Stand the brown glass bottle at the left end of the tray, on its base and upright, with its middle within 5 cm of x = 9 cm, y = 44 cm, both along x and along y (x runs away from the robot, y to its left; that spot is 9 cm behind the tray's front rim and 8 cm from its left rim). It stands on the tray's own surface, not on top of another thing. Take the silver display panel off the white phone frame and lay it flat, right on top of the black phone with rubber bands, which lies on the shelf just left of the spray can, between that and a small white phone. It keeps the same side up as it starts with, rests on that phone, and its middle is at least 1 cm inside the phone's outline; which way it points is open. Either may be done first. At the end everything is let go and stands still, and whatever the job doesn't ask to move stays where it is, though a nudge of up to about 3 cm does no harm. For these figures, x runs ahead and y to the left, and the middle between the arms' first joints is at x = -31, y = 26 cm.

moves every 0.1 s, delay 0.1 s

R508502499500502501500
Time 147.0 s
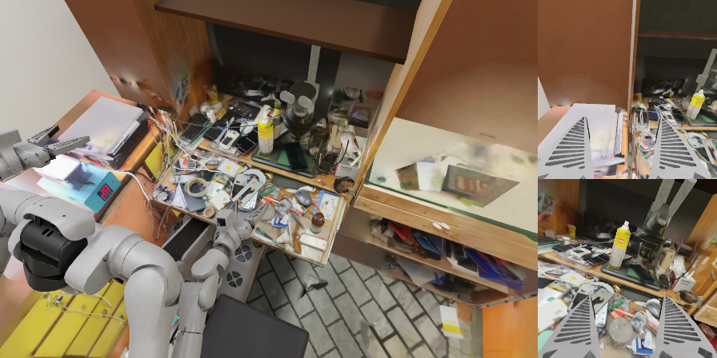C558 R478731372534538586592468478118e428689216 L331670406535536586592500462119e291679266

R517503497501503502500
R527505496502505503494
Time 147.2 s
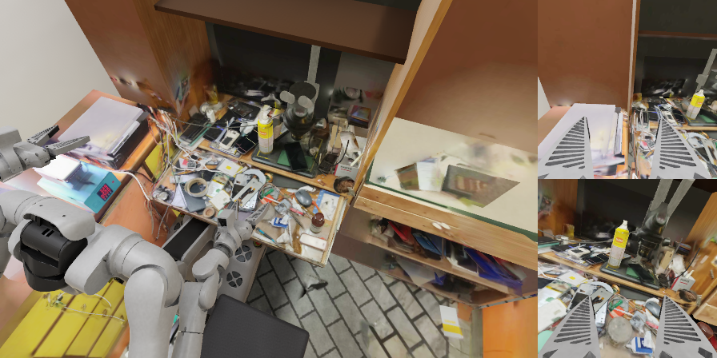C558 R480732372535539586592469477119e428690217 L331670406535536586592500462119e291679266

R532506496502506504494
R534505496502506505492
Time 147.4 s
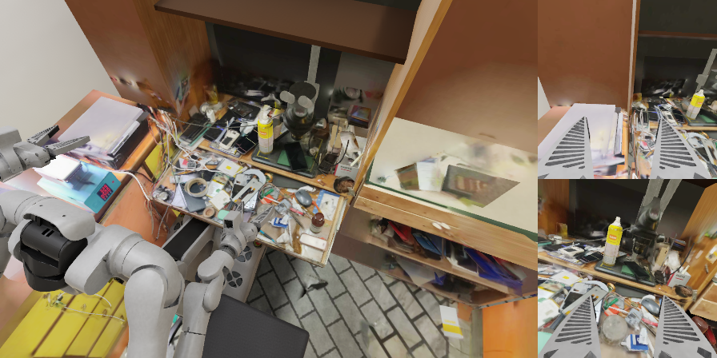C558 R486733371537539585592472473114e427692218 L331670406535536586592500462119e291679266

R535506495502506505495
R535506495502507504493
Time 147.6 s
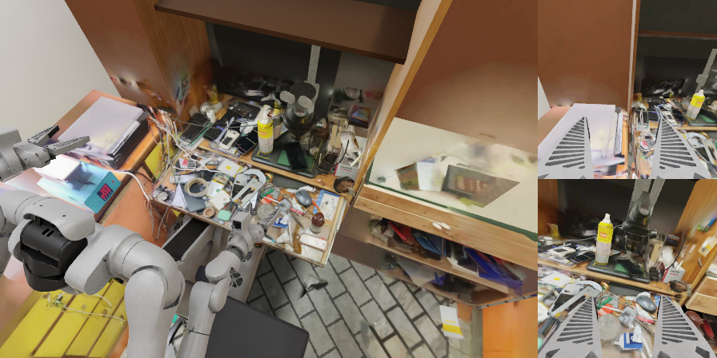C558 R495735369539539583592476468108e425696220 L331670406535536586592500462119e291679266

R535506495502507504495
R534506495502507505492
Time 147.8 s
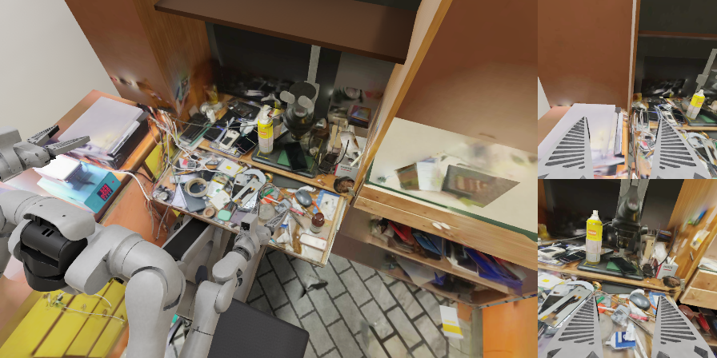C558 R501736368542539582591479463103e425699223 L331670406535536586592500462119e291679266

R534507495502506505495
R534506496502506504493
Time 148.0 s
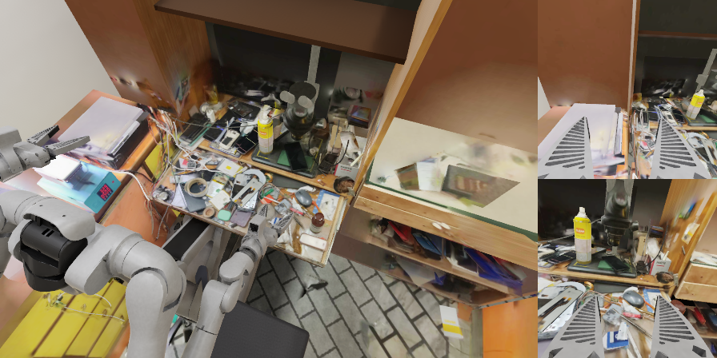C558 R508738367544540580590483459097e426703226 L331670406535536586592500462119e291679266

R534506496502507504495
R534505496502507505492
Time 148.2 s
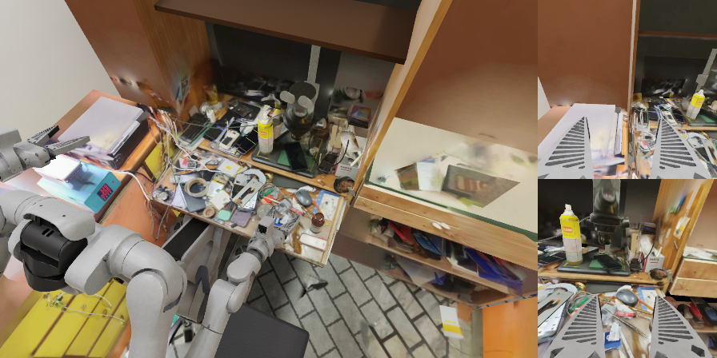C558 R513739366546540579588485456094e426706228 L331670406535536586592500462119e291679266

R535505496502506505495
R534506496502506504493
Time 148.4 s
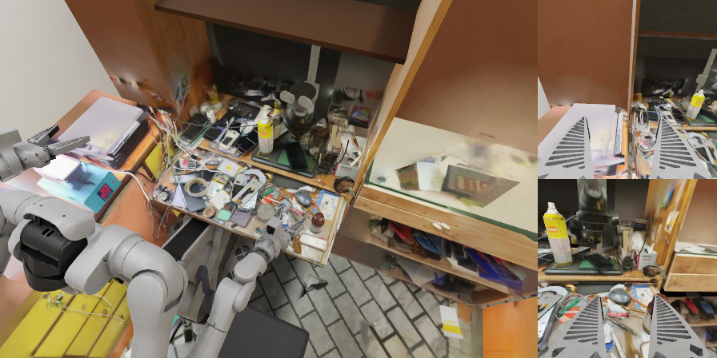C558 R522741364549541577586490450087e428710232 L331670406535536586592500462119e291679266

R531506497502506504495
R520503498502504503500
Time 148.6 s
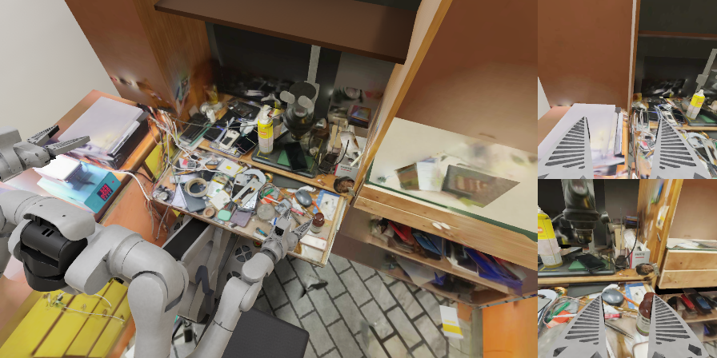C558 R528742363551542575584493447082e430713235 L331670406535536586592500462119e291679266

R518501498501503502495
R518502498501503502495
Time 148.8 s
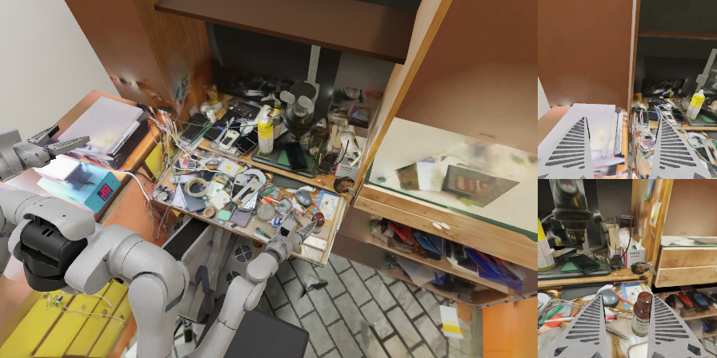C558 R532743363552542574583495445080e431715237 L331670406535536586592500462119e291679266

R516502499501503502500
R513501499501502502500
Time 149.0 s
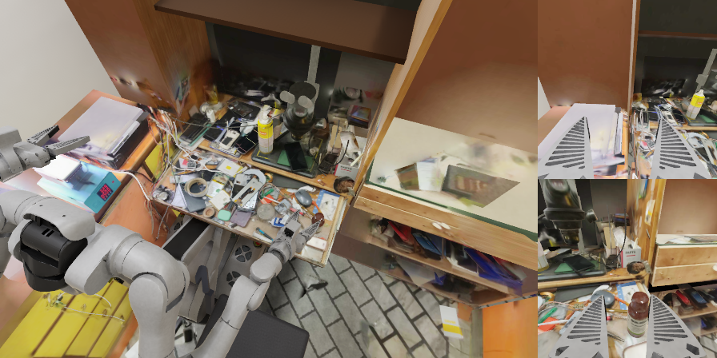C558 R535743362553543573582496443077e433716238 L331670406535536586592500462119e291679266

R511500499
R508500500501502501500
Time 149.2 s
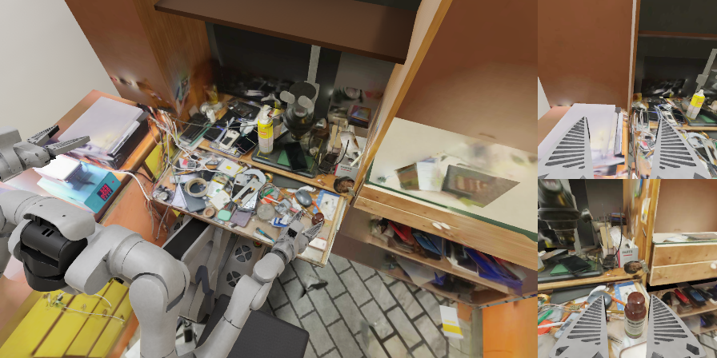C558 R537744362553543573582497442077e433717239 L331670406535536586592500462119e291679266

R506500501
R507501500
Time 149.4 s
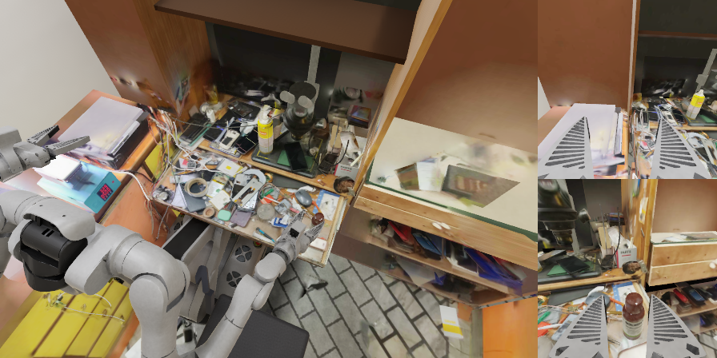C558 R538744362554543573581497442077e434717240 L331670406535536586592500462119e291679266

R507501499500501501500
R506500500
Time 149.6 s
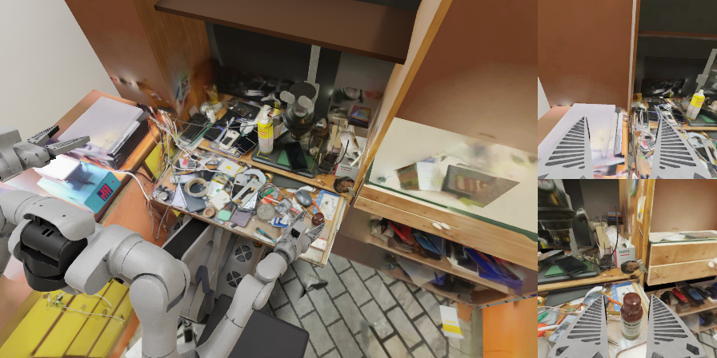C558 R539744362554543572581498441077e434718241 L331670406535536586592500462119e291679266

R506500500501501501500
R505500500
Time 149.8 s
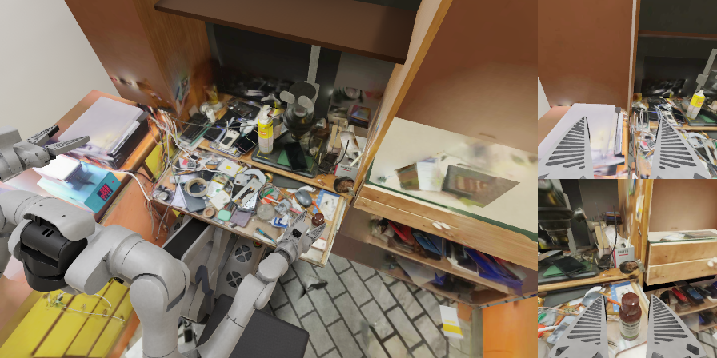C558 R540745361554543572580498440077e435718241 L331670406535536586592500462119e291679266

R503499500
R501498500
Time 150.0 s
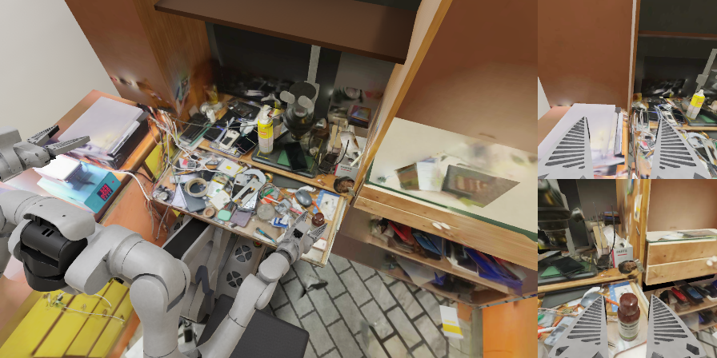C558 R541745361555543572580499440077e435719241 L331670406535536586592500462119e291679266

R500498501
hold
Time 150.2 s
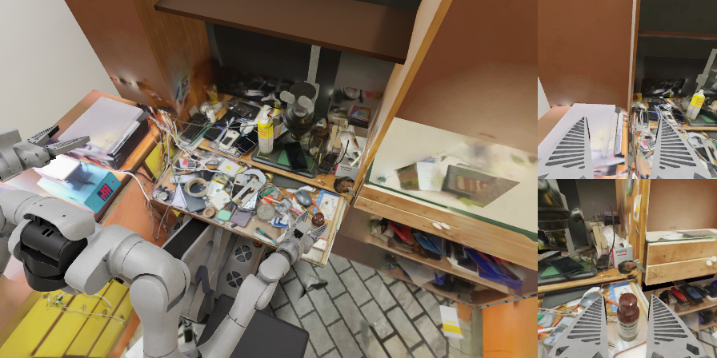C558 R541745361555543572580499440077e435719242 L331670406535536586592500462119e291679266

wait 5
R504506504
R507512508
R510517512
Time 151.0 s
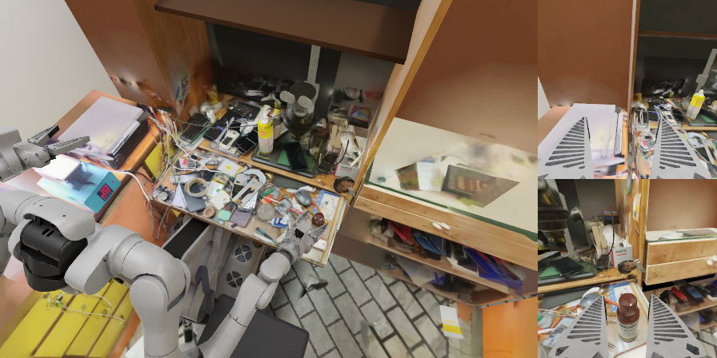C558 R542746362554543572580500440077e436719243 L331670406535536586592500462119e291679266

R512519514
R510516513
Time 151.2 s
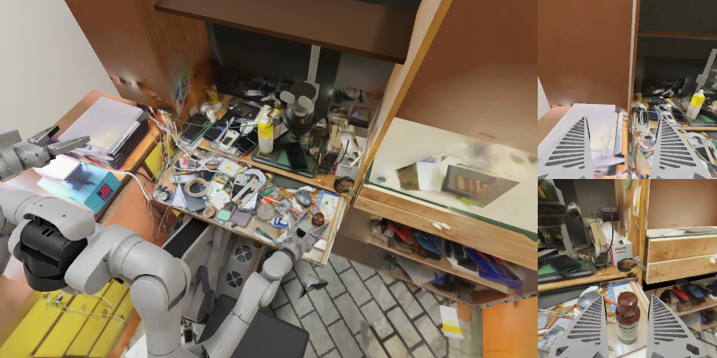C558 R544750364554543572580500440077e437721245 L331670406535536586592500462119e291679266

R508511512
R507509510
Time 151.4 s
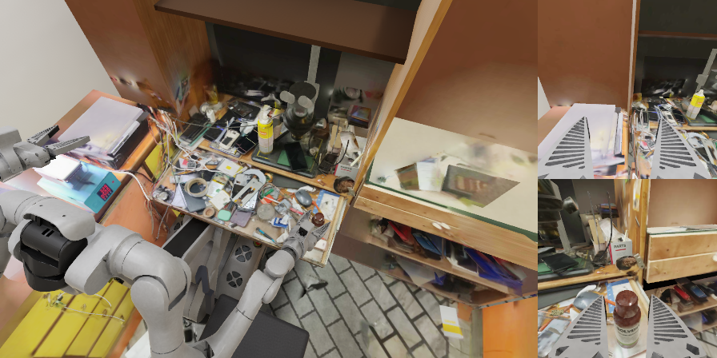C558 R547754367554543572580500440077e439722247 L331670406535536586592500462119e291679266

R506508509
R503505506500500499460
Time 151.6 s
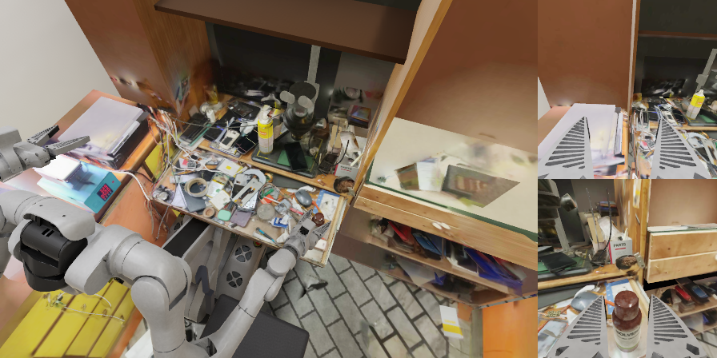C558 R548755368554543572580500440077e440723248 L331670406535536586592500462119e291679266

R501501504500500499460
R500500501500500499471
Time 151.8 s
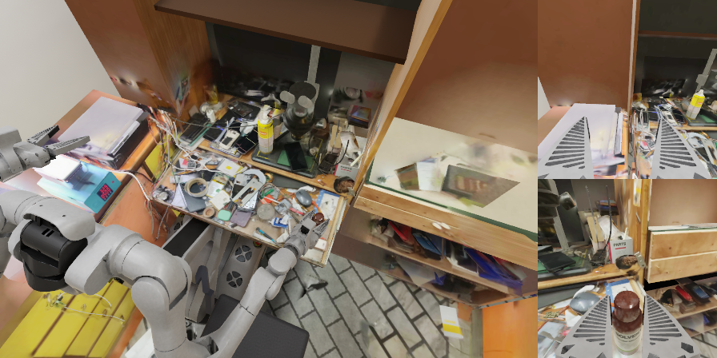C558 R548756369554543572580500440046e440723249 L331670406535536586592500462119e291679266

R500500500499500500483
R500501500499500500483
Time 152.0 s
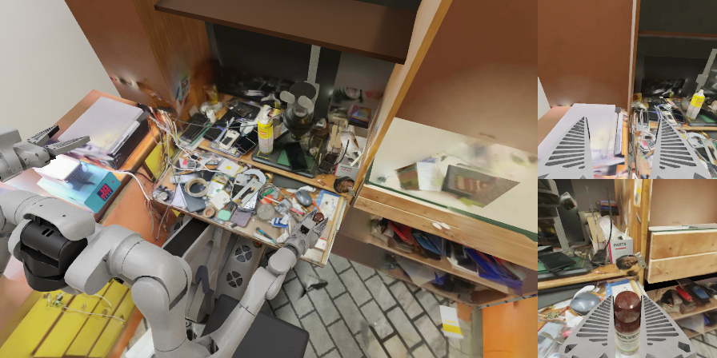C558 R548756369554543572580500440046e441723249 L331670406535536586592500462119e291679266

R501500500500500500483
R501493500
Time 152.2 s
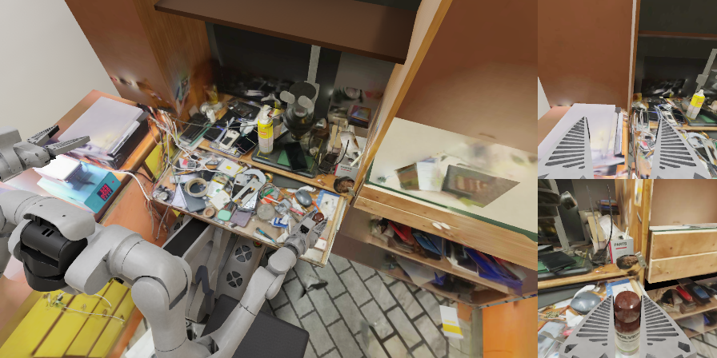C558 R548756369554543572580499440046e441723249 L331670406535536586592500462119e291679266

R500486500
R500476501
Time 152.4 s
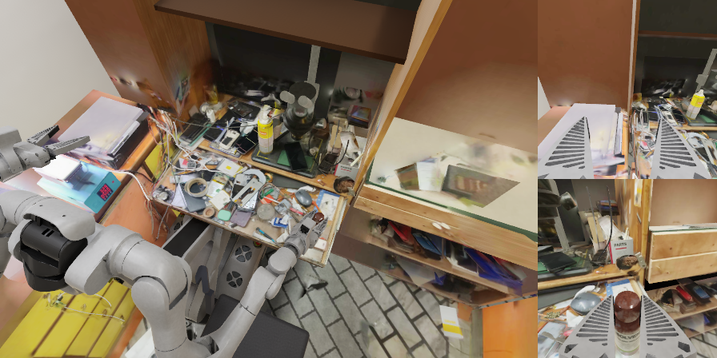C558 R548754369554543572580500440046e441723249 L331670406535536586592500462119e291679266

R498471503
R496468505
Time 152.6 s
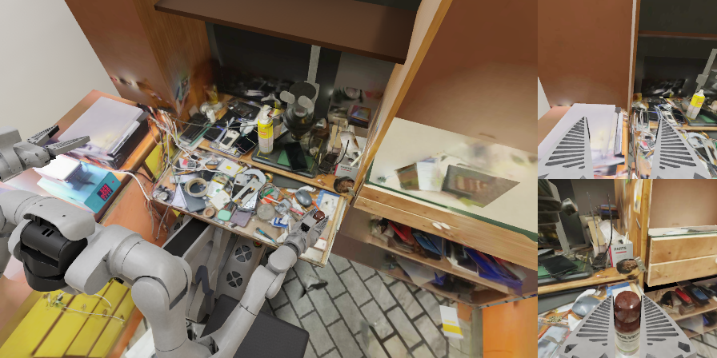C558 R548748369554543572580500440046e443723249 L331670406535536586592500462119e291679266

R495468505
R496474505
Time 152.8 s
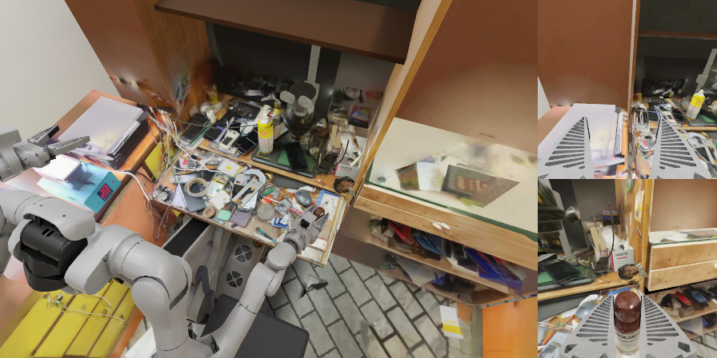C558 R547742370554543572580500440046e444724250 L331670406535536586592500462119e291679266

R496480504
R498489502
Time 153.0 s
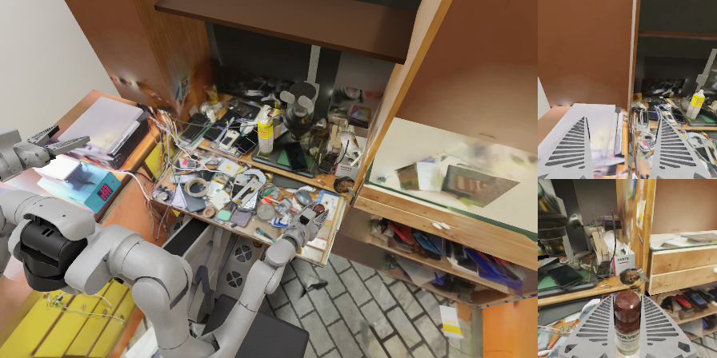C558 R546739371554543572580500440046e445724251 L331670406535536586592500462119e291679266

R500495501
hold
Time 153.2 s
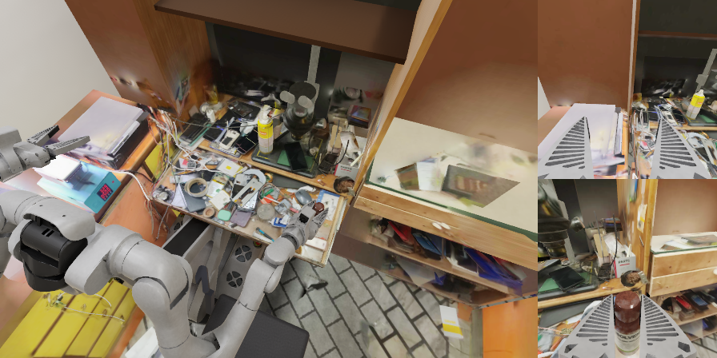C558 R545738371554543572580500440046e446724252 L331670406535536586592500462119e291679266

hold
hold
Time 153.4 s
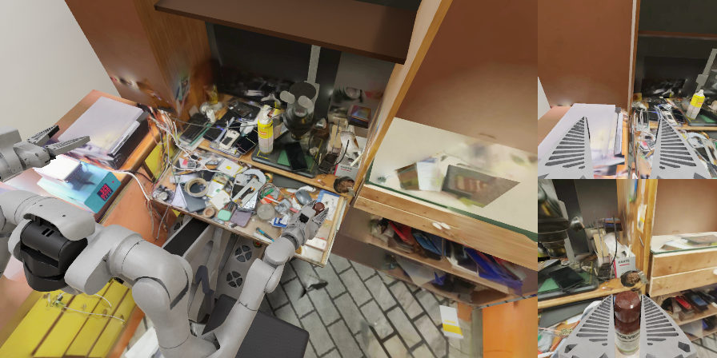C558 R546737371554543572580500440046e446724252 L331670406535536586592500462119e291679266

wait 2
R491500503500499499490
R482499506500497499490
R471501508500495500490
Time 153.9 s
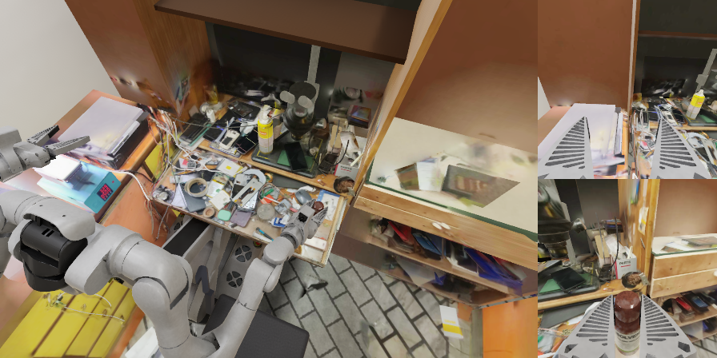C558 R544736372554543573581499441046e445724251 L331670406535536586592500462119e291679266

R466501509499493501490
R463501510499493501490
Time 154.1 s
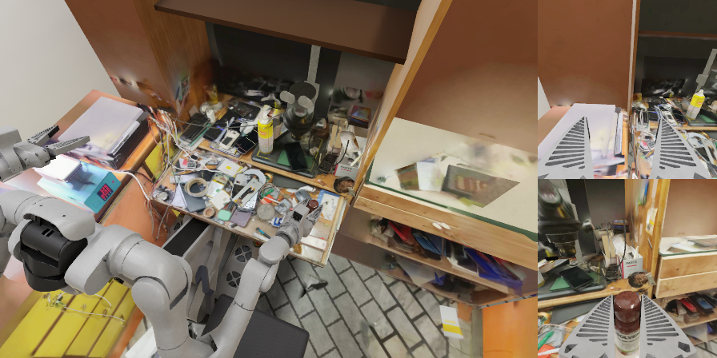C558 R538736374551542575583499444046e444723250 L331670406535536586592500462119e291679266

R461502511499493501490
R462502510500493500490
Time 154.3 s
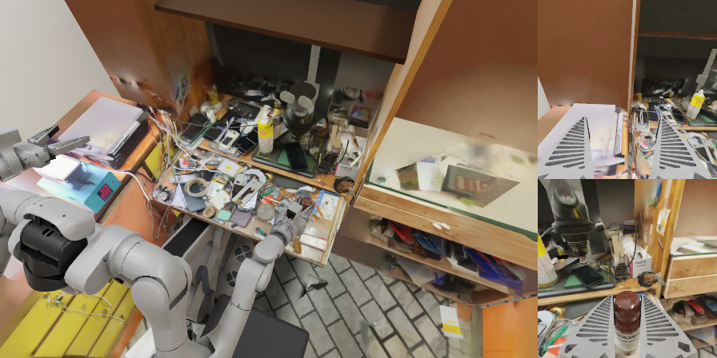C558 R529735378546543578586499449046e442722248 L331670406535536586592500462119e291679266

R464502509500493500490
R463501509500493500490
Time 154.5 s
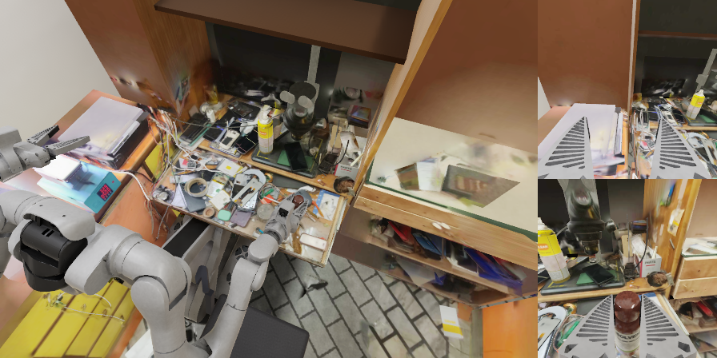C558 R524735379544543579588499452046e441721246 L331670406535536586592500462119e291679266

R463500510499493500490
R463500510499492500490
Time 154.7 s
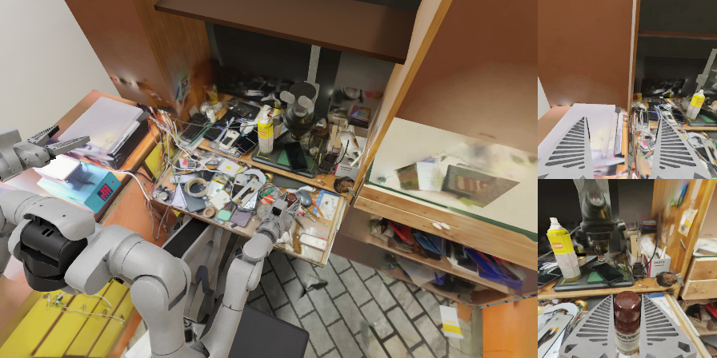C558 R515734382539542582590499457046e440720244 L331670406535536586592500462119e291679266

R463501510499492500490
R463501510500493500490
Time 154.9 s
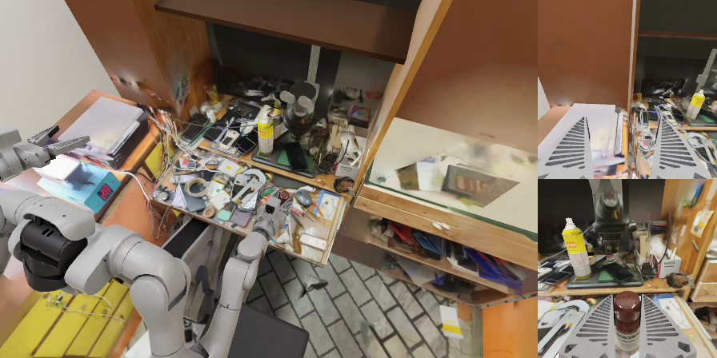C558 R510734383536543583592499461046e440720243 L331670406535536586592500462119e291679266

R463499511500493500490
R464499510500493500490
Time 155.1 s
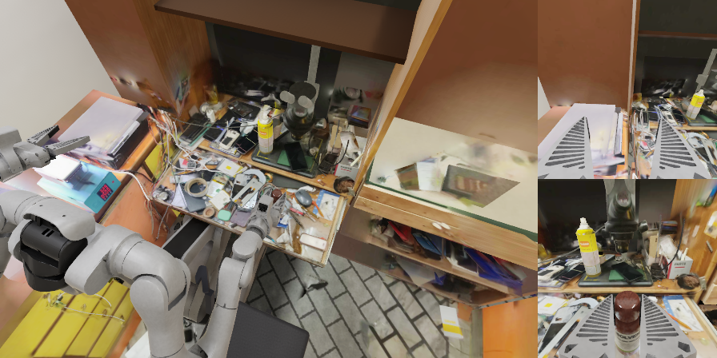C558 R502734386532543585594499465046e439719242 L331670406535536586592500462119e291679266

R465500509499493500490
R464500509499493500490
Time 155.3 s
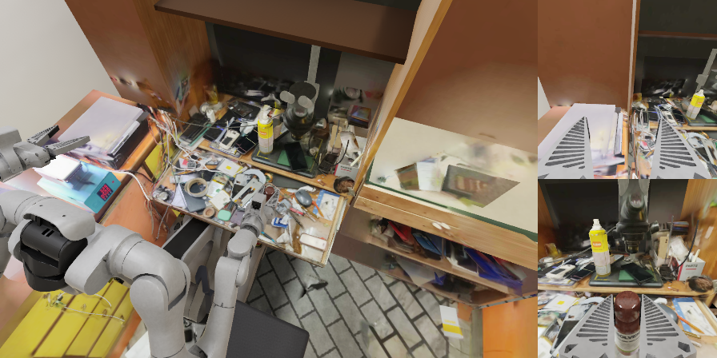C558 R495733388527543586595499470046e440718241 L331670406535536586592500462119e291679266

R464500509499493500490
R465500509500493500490
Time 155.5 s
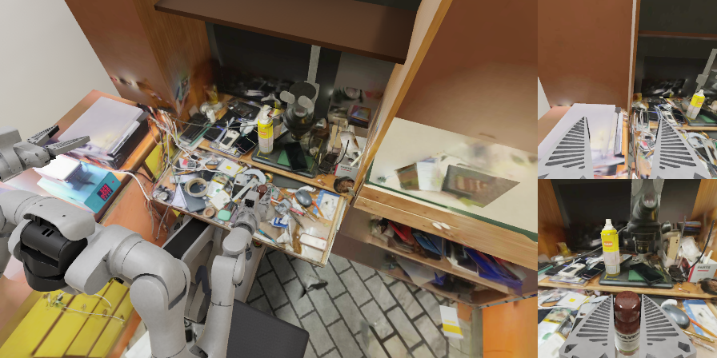C558 R487733390523543587597499475046e440718241 L331670406535536586592500462119e291679266

R465500510500493500490e509496497
R465499510500493500490e511497498
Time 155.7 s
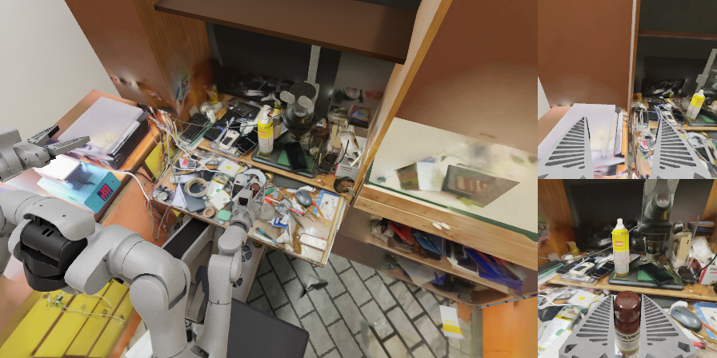C558 R479733393518543588598499481046e442717240 L331670406535536586592500462119e291679266

R463498510500493500490
R463497510500493500490
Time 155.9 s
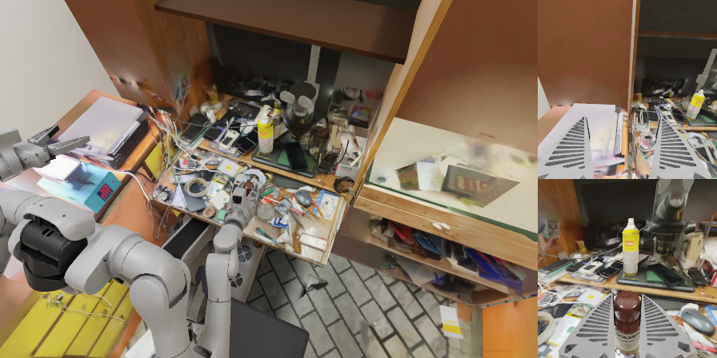C558 R471733395513543589599500486046e444717240 L331670406535536586592500462119e291679266

R465497510500493500490
R466497510500493499490
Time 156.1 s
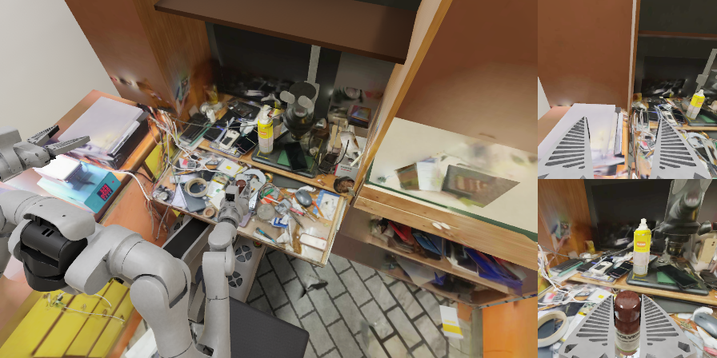C558 R464732397509543590600500491046e445718242 L331670406535536586592500462119e291679266

R465498510500494499490
R465498510501494499490
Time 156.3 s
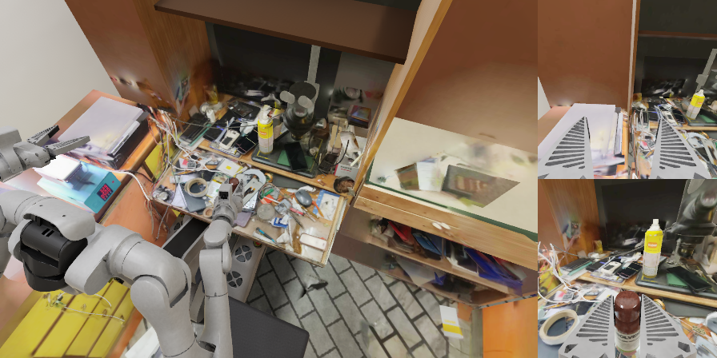C558 R458732398505544590600500494046e446719243 L331670406535536586592500462119e291679266

R466497510501493499490e513504510
R467496510500493500490e514505513
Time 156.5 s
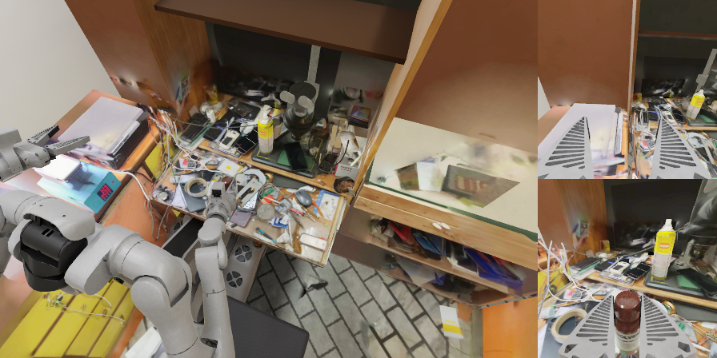C558 R450732400501543590600499500046e448720245 L331670406535536586592500462119e291679266

R465497509500493500490
R465496510501493500490
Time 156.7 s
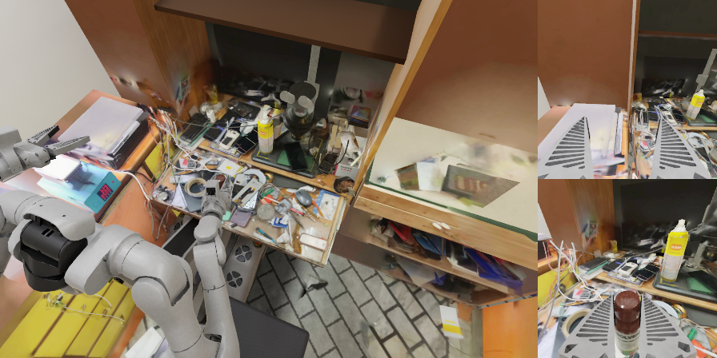C558 R444732402497544590600500503046e450721247 L331670406535536586592500462119e291679266

R466497510501493499490
R467497510500494499490
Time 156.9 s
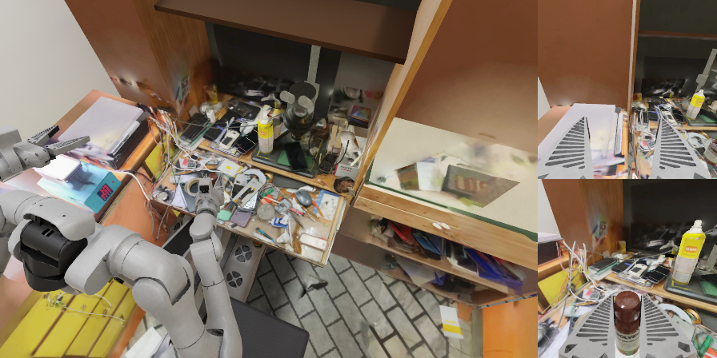C558 R434731404491543590599500510046e452723252 L331670406535536586592500462119e291679266

R467498510500494499490
R466495510501493500490e506508522
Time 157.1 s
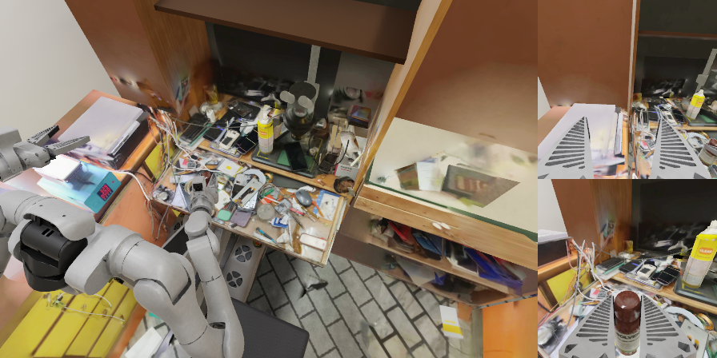C558 R429731405488544589599499513046e452724255 L331670406535536586592500462119e291679266

R467497510501493500490
R466498509500493500490
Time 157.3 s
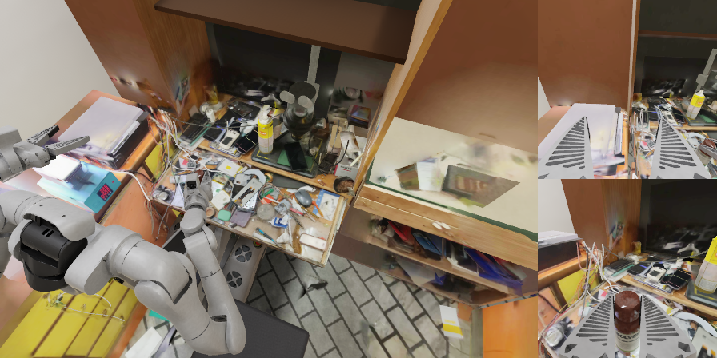C558 R420731407483543588598500520046e453726260 L331670406535536586592500462119e291679266

R466498509500494499490
R465496510501494500490
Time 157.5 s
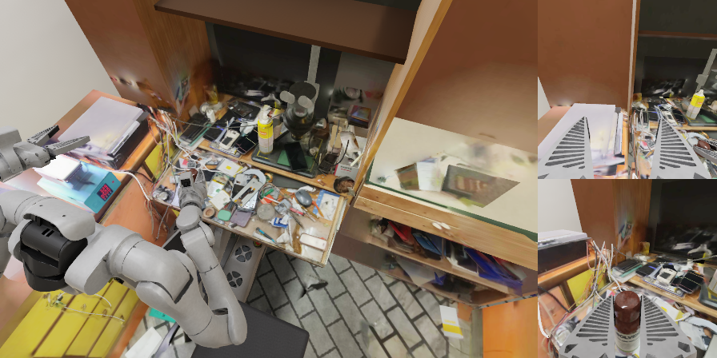C558 R415731408479544587597499523046e453728264 L331670406535536586592500462119e291679266

R467496511501494500490e505506527
R468497511501494500490e506505529
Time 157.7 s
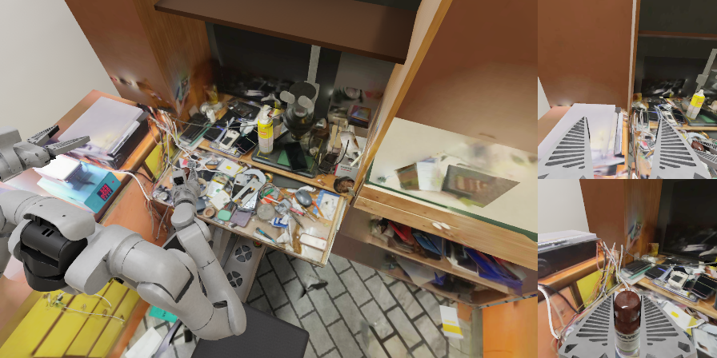C558 R405730410474544586596500528046e453730270 L331670406535536586592500462119e291679266

R467497511501493499490
R466497510501493500490
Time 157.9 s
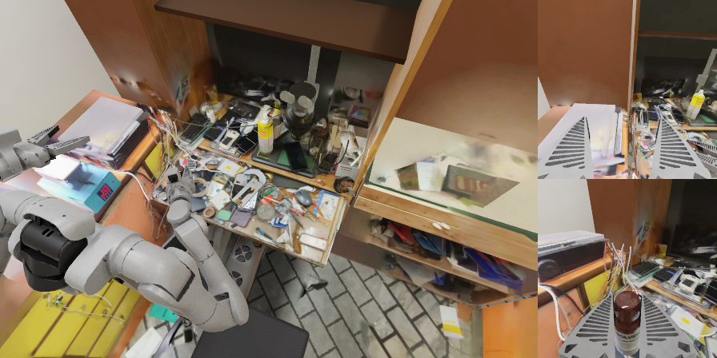C558 R400730411471543585595499532046e454730274 L331670406535536586592500462119e291679266

R465496510501493500490
R465497510500493500490
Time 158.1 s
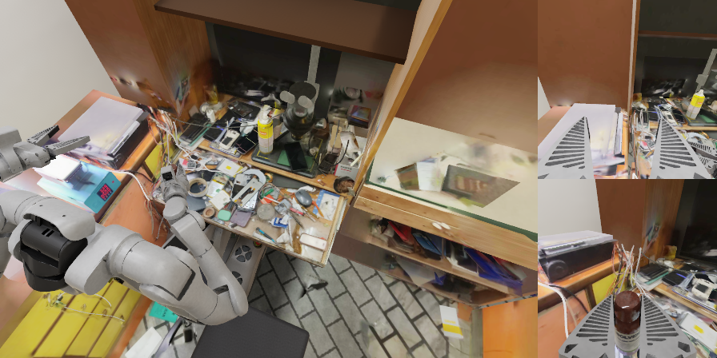C558 R391730413466543583592499538046e453732281 L331670406535536586592500462119e291679266

R465496510500493500490
R463497509501493500490e501500530
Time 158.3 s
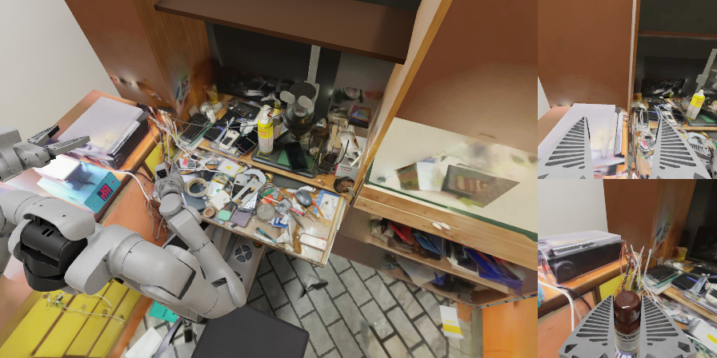C558 R385730415462544582591499542046e452732286 L331670406535536586592500462119e291679266

R463499509501493500490e504499528
R472509510501495500490
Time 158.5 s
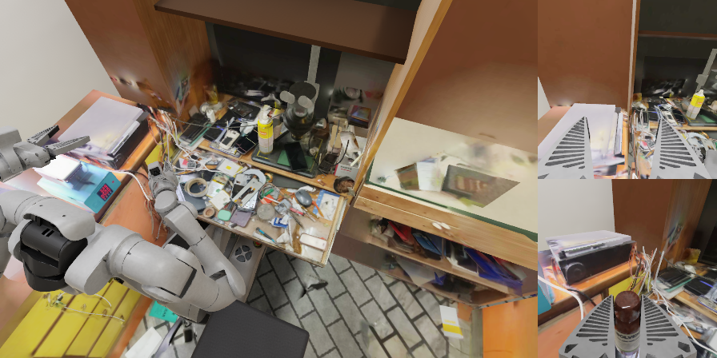C558 R377731416458544580588499547046e452732291 L331670406535536586592500462119e291679266

R476519507501496500490
R485529503
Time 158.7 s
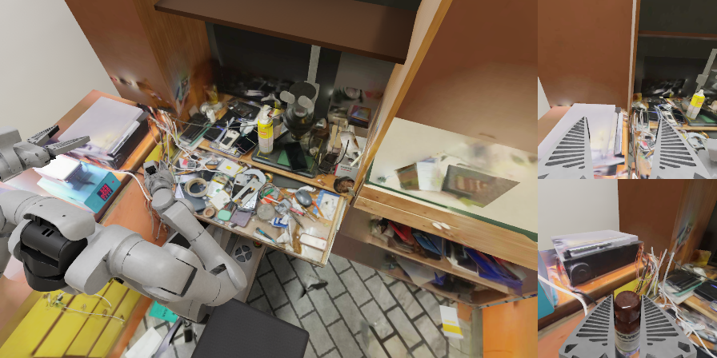C558 R373733418456543579587499549046e453732293 L331670406535536586592500462119e291679266

R493533502
R497522500
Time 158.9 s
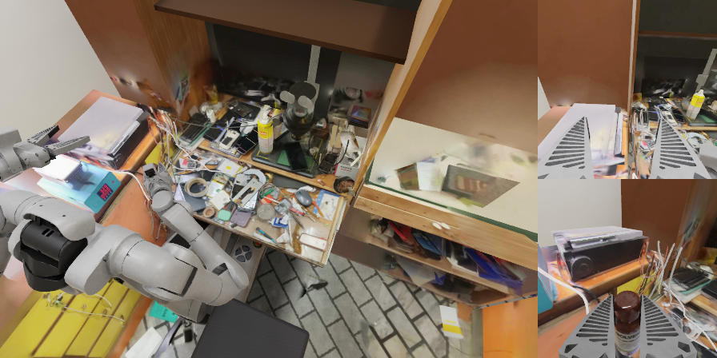C558 R370740419456543579587498550046e455731291 L331670406535536586592500462119e291679266

R497520498
R496522497
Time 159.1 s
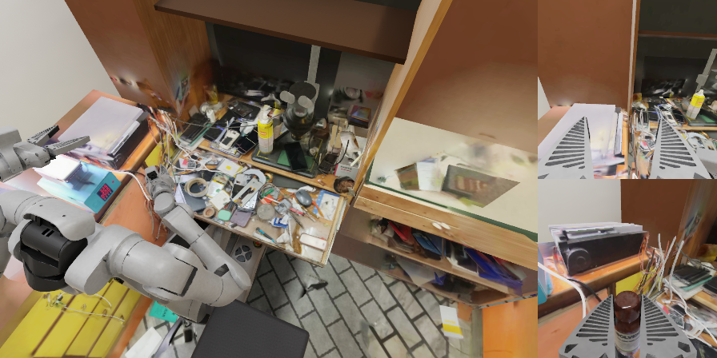C558 R371743419456543579587498550046e457731290 L331670406535536586592500462119e291679266

R497522497
R497518497
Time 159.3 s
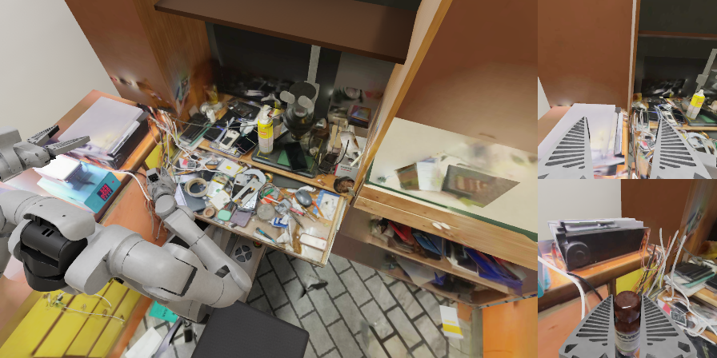C558 R370748419456543579587498550046e458731288 L331670406535536586592500462119e291679266

R496516497
R497514497
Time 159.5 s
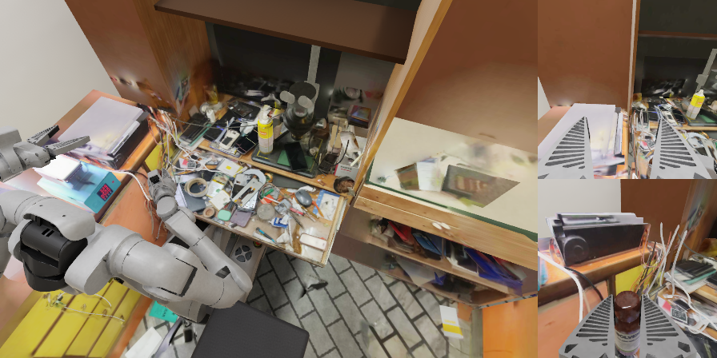C558 R370750419456543579587498550046e458731287 L331670406535536586592500462119e291679266

R497511497
R496510497
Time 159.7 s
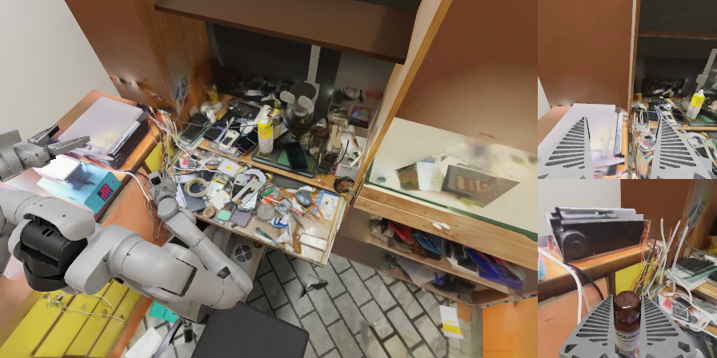C558 R371752419456543579587498550046e458730287 L331670406535536586592500462119e291679266

R496507497
R497506497
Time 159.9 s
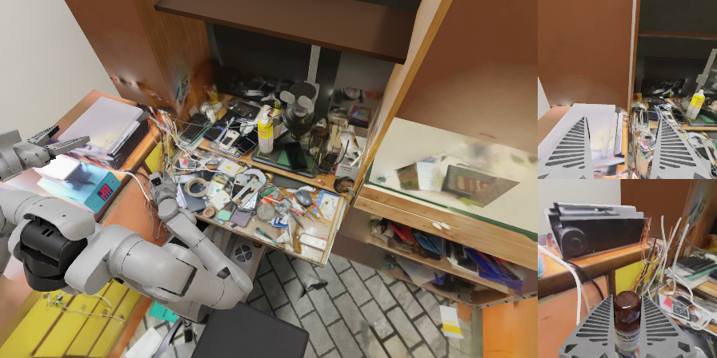C558 R370753419456543579587498550046e459730286 L331670406535536586592500462119e291679266

R496506496
R496507496
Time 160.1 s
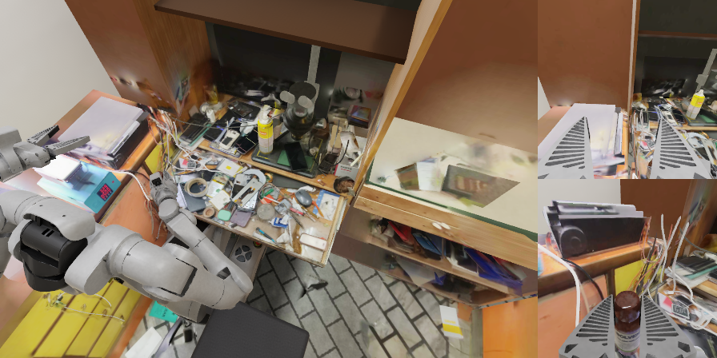C558 R371754419456543579587498550046e459730286 L331670406535536586592500462119e291679266

R496507496
R496507497
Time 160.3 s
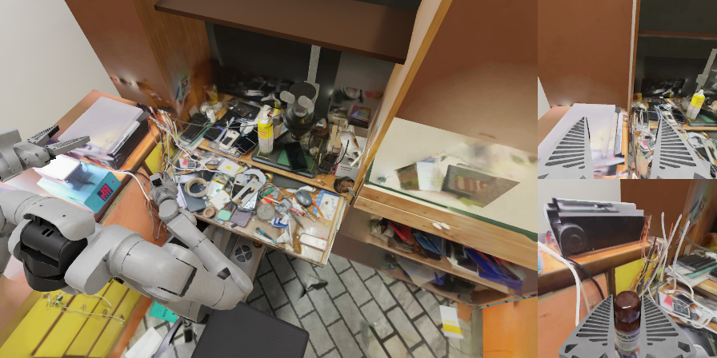C558 R371755419456543579587498550046e459730286 L331670406535536586592500462119e291679266

R496505497
R496503497
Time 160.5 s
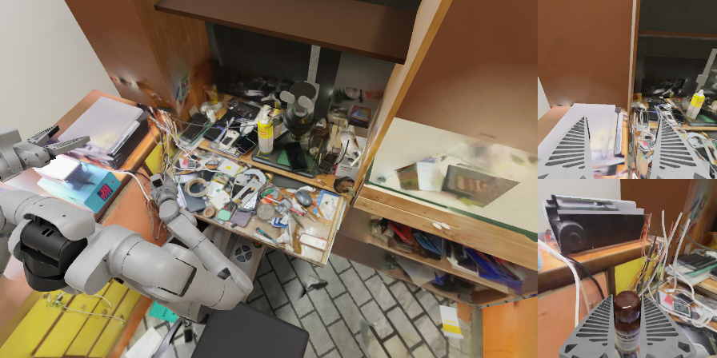C558 R370756419456543579587498549046e459730286 L331670406535536586592500462119e291679266

R496502496
R496502496
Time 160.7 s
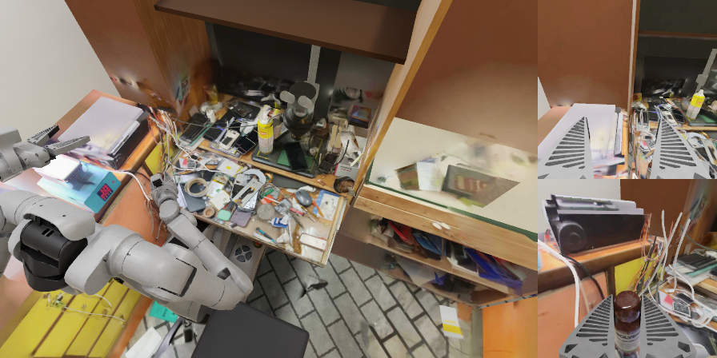C558 R370756419456543579587498550046e459730286 L331670406535536586592500462119e291679266

R497502497
R498502498
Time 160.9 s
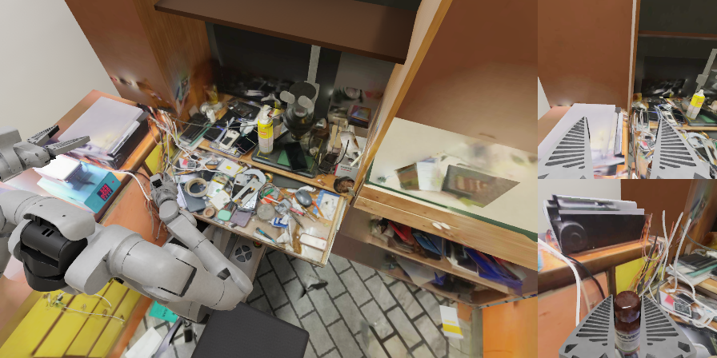C558 R370756419456543579587498550046e459730285 L331670406535536586592500462119e291679266

R499502498
R499502498
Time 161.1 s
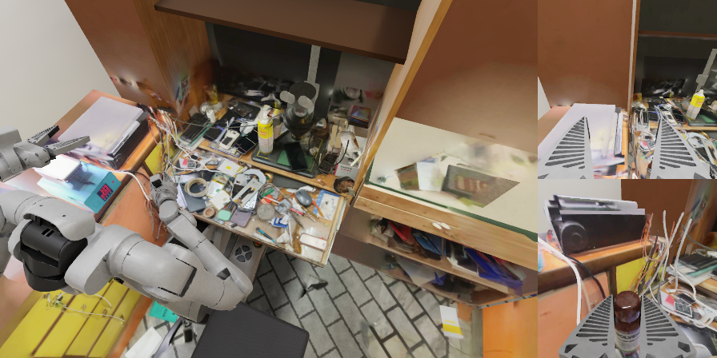C558 R370756419455543579587498550046e459730285 L331670406535536586592500462119e291679266

R499502499499500500525
R500502499499500500525
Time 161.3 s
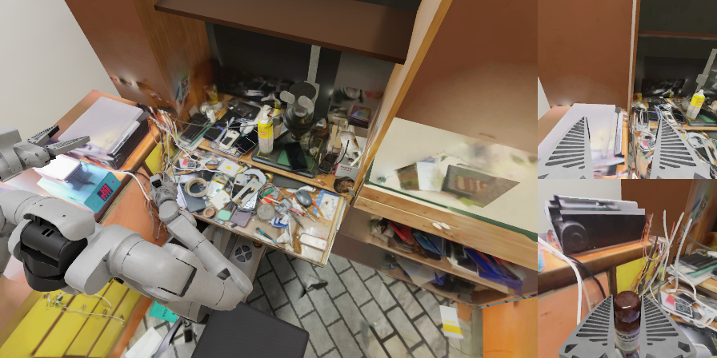C558 R370756419455543579587498550050e459730285 L331670406535536586592500462119e291679266

R500501499499500500520
R500500500500500501505
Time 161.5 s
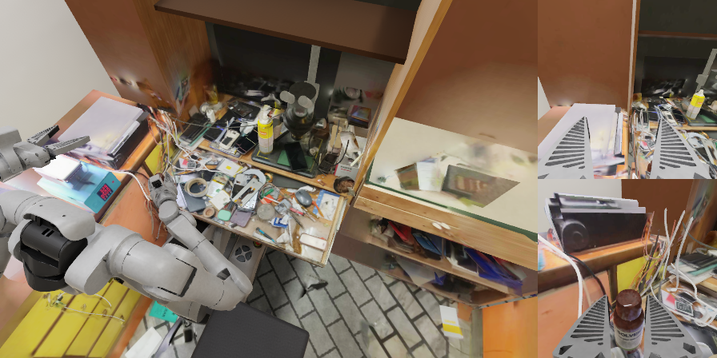C558 R369757418455543578587499550067e458730285 L331670406535536586592500462119e291679266

R501499501
R501499501
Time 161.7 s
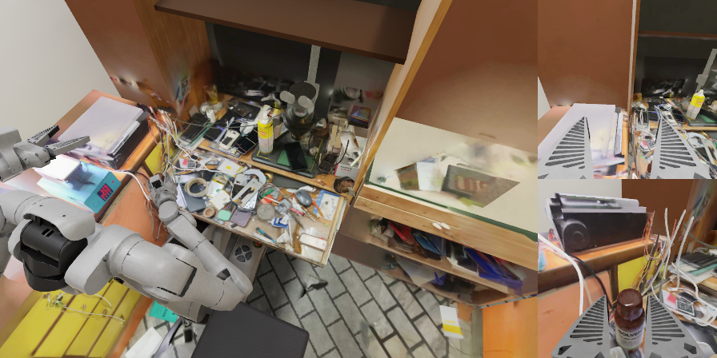C558 R369757418455543578586499550069e459730285 L331670406535536586592500462119e291679266

R501499501
R505493495
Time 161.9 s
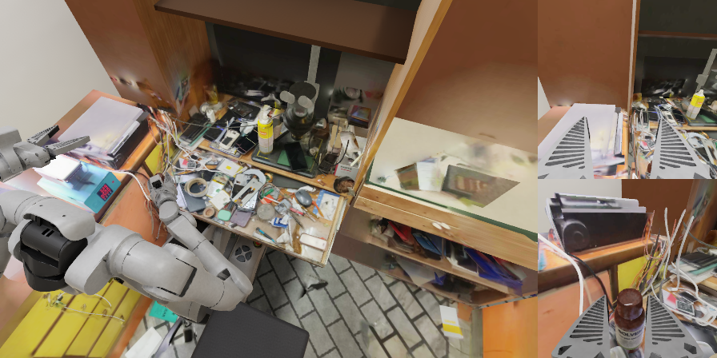C558 R369757418455543578586499550069e459730285 L331670406535536586592500462119e291679266

R508488489
R511483482
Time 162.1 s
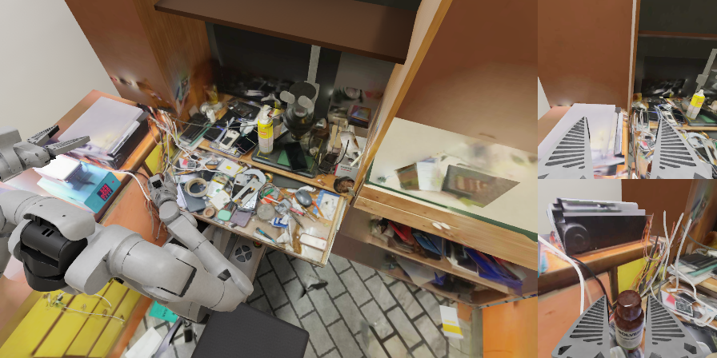C558 R371754416455542578586499550069e460730283 L331670406535536586592500462119e291679266

R513479479
R511481481
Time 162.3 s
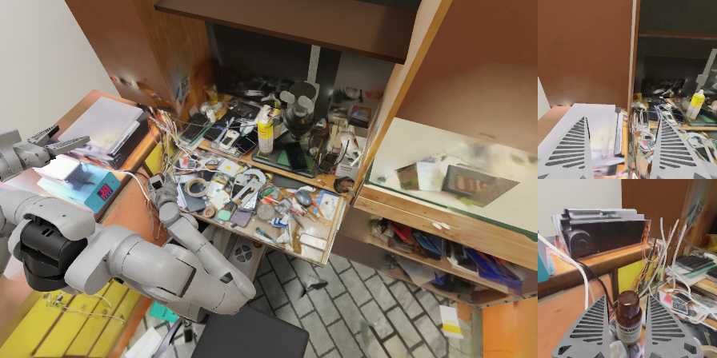C558 R373749412455542578587500550069e462729281 L331670406535536586592500462119e291679266

R508485485
R505492492
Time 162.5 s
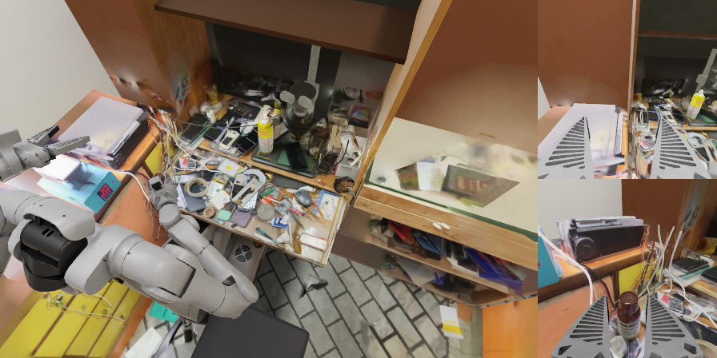C558 R374746410455543578586499550069e463728279 L331670406535536586592500462119e291679266

R502498497
hold
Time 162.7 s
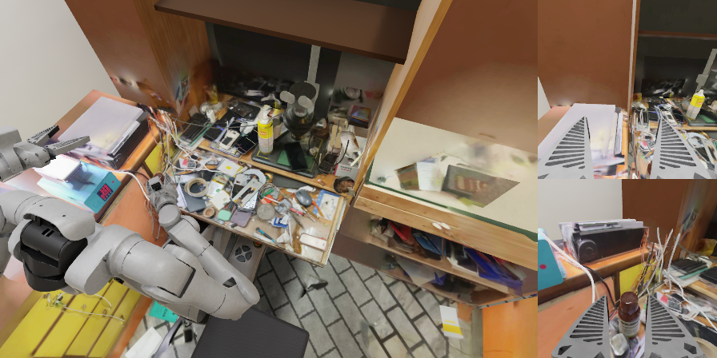C558 R375745408455543578586499550069e464728279 L331670406535536586592500462119e291679266

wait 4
R509501500498502499500
R518502500495503498500
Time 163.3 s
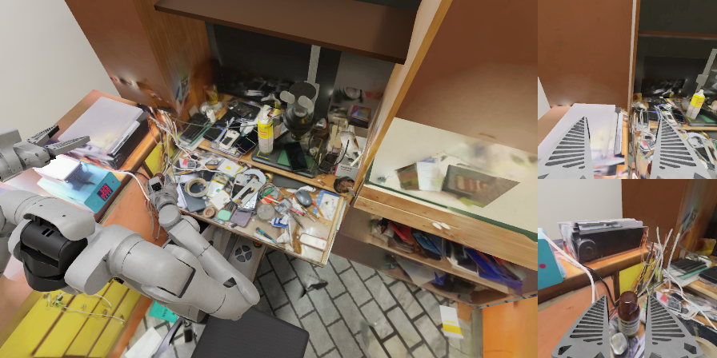C558 R377745409456544578587499549069e464728279 L331670406535536586592500462119e291679266

R525503500493504497500
R530503499492505497500
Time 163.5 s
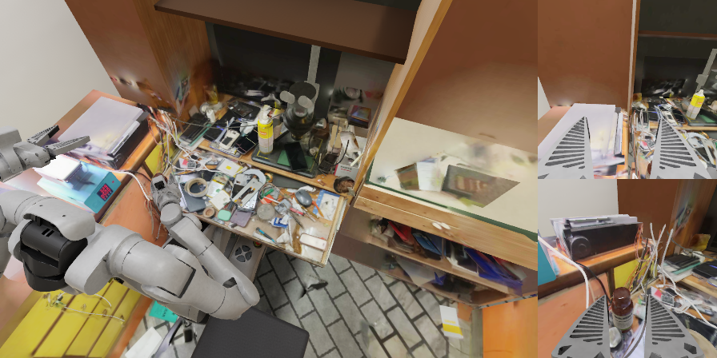C558 R381746409459548578588500547069e463728280 L331670406535536586592500462119e291679266

R532503498492505497500
R531503498491504497500
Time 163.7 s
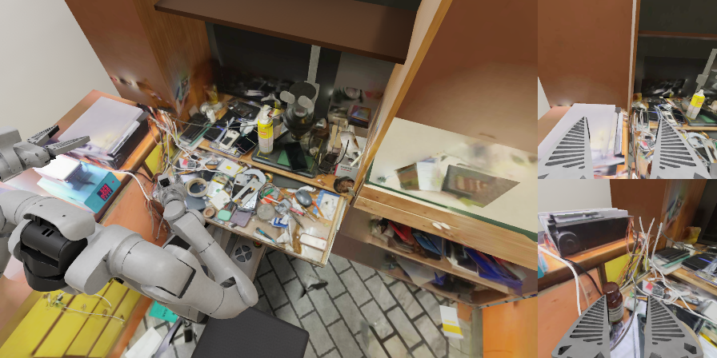C558 R388747409463553576590500544069e461729282 L331670406535536586592500462119e291679266

R531504499491504498500
R531503500491505498500e487504524
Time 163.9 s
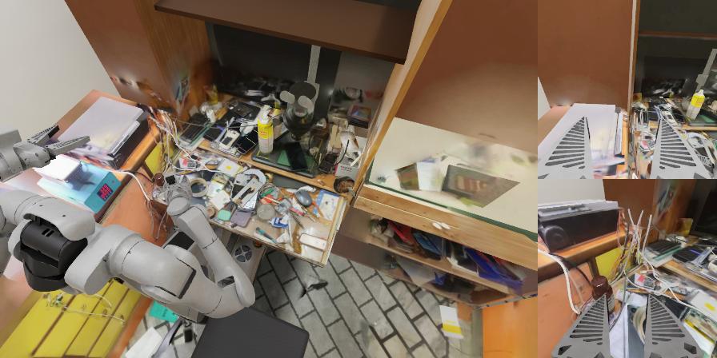C558 R397747408467560573592502540069e458731286 L331670406535536586592500462119e291679266

R531504499491505497500e508498529
R535500504493505496500
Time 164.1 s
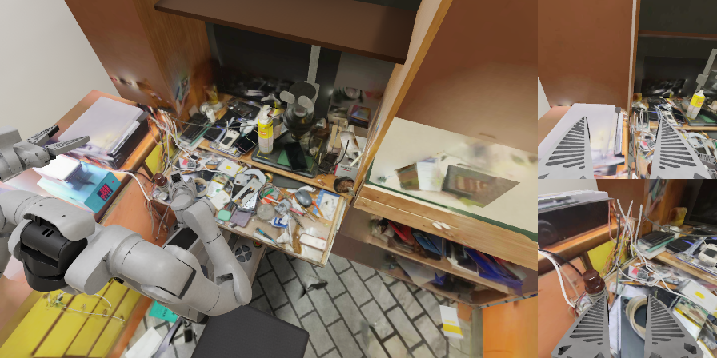C558 R402749407470566569593504537069e458731291 L331670406535536586592500462119e291679266

R540501507493506495500
R539502505492506496500e609434529
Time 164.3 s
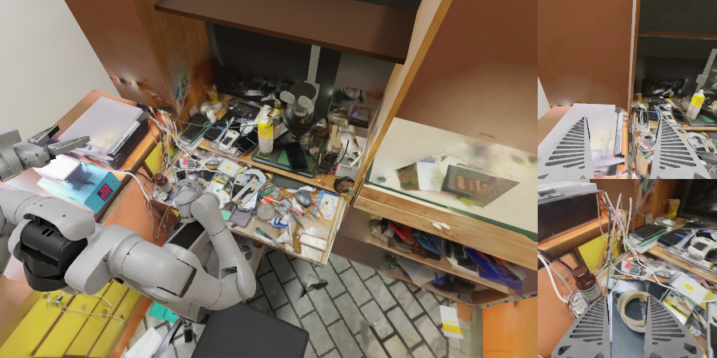C558 R408750406473570566594504534069e467726296 L331670406535536586592500462119e291679266

R545501507492507495500e616412530
R563498512492510492500e590412528
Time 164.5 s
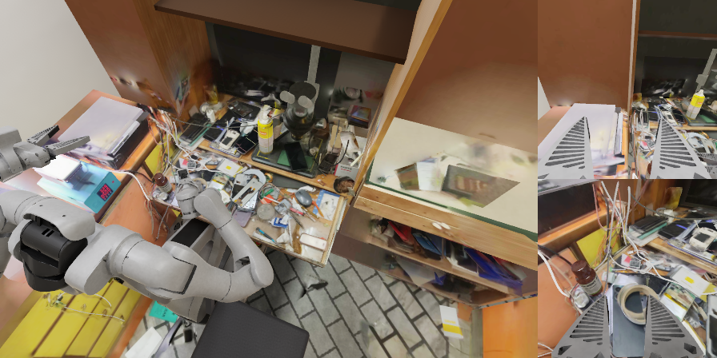C558 R408752404473574561594506534069e479719299 L331670406535536586592500462119e291679266

R566492517494511492500e556428523
R558488519496509493500
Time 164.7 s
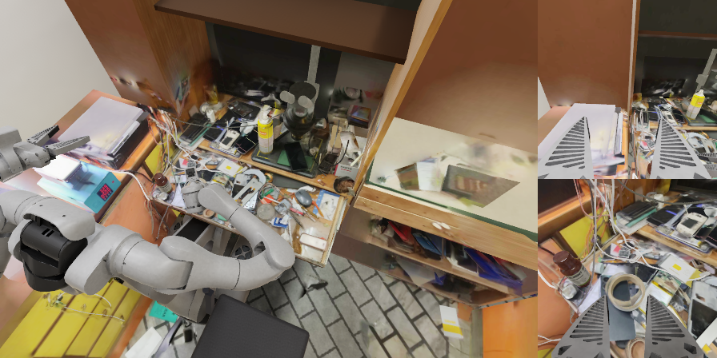C558 R422754405482581556596504526069e497701305 L331670406535536586592500462119e291679266

R546493513494508495500
R542497509494508496500
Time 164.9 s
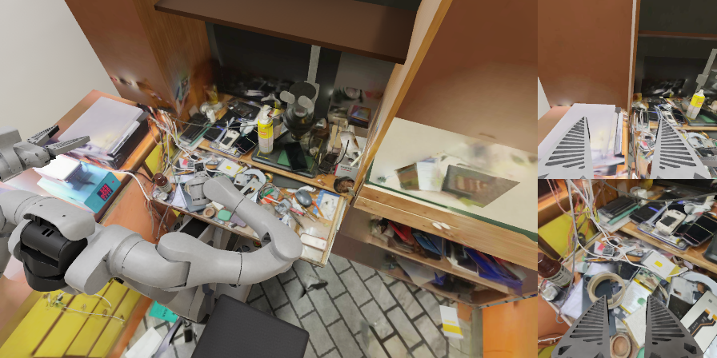C558 R428754405485584552597503523069e501694307 L331670406535536586592500462119e291679266

R544493514497511497500e515461508
R540501507495514498500
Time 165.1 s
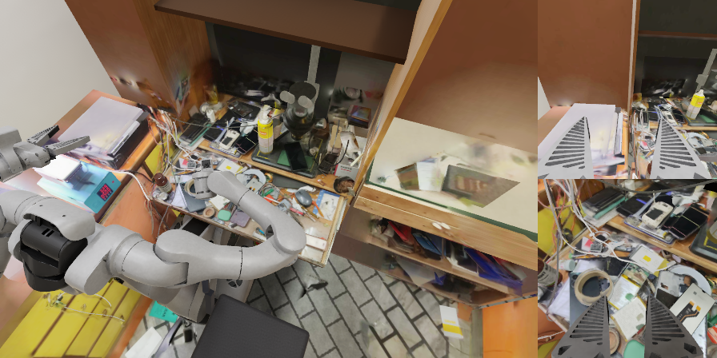C558 R436755405490587548599501517069e505686309 L331670406535536586592500462119e291679266

R538497513498517498500
R536496515501518497500
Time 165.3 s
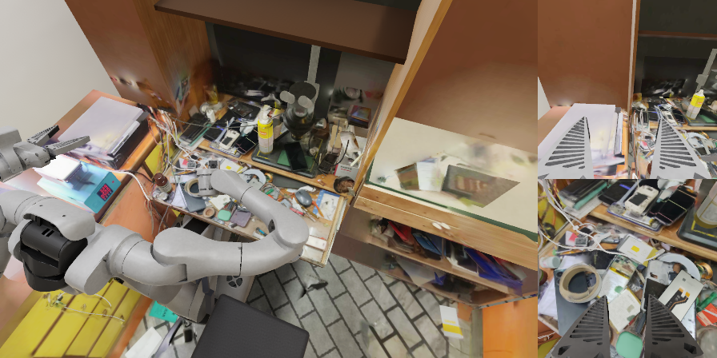C558 R443759404496590544600501507069e507679309 L331670406535536586592500462119e291679266

R531494517503519498500
R527492518503519499500
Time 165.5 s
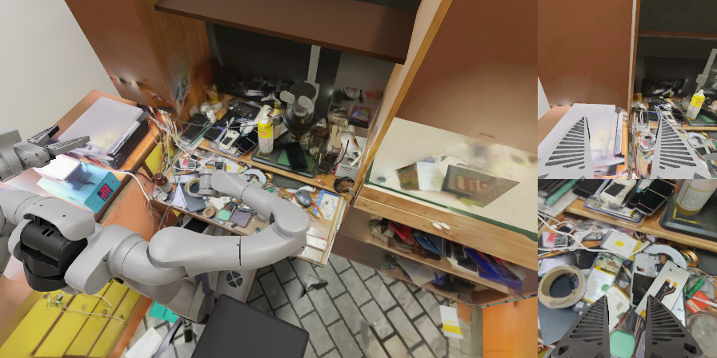C558 R449761403503591542600500493069e509671311 L331670406535536586592500462119e291679266

R524495516503519499500
R522498514503519498500e496462527
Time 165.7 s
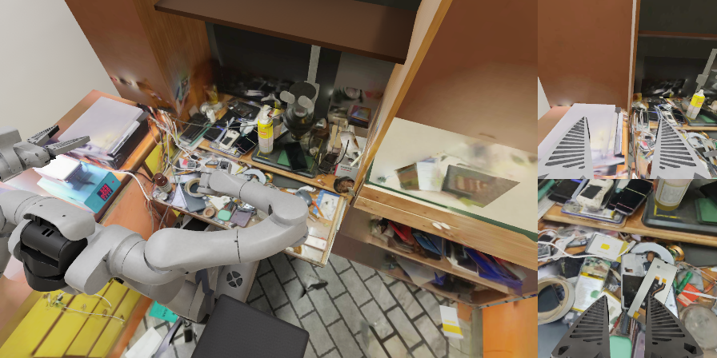C558 R454762404509591541598500479069e509663315 L331670406535536586592500462119e291679266

R520500512503518498500e493468529
R519500512503517499500
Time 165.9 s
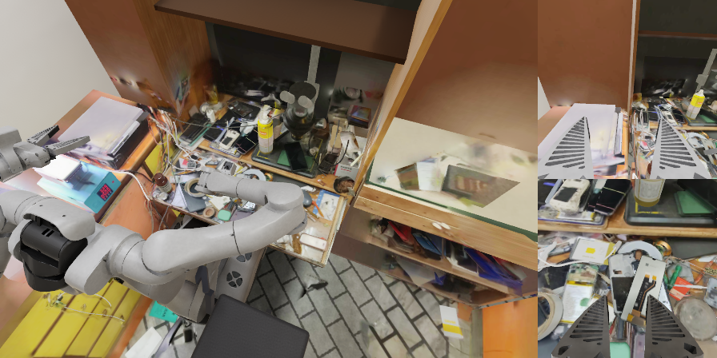C558 R460764405517590539593499463069e508656321 L331670406535536586592500462119e291679266

R511500509503510499500
R510503504501509499500e494488515
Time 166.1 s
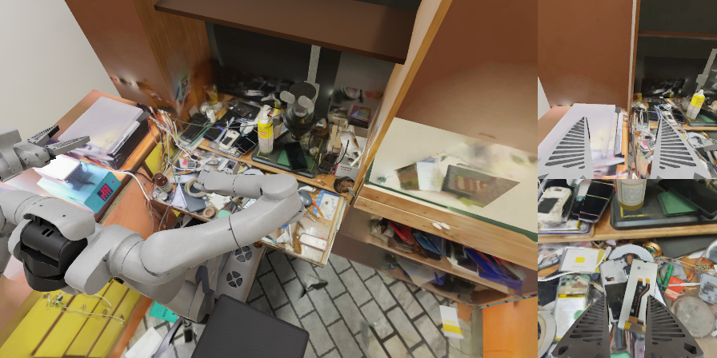C558 R462764406520590539590499456069e507654324 L331670406535536586592500462119e291679266

R512505502501510500500e493489515
R511503507502509500500
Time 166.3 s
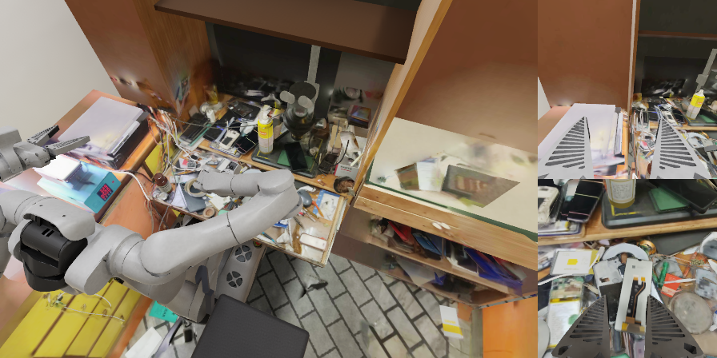C558 R465766406523590537586499448069e506652327 L331670406535536586592500462119e291679266

R509502505501507499500
R506504502500505499500
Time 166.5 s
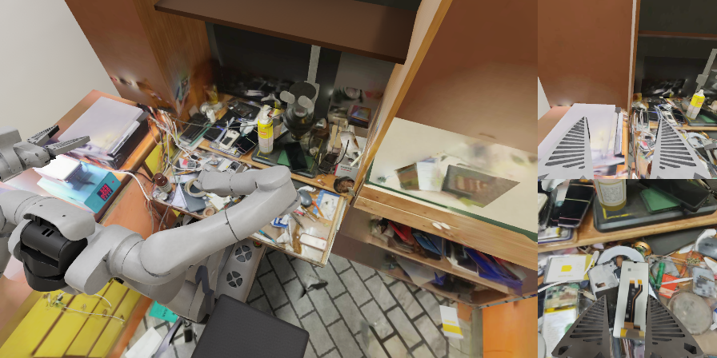C558 R466766407525590537584499445069e505651328 L331670406535536586592500462119e291679266

R504505501500504500500e493488512
R504504501501504500500e492484514
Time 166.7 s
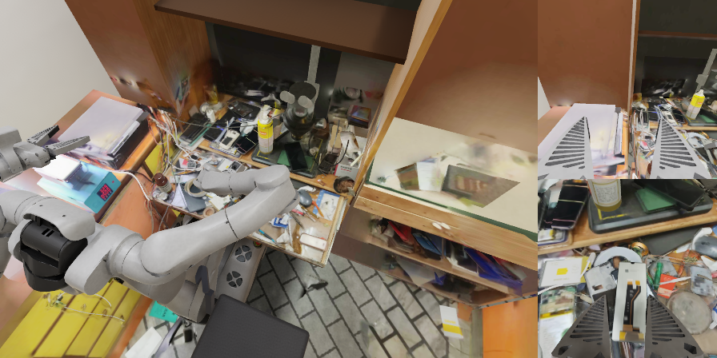C558 R467769405526590534581499441069e504651331 L331670406535536586592500462119e291679266

R506498508502503499500
R505500505501503500500
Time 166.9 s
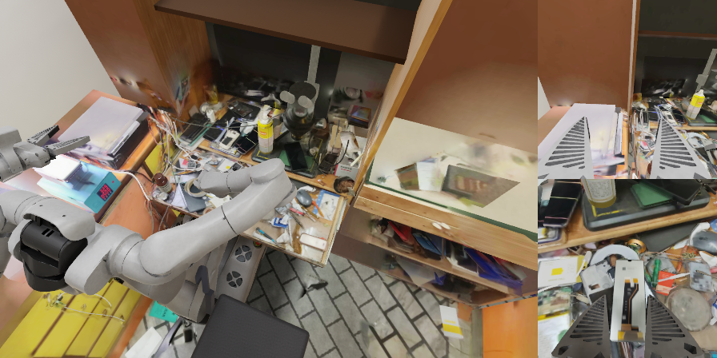C558 R468769406527590534580499440069e503649332 L331670406535536586592500462119e291679266

R505502504501503500500e493489510
R502502503e491485513
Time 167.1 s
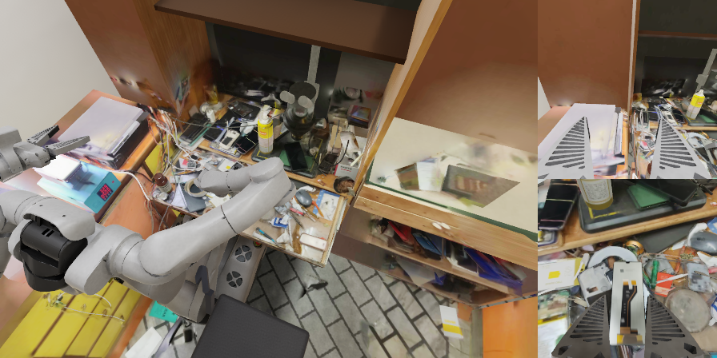C558 R469770405528590533578499437069e502647334 L331670406535536586592500462119e291679266

R502496507
R502496506
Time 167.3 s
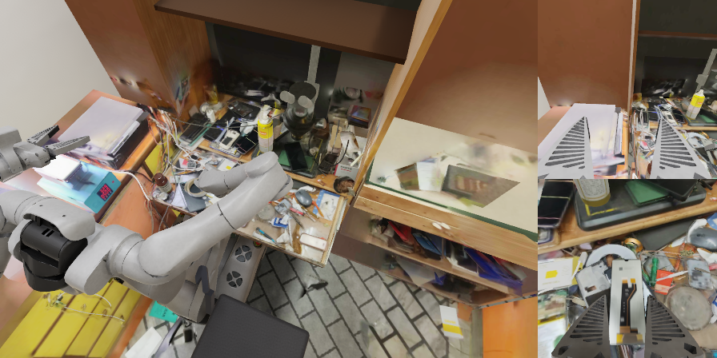C558 R469770406528590533578499437069e501646335 L331670406535536586592500462119e291679266

R503498503
R503498502
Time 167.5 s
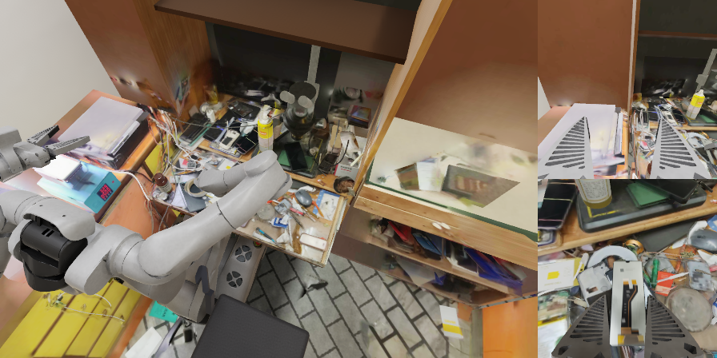C558 R469770406528590534578499438069e501645336 L331670406535536586592500462119e291679266

R502498503
R501499502
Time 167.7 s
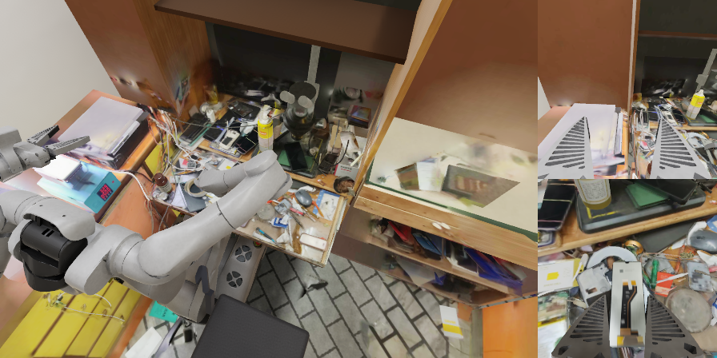C558 R469769407528590534578499437069e501645336 L331670406535536586592500462119e291679266

hold
hold
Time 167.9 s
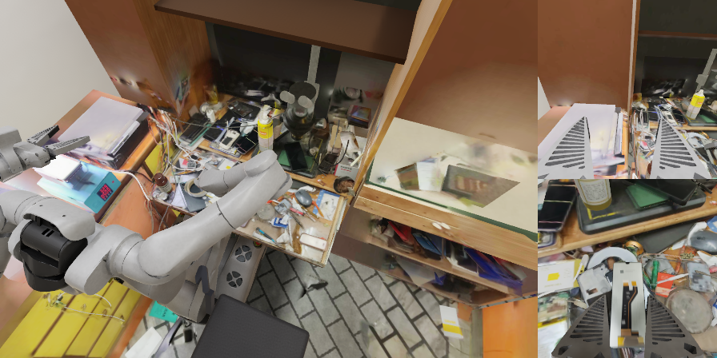C558 R469769407528590534578499437069e501645336 L331670406535536586592500462119e291679266

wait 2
R500501501
R501503501
R502505501e494493507
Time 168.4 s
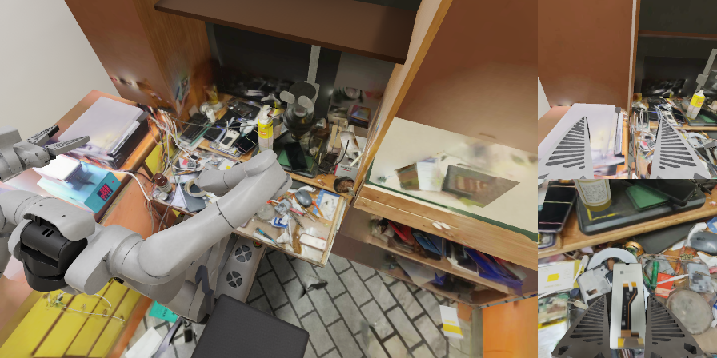C558 R470769407528589534578499437069e501645336 L331670406535536586592500462119e291679266

R502507501e493492509
R502503505
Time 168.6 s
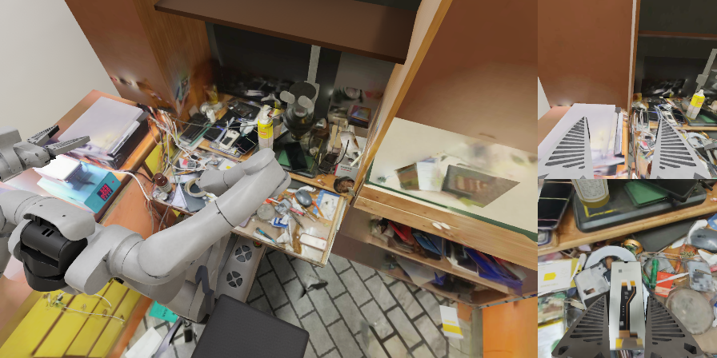C558 R470771407528590534578499437069e499643337 L331670406535536586592500462119e291679266

R502504503
R502505501
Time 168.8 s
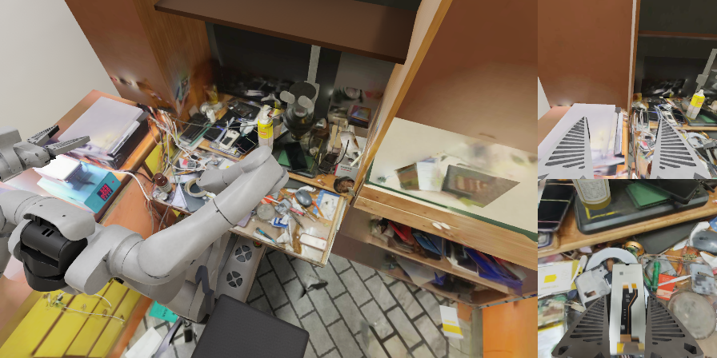C558 R471771408528589535578499438069e499643338 L331670406535536586592500462119e291679266

R501507500
R501507499
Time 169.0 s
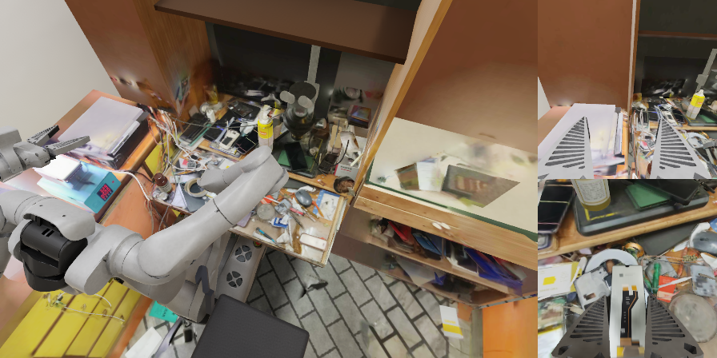C558 R471772409529589535578500437069e499643338 L331670406535536586592500462119e291679266

R500507499
R499507499
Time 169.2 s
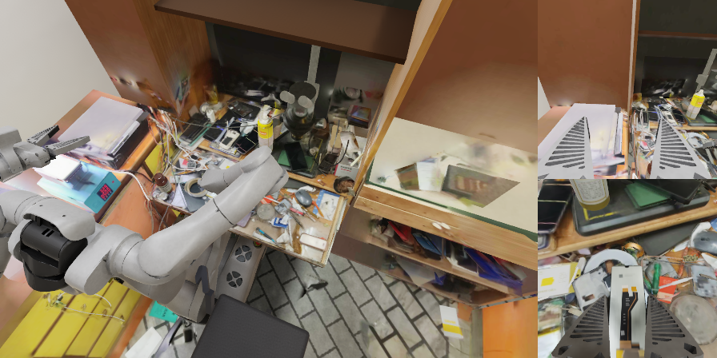C558 R472772410529589535578500437069e499644338 L331670406535536586592500462119e291679266

R498506497
R496503495
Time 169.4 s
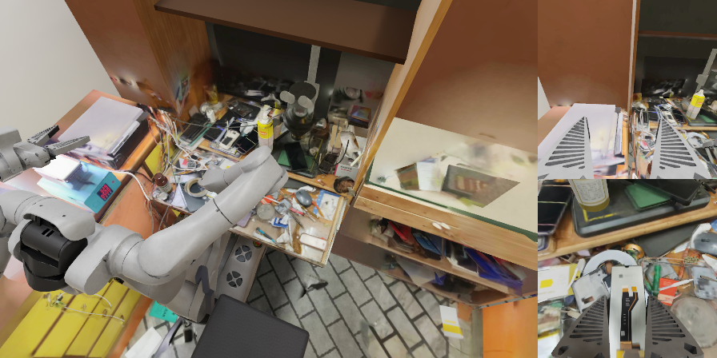C558 R472772410529589535578499437069e499644339 L331670406535536586592500462119e291679266

R495500493
R495499493
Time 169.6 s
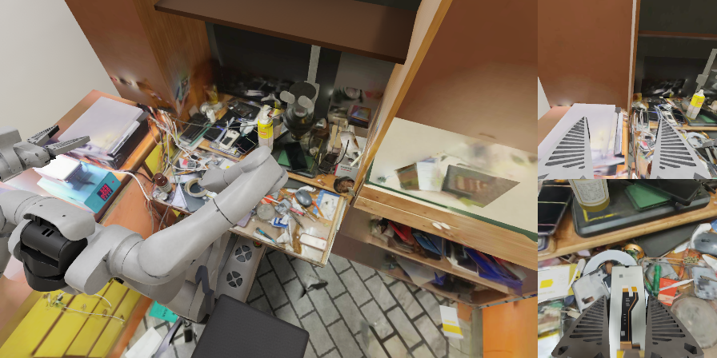C558 R472772410529589535578500437070e499644338 L331670406535536586592500462119e291679266

R497499495
R500501497
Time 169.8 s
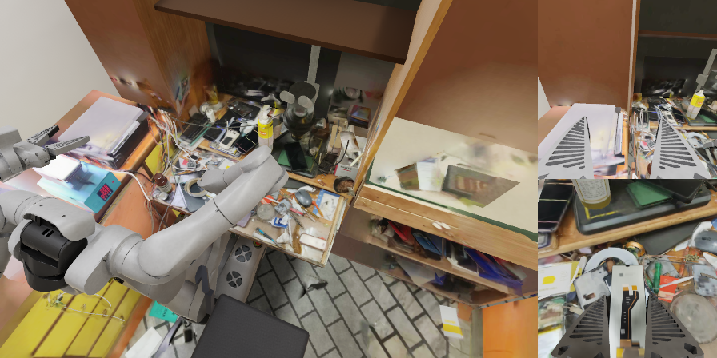C558 R471772409528589535578500438070e499644338 L331670406535536586592500462119e291679266

R501503498
R501504499499500500495
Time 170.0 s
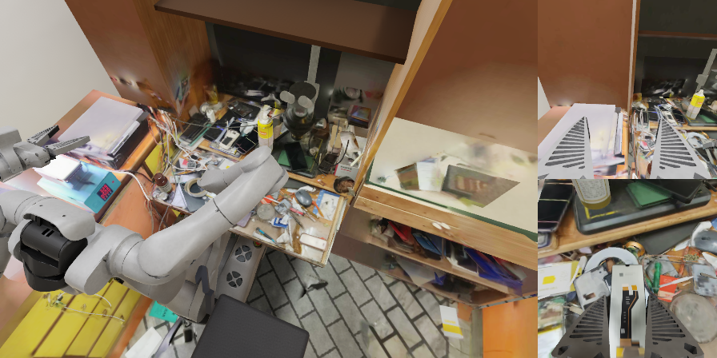C558 R471772409528589535578500437070e499644338 L331670406535536586592500462119e291679266

R501506499499500500495
R499505498499500500495
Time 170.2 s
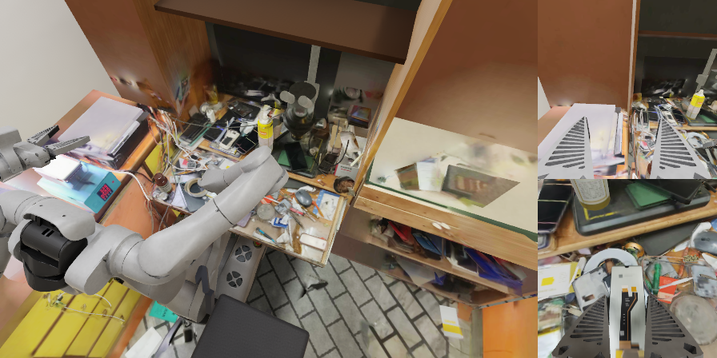C558 R472772410529589535578499437065e499644338 L331670406535536586592500462119e291679266

R497504497499500500495
R497503496499500500495
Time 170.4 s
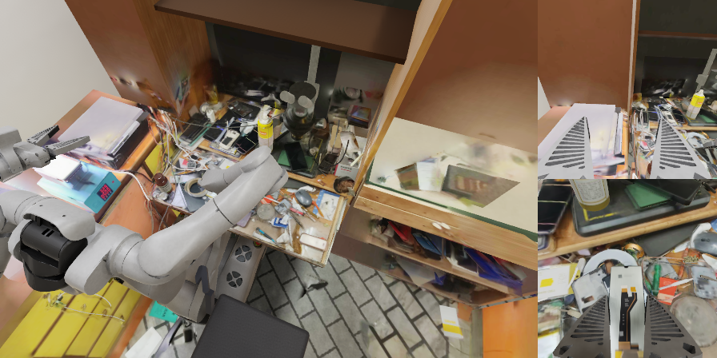C558 R472772410529589535578499437064e499644339 L331670406535536586592500462119e291679266

R497503496499499501495
R497504496499499501495
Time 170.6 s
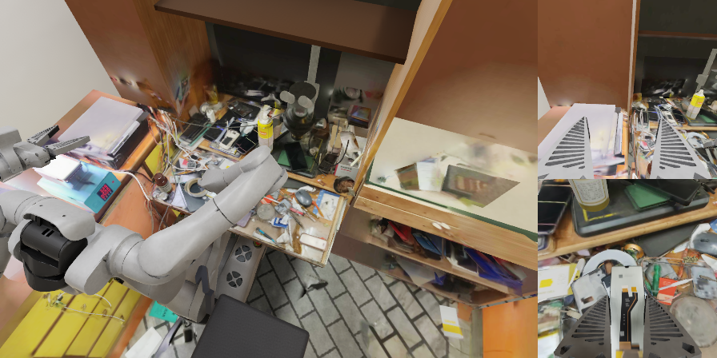C558 R472772410529589535578499437062e499644339 L331670406535536586592500462119e291679266

R496504496499499501495
R496503496499499501509
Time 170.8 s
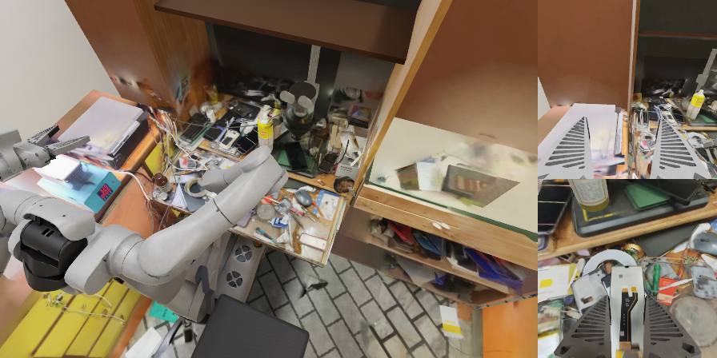C558 R472772410529589535578499437062e499644339 L331670406535536586592500462119e291679266

R496502496
R496501495
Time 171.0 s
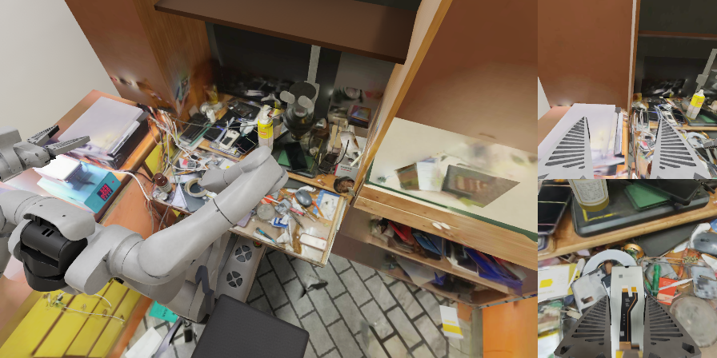C558 R472772410529589535578499437062e499644338 L331670406535536586592500462119e291679266

R496501495
R500500500500500500500
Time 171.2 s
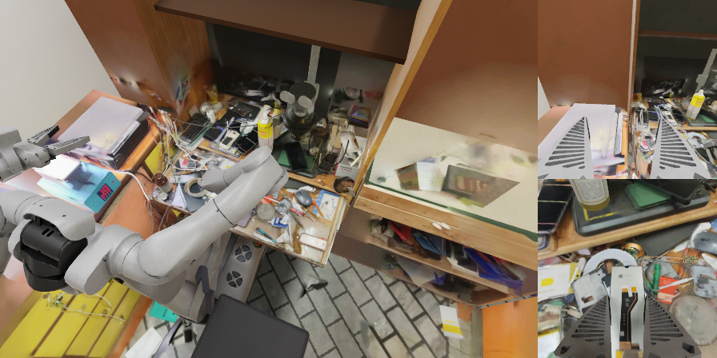C558 R472772409529589535578500437062e499644338 L331670406535536586592500462119e291679266

R500500500
hold
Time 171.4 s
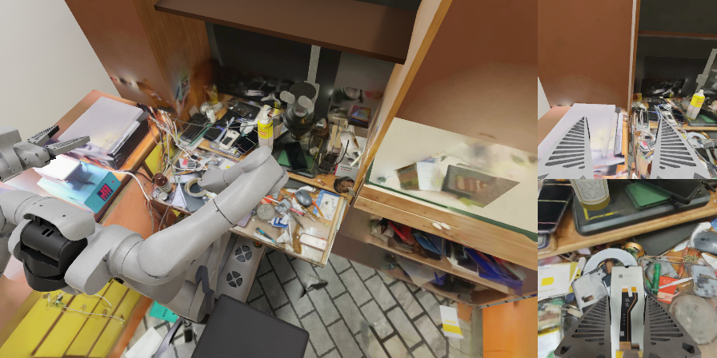C558 R472772409529589535578500437062e499644338 L331670406535536586592500462119e291679266

hold
hold
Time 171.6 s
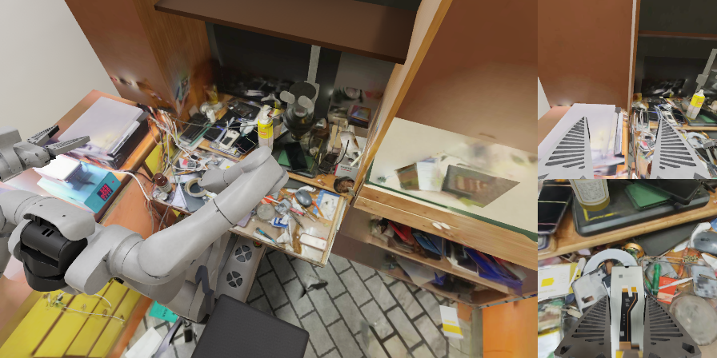C558 R472772409529589535578500437062e499643338 L331670406535536586592500462119e291679266

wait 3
R500493499
R500487500
R499477503500496500500
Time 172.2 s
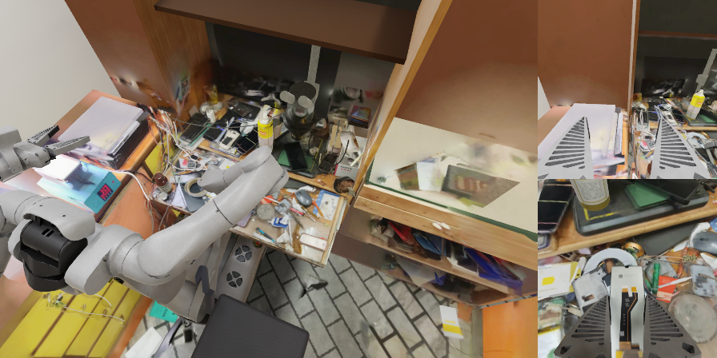C558 R472770409529589535578499437062e499642337 L331670406535536586592500462119e291679266

R498471505500492500500
R499468507501489500500
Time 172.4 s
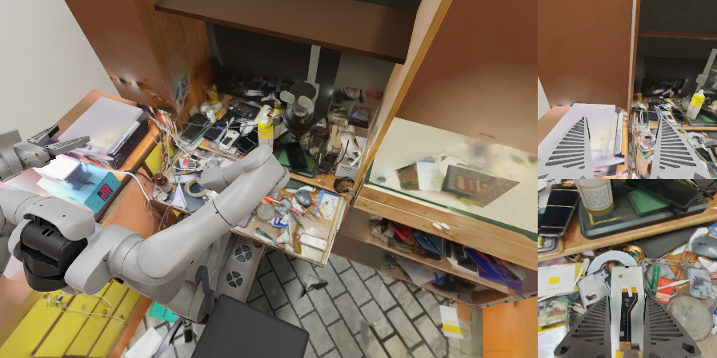C558 R471765409527589536581499442062e500638335 L331670406535536586592500462119e291679266

R498466510501487500500
R498472508501490500500
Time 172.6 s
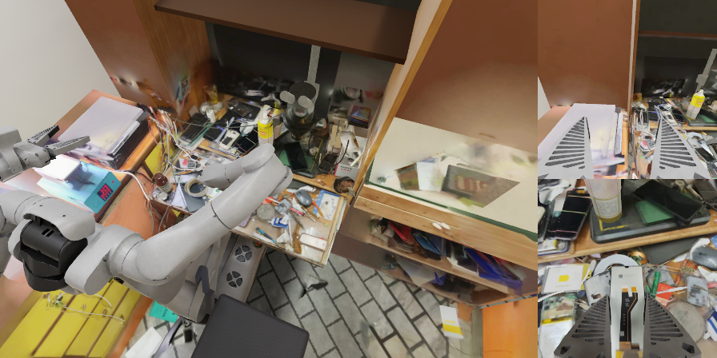C558 R470760410523590538586499449062e501633331 L331670406535536586592500462119e291679266

R499478507501493500500
R499488504500496500500
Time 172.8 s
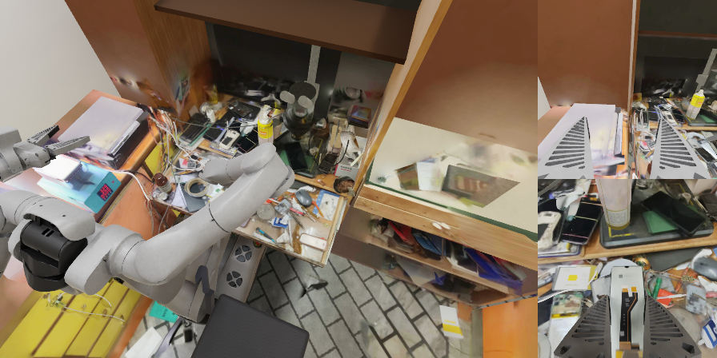C558 R470755411522589539589499454062e501629329 L331670406535536586592500462119e291679266

R500494503e498492498
R500498502
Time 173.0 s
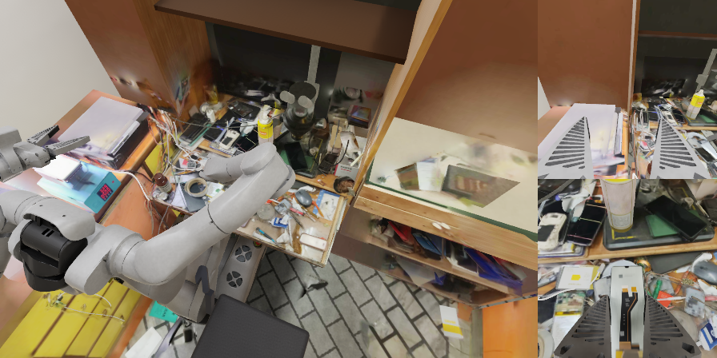C558 R470754412521589540589499455062e501628328 L331670406535536586592500462119e291679266

hold
hold
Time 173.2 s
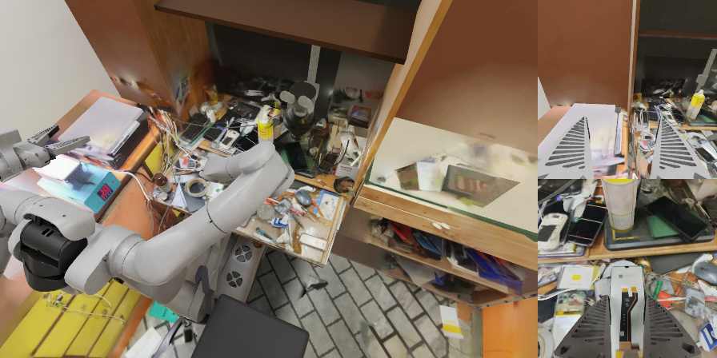C558 R470754412521589540589499455062e501627329 L331670406535536586592500462119e291679266

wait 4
R498499509
R495497517500499500500
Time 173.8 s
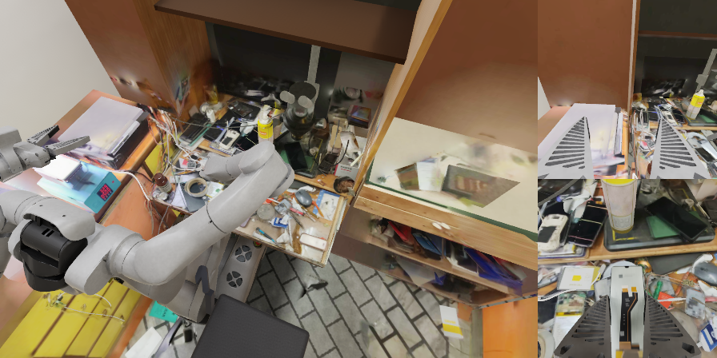C558 R470754413521589540589499455062e501627329 L331670406535536586592500462119e291679266

R489497526500497501500
R488498529500497501500
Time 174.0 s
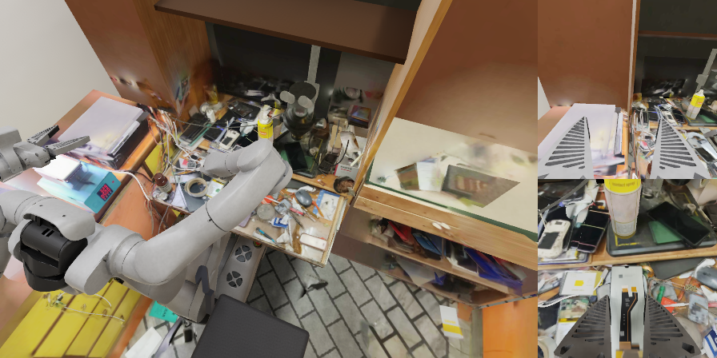C558 R469752419520589541590500456062e499627332 L331670406535536586592500462119e291679266

R488498532499497500500
R488499532499497500500
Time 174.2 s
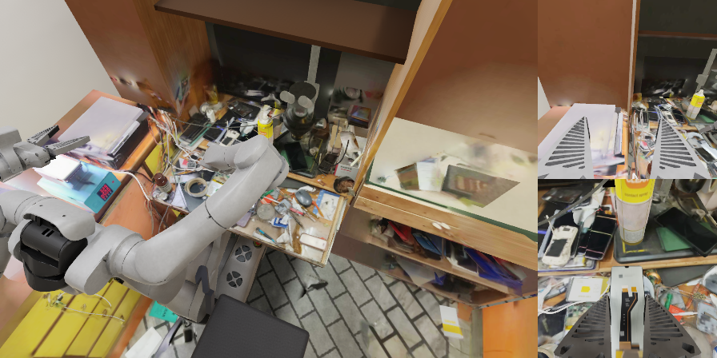C558 R467751426520589541590500457062e497628336 L331670406535536586592500462119e291679266

R490499532499497500500e493515517
R492500532499497500500e494519515
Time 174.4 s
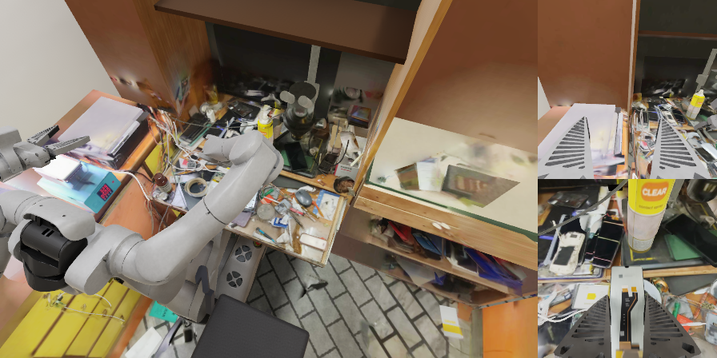C558 R465750431519589541591500458062e495629338 L331670406535536586592500462119e291679266

R498503531
R500503532499498500500
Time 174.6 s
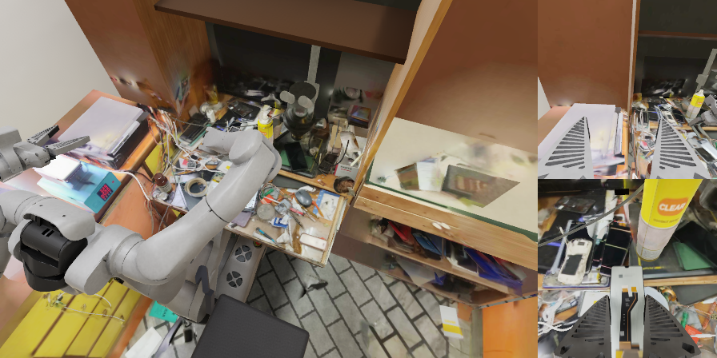C558 R465750438518589542591500460062e494632342 L331670406535536586592500462119e291679266

R501503533
R503504532499498500500e492522514
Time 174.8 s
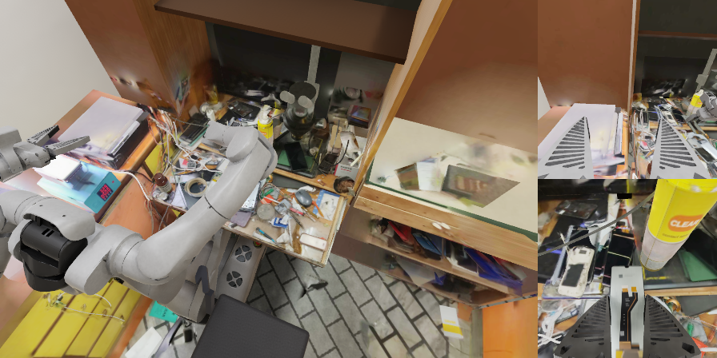C558 R466749447518589542592500461062e491636346 L331670406535536586592500462119e291679266

R504504532e492526514
R510508528499498500500
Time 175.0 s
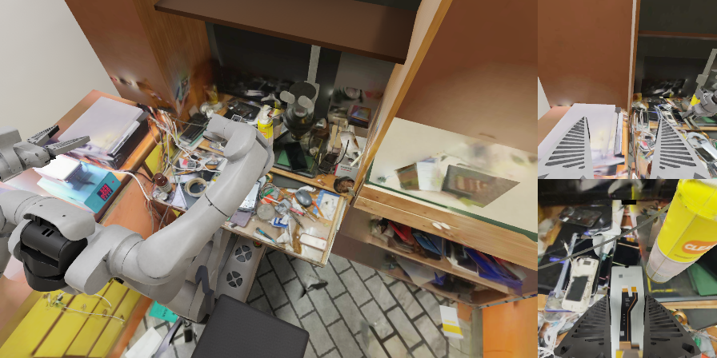C558 R466749453517589542592500462062e490638348 L331670406535536586592500462119e291679266

R505507516
R502505515
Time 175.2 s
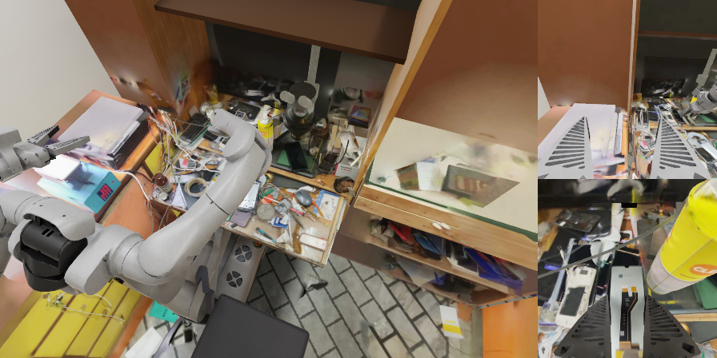C558 R469750459517589542593500462062e488642351 L331670406535536586592500462119e291679266

R502504520
R503504519e489520510
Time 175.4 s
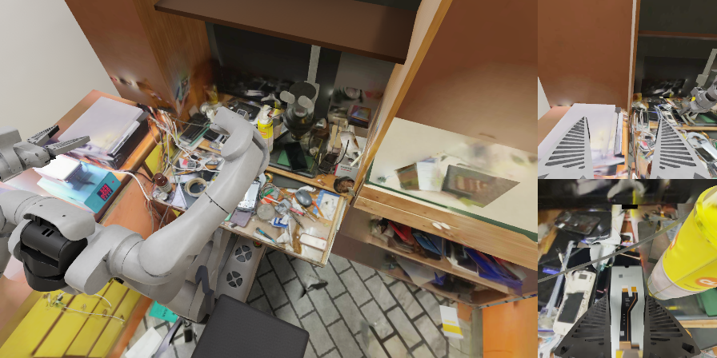C558 R470750463517589542593500462062e486645352 L331670406535536586592500462119e291679266

R501508513e492521508
R504514506
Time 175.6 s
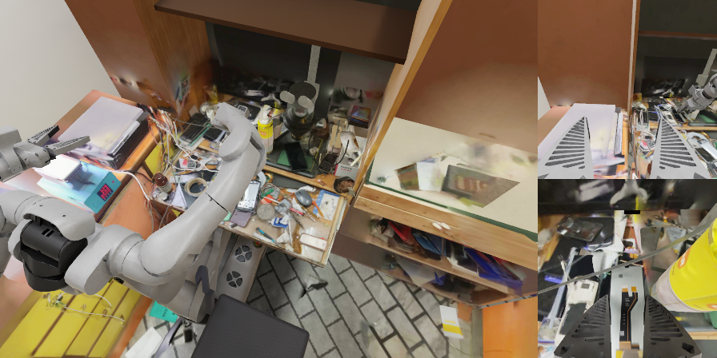C558 R471750466516589543593501463062e484648354 L331670406535536586592500462119e291679266

R501512505
R498509505
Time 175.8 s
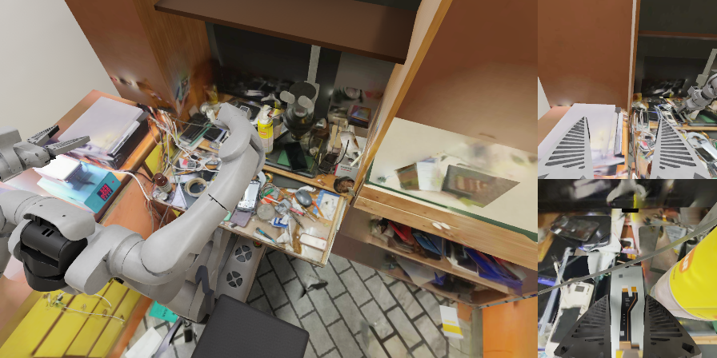C558 R472752468517589542593500463062e483650355 L331670406535536586592500462119e291679266

R497508503
R497508502
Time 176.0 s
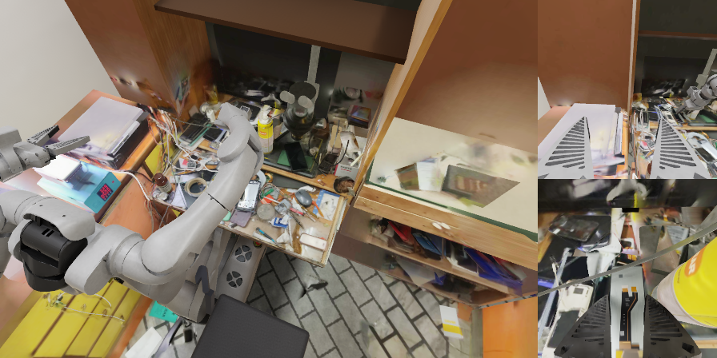C558 R472753468517589542593500463062e482651356 L331670406535536586592500462119e291679266

R498508501
R498507501
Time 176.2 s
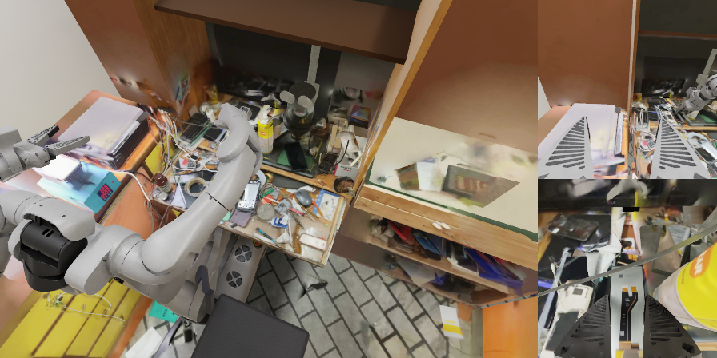C558 R472755469517589542593500463062e481652356 L331670406535536586592500462119e291679266

R498507500e499511501
R498507500e499511500
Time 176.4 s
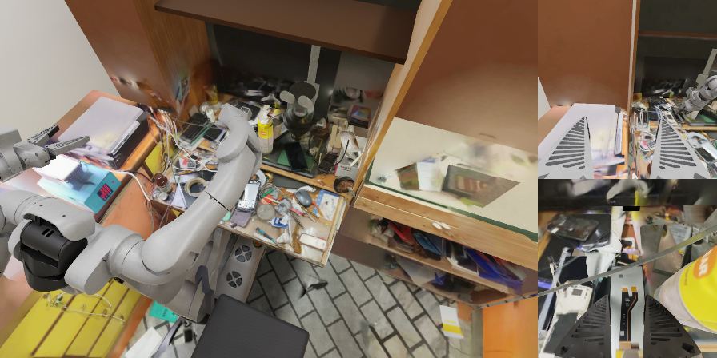C558 R471755470516589542593500463062e481653356 L331670406535536586592500462119e291679266

R501508497
R501504497
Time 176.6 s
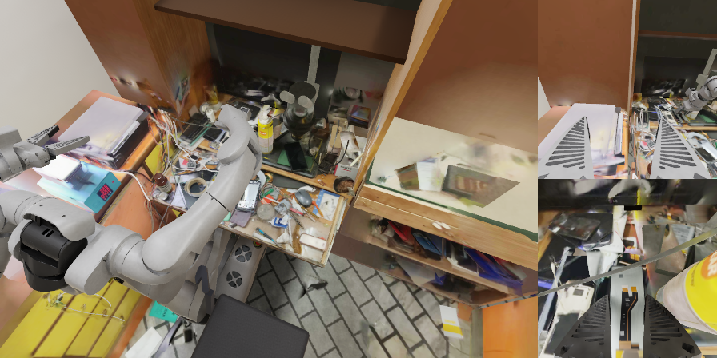C558 R471756470516589542593501463062e481655356 L331670406535536586592500462119e291679266

R500502498
R500502499
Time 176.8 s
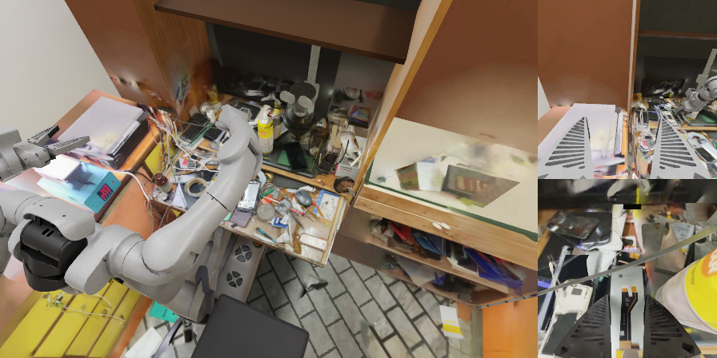C558 R471756469516589542593500463062e481655356 L331670406535536586592500462119e291679266

R500502499
hold
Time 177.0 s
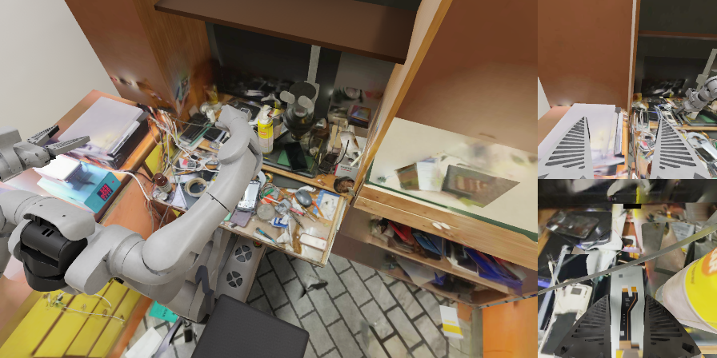C558 R472757469516589542593500463062e481655356 L331670406535536586592500462119e291679266

hold
hold
R500500500500499500514
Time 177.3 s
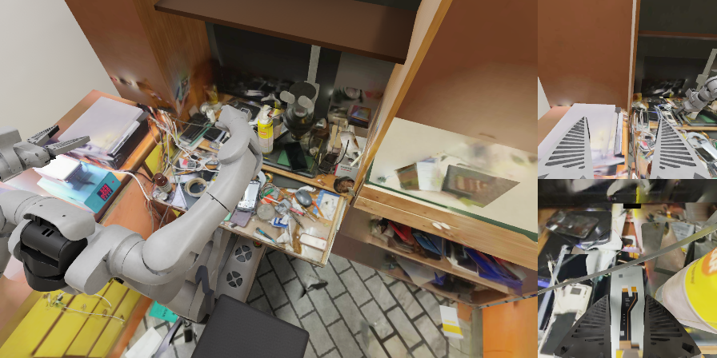C558 R472757469516589542593500463062e481655356 L331670406535536586592500462119e291679266

R500500500500499500509
hold
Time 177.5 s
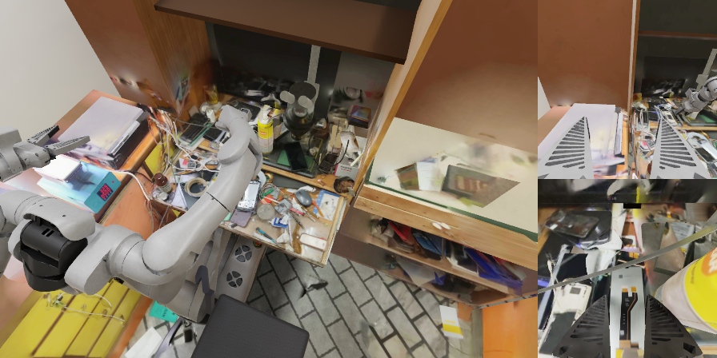C558 R472757469517589542593500464068e481655356 L331670406535536586592500462119e291679266

hold
hold
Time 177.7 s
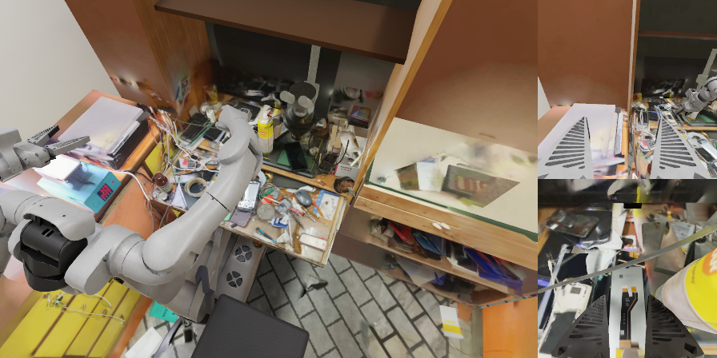C558 R471757469516589542593500464070e481655356 L331670406535536586592500462119e291679266

hold
R499493498
R499487496
R498480491
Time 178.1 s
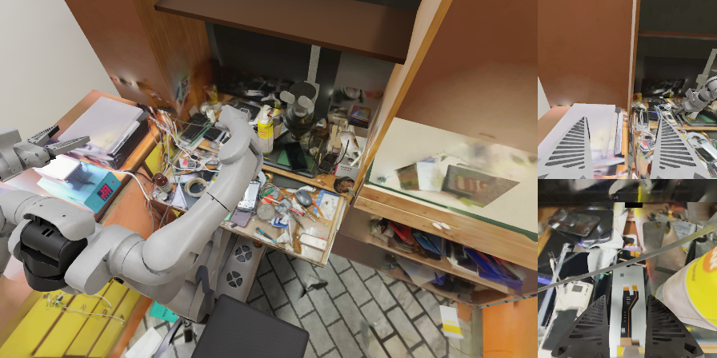C558 R471755468516590542594500465070e482653355 L331670406535536586592500462119e291679266

R495477486
R493475483
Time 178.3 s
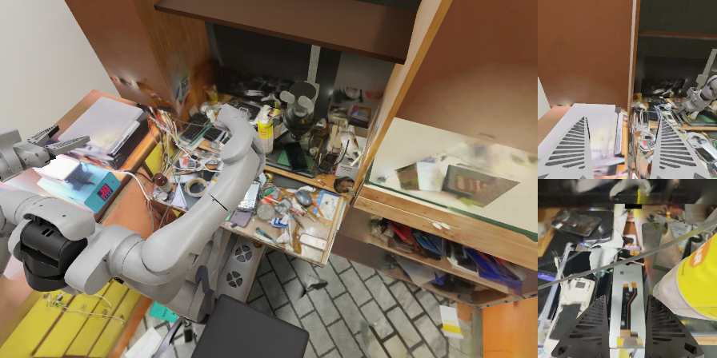C558 R470753465516590541594500465070e484651354 L331670406535536586592500462119e291679266

R493474481
R495478484
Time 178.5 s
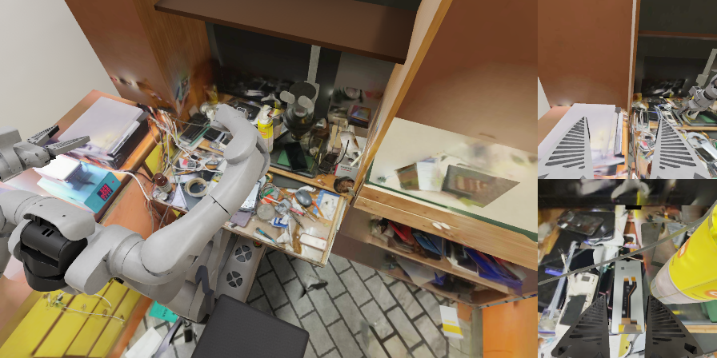C558 R468748460516590541594500465070e488647351 L331670406535536586592500462119e291679266

R497482489
R499489495
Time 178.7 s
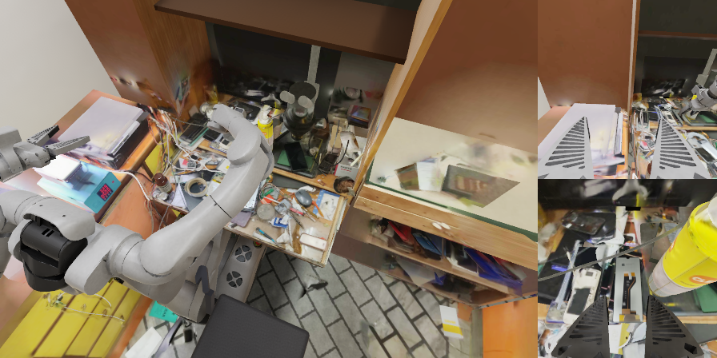C558 R467745458516590541594500465070e489645349 L331670406535536586592500462119e291679266

R500494500
R501497501
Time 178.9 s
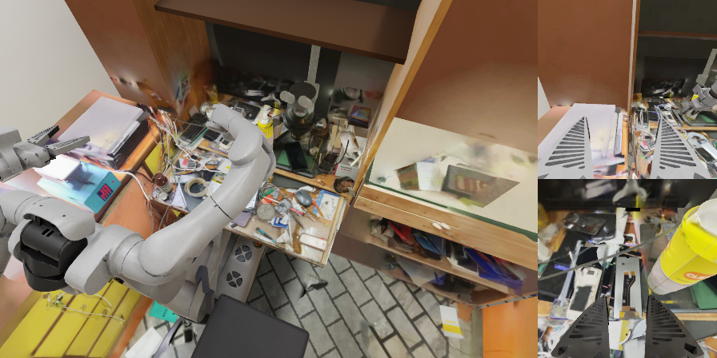C558 R467744457516589542594500465070e490644348 L331670406535536586592500462119e291679266

R501497501
R501497501
R500497501
R500498501
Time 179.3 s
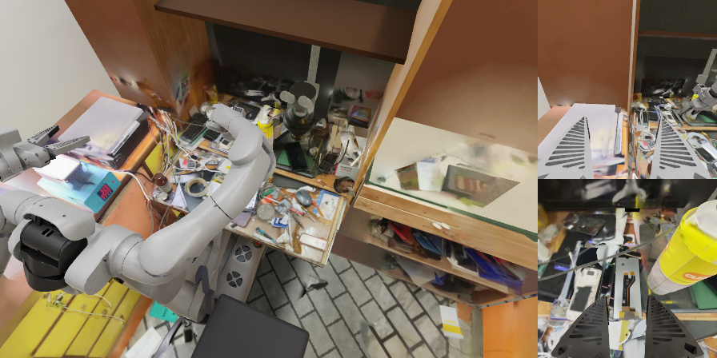C558 R467744457516589542593500464070e490644348 L331670406535536586592500462119e291679266

hold
hold
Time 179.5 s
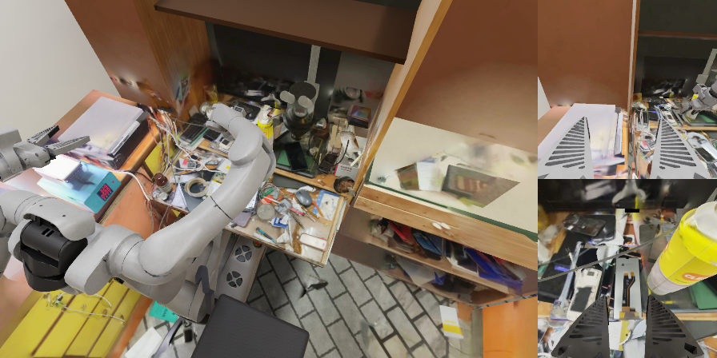C558 R467743457516589542593500464070e490643348 L331670406535536586592500462119e291679266

hold
hold
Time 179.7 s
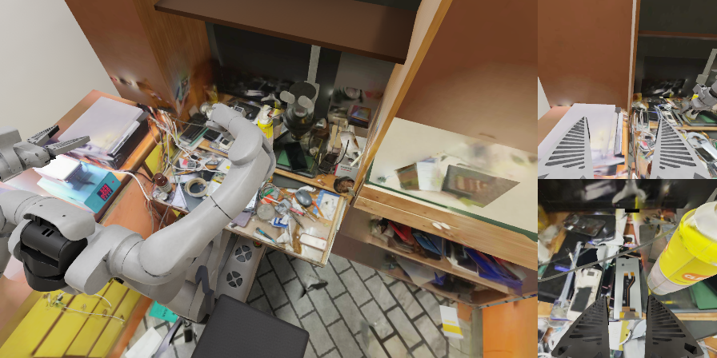C558 R467743457516589542593500464070e490643348 L331670406535536586592500462119e291679266

hold
hold
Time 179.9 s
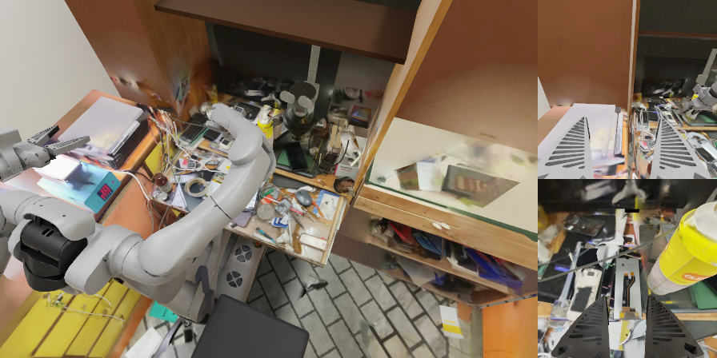C558 R467743457516589542593500464070e490643348 L331670406535536586592500462119e291679266

hold
hold
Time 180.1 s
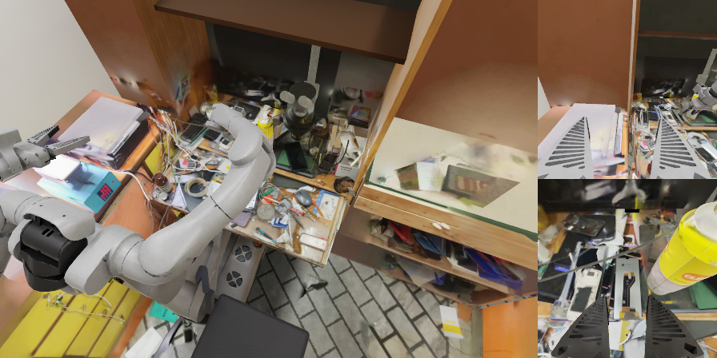C558 R467743457516589542593500464070e490643348 L331670406535536586592500462119e291679266

hold
hold
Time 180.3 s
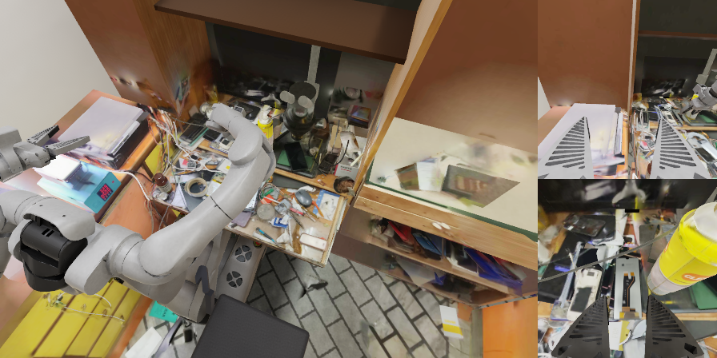C558 R467743457516589542593500464070e490643348 L331670406535536586592500462119e291679266

hold
hold
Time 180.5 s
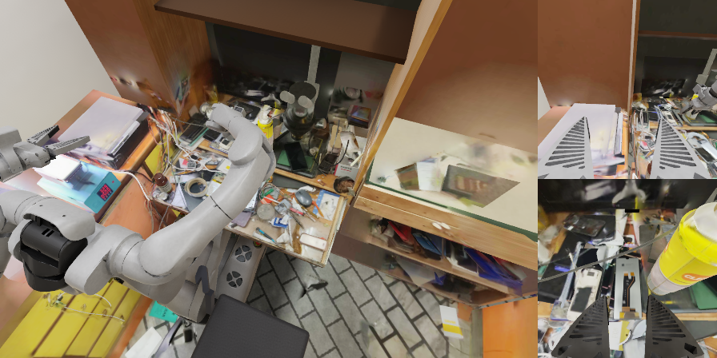C558 R467743457516589542593500464070e490643348 L331670406535536586592500462119e291679266

done
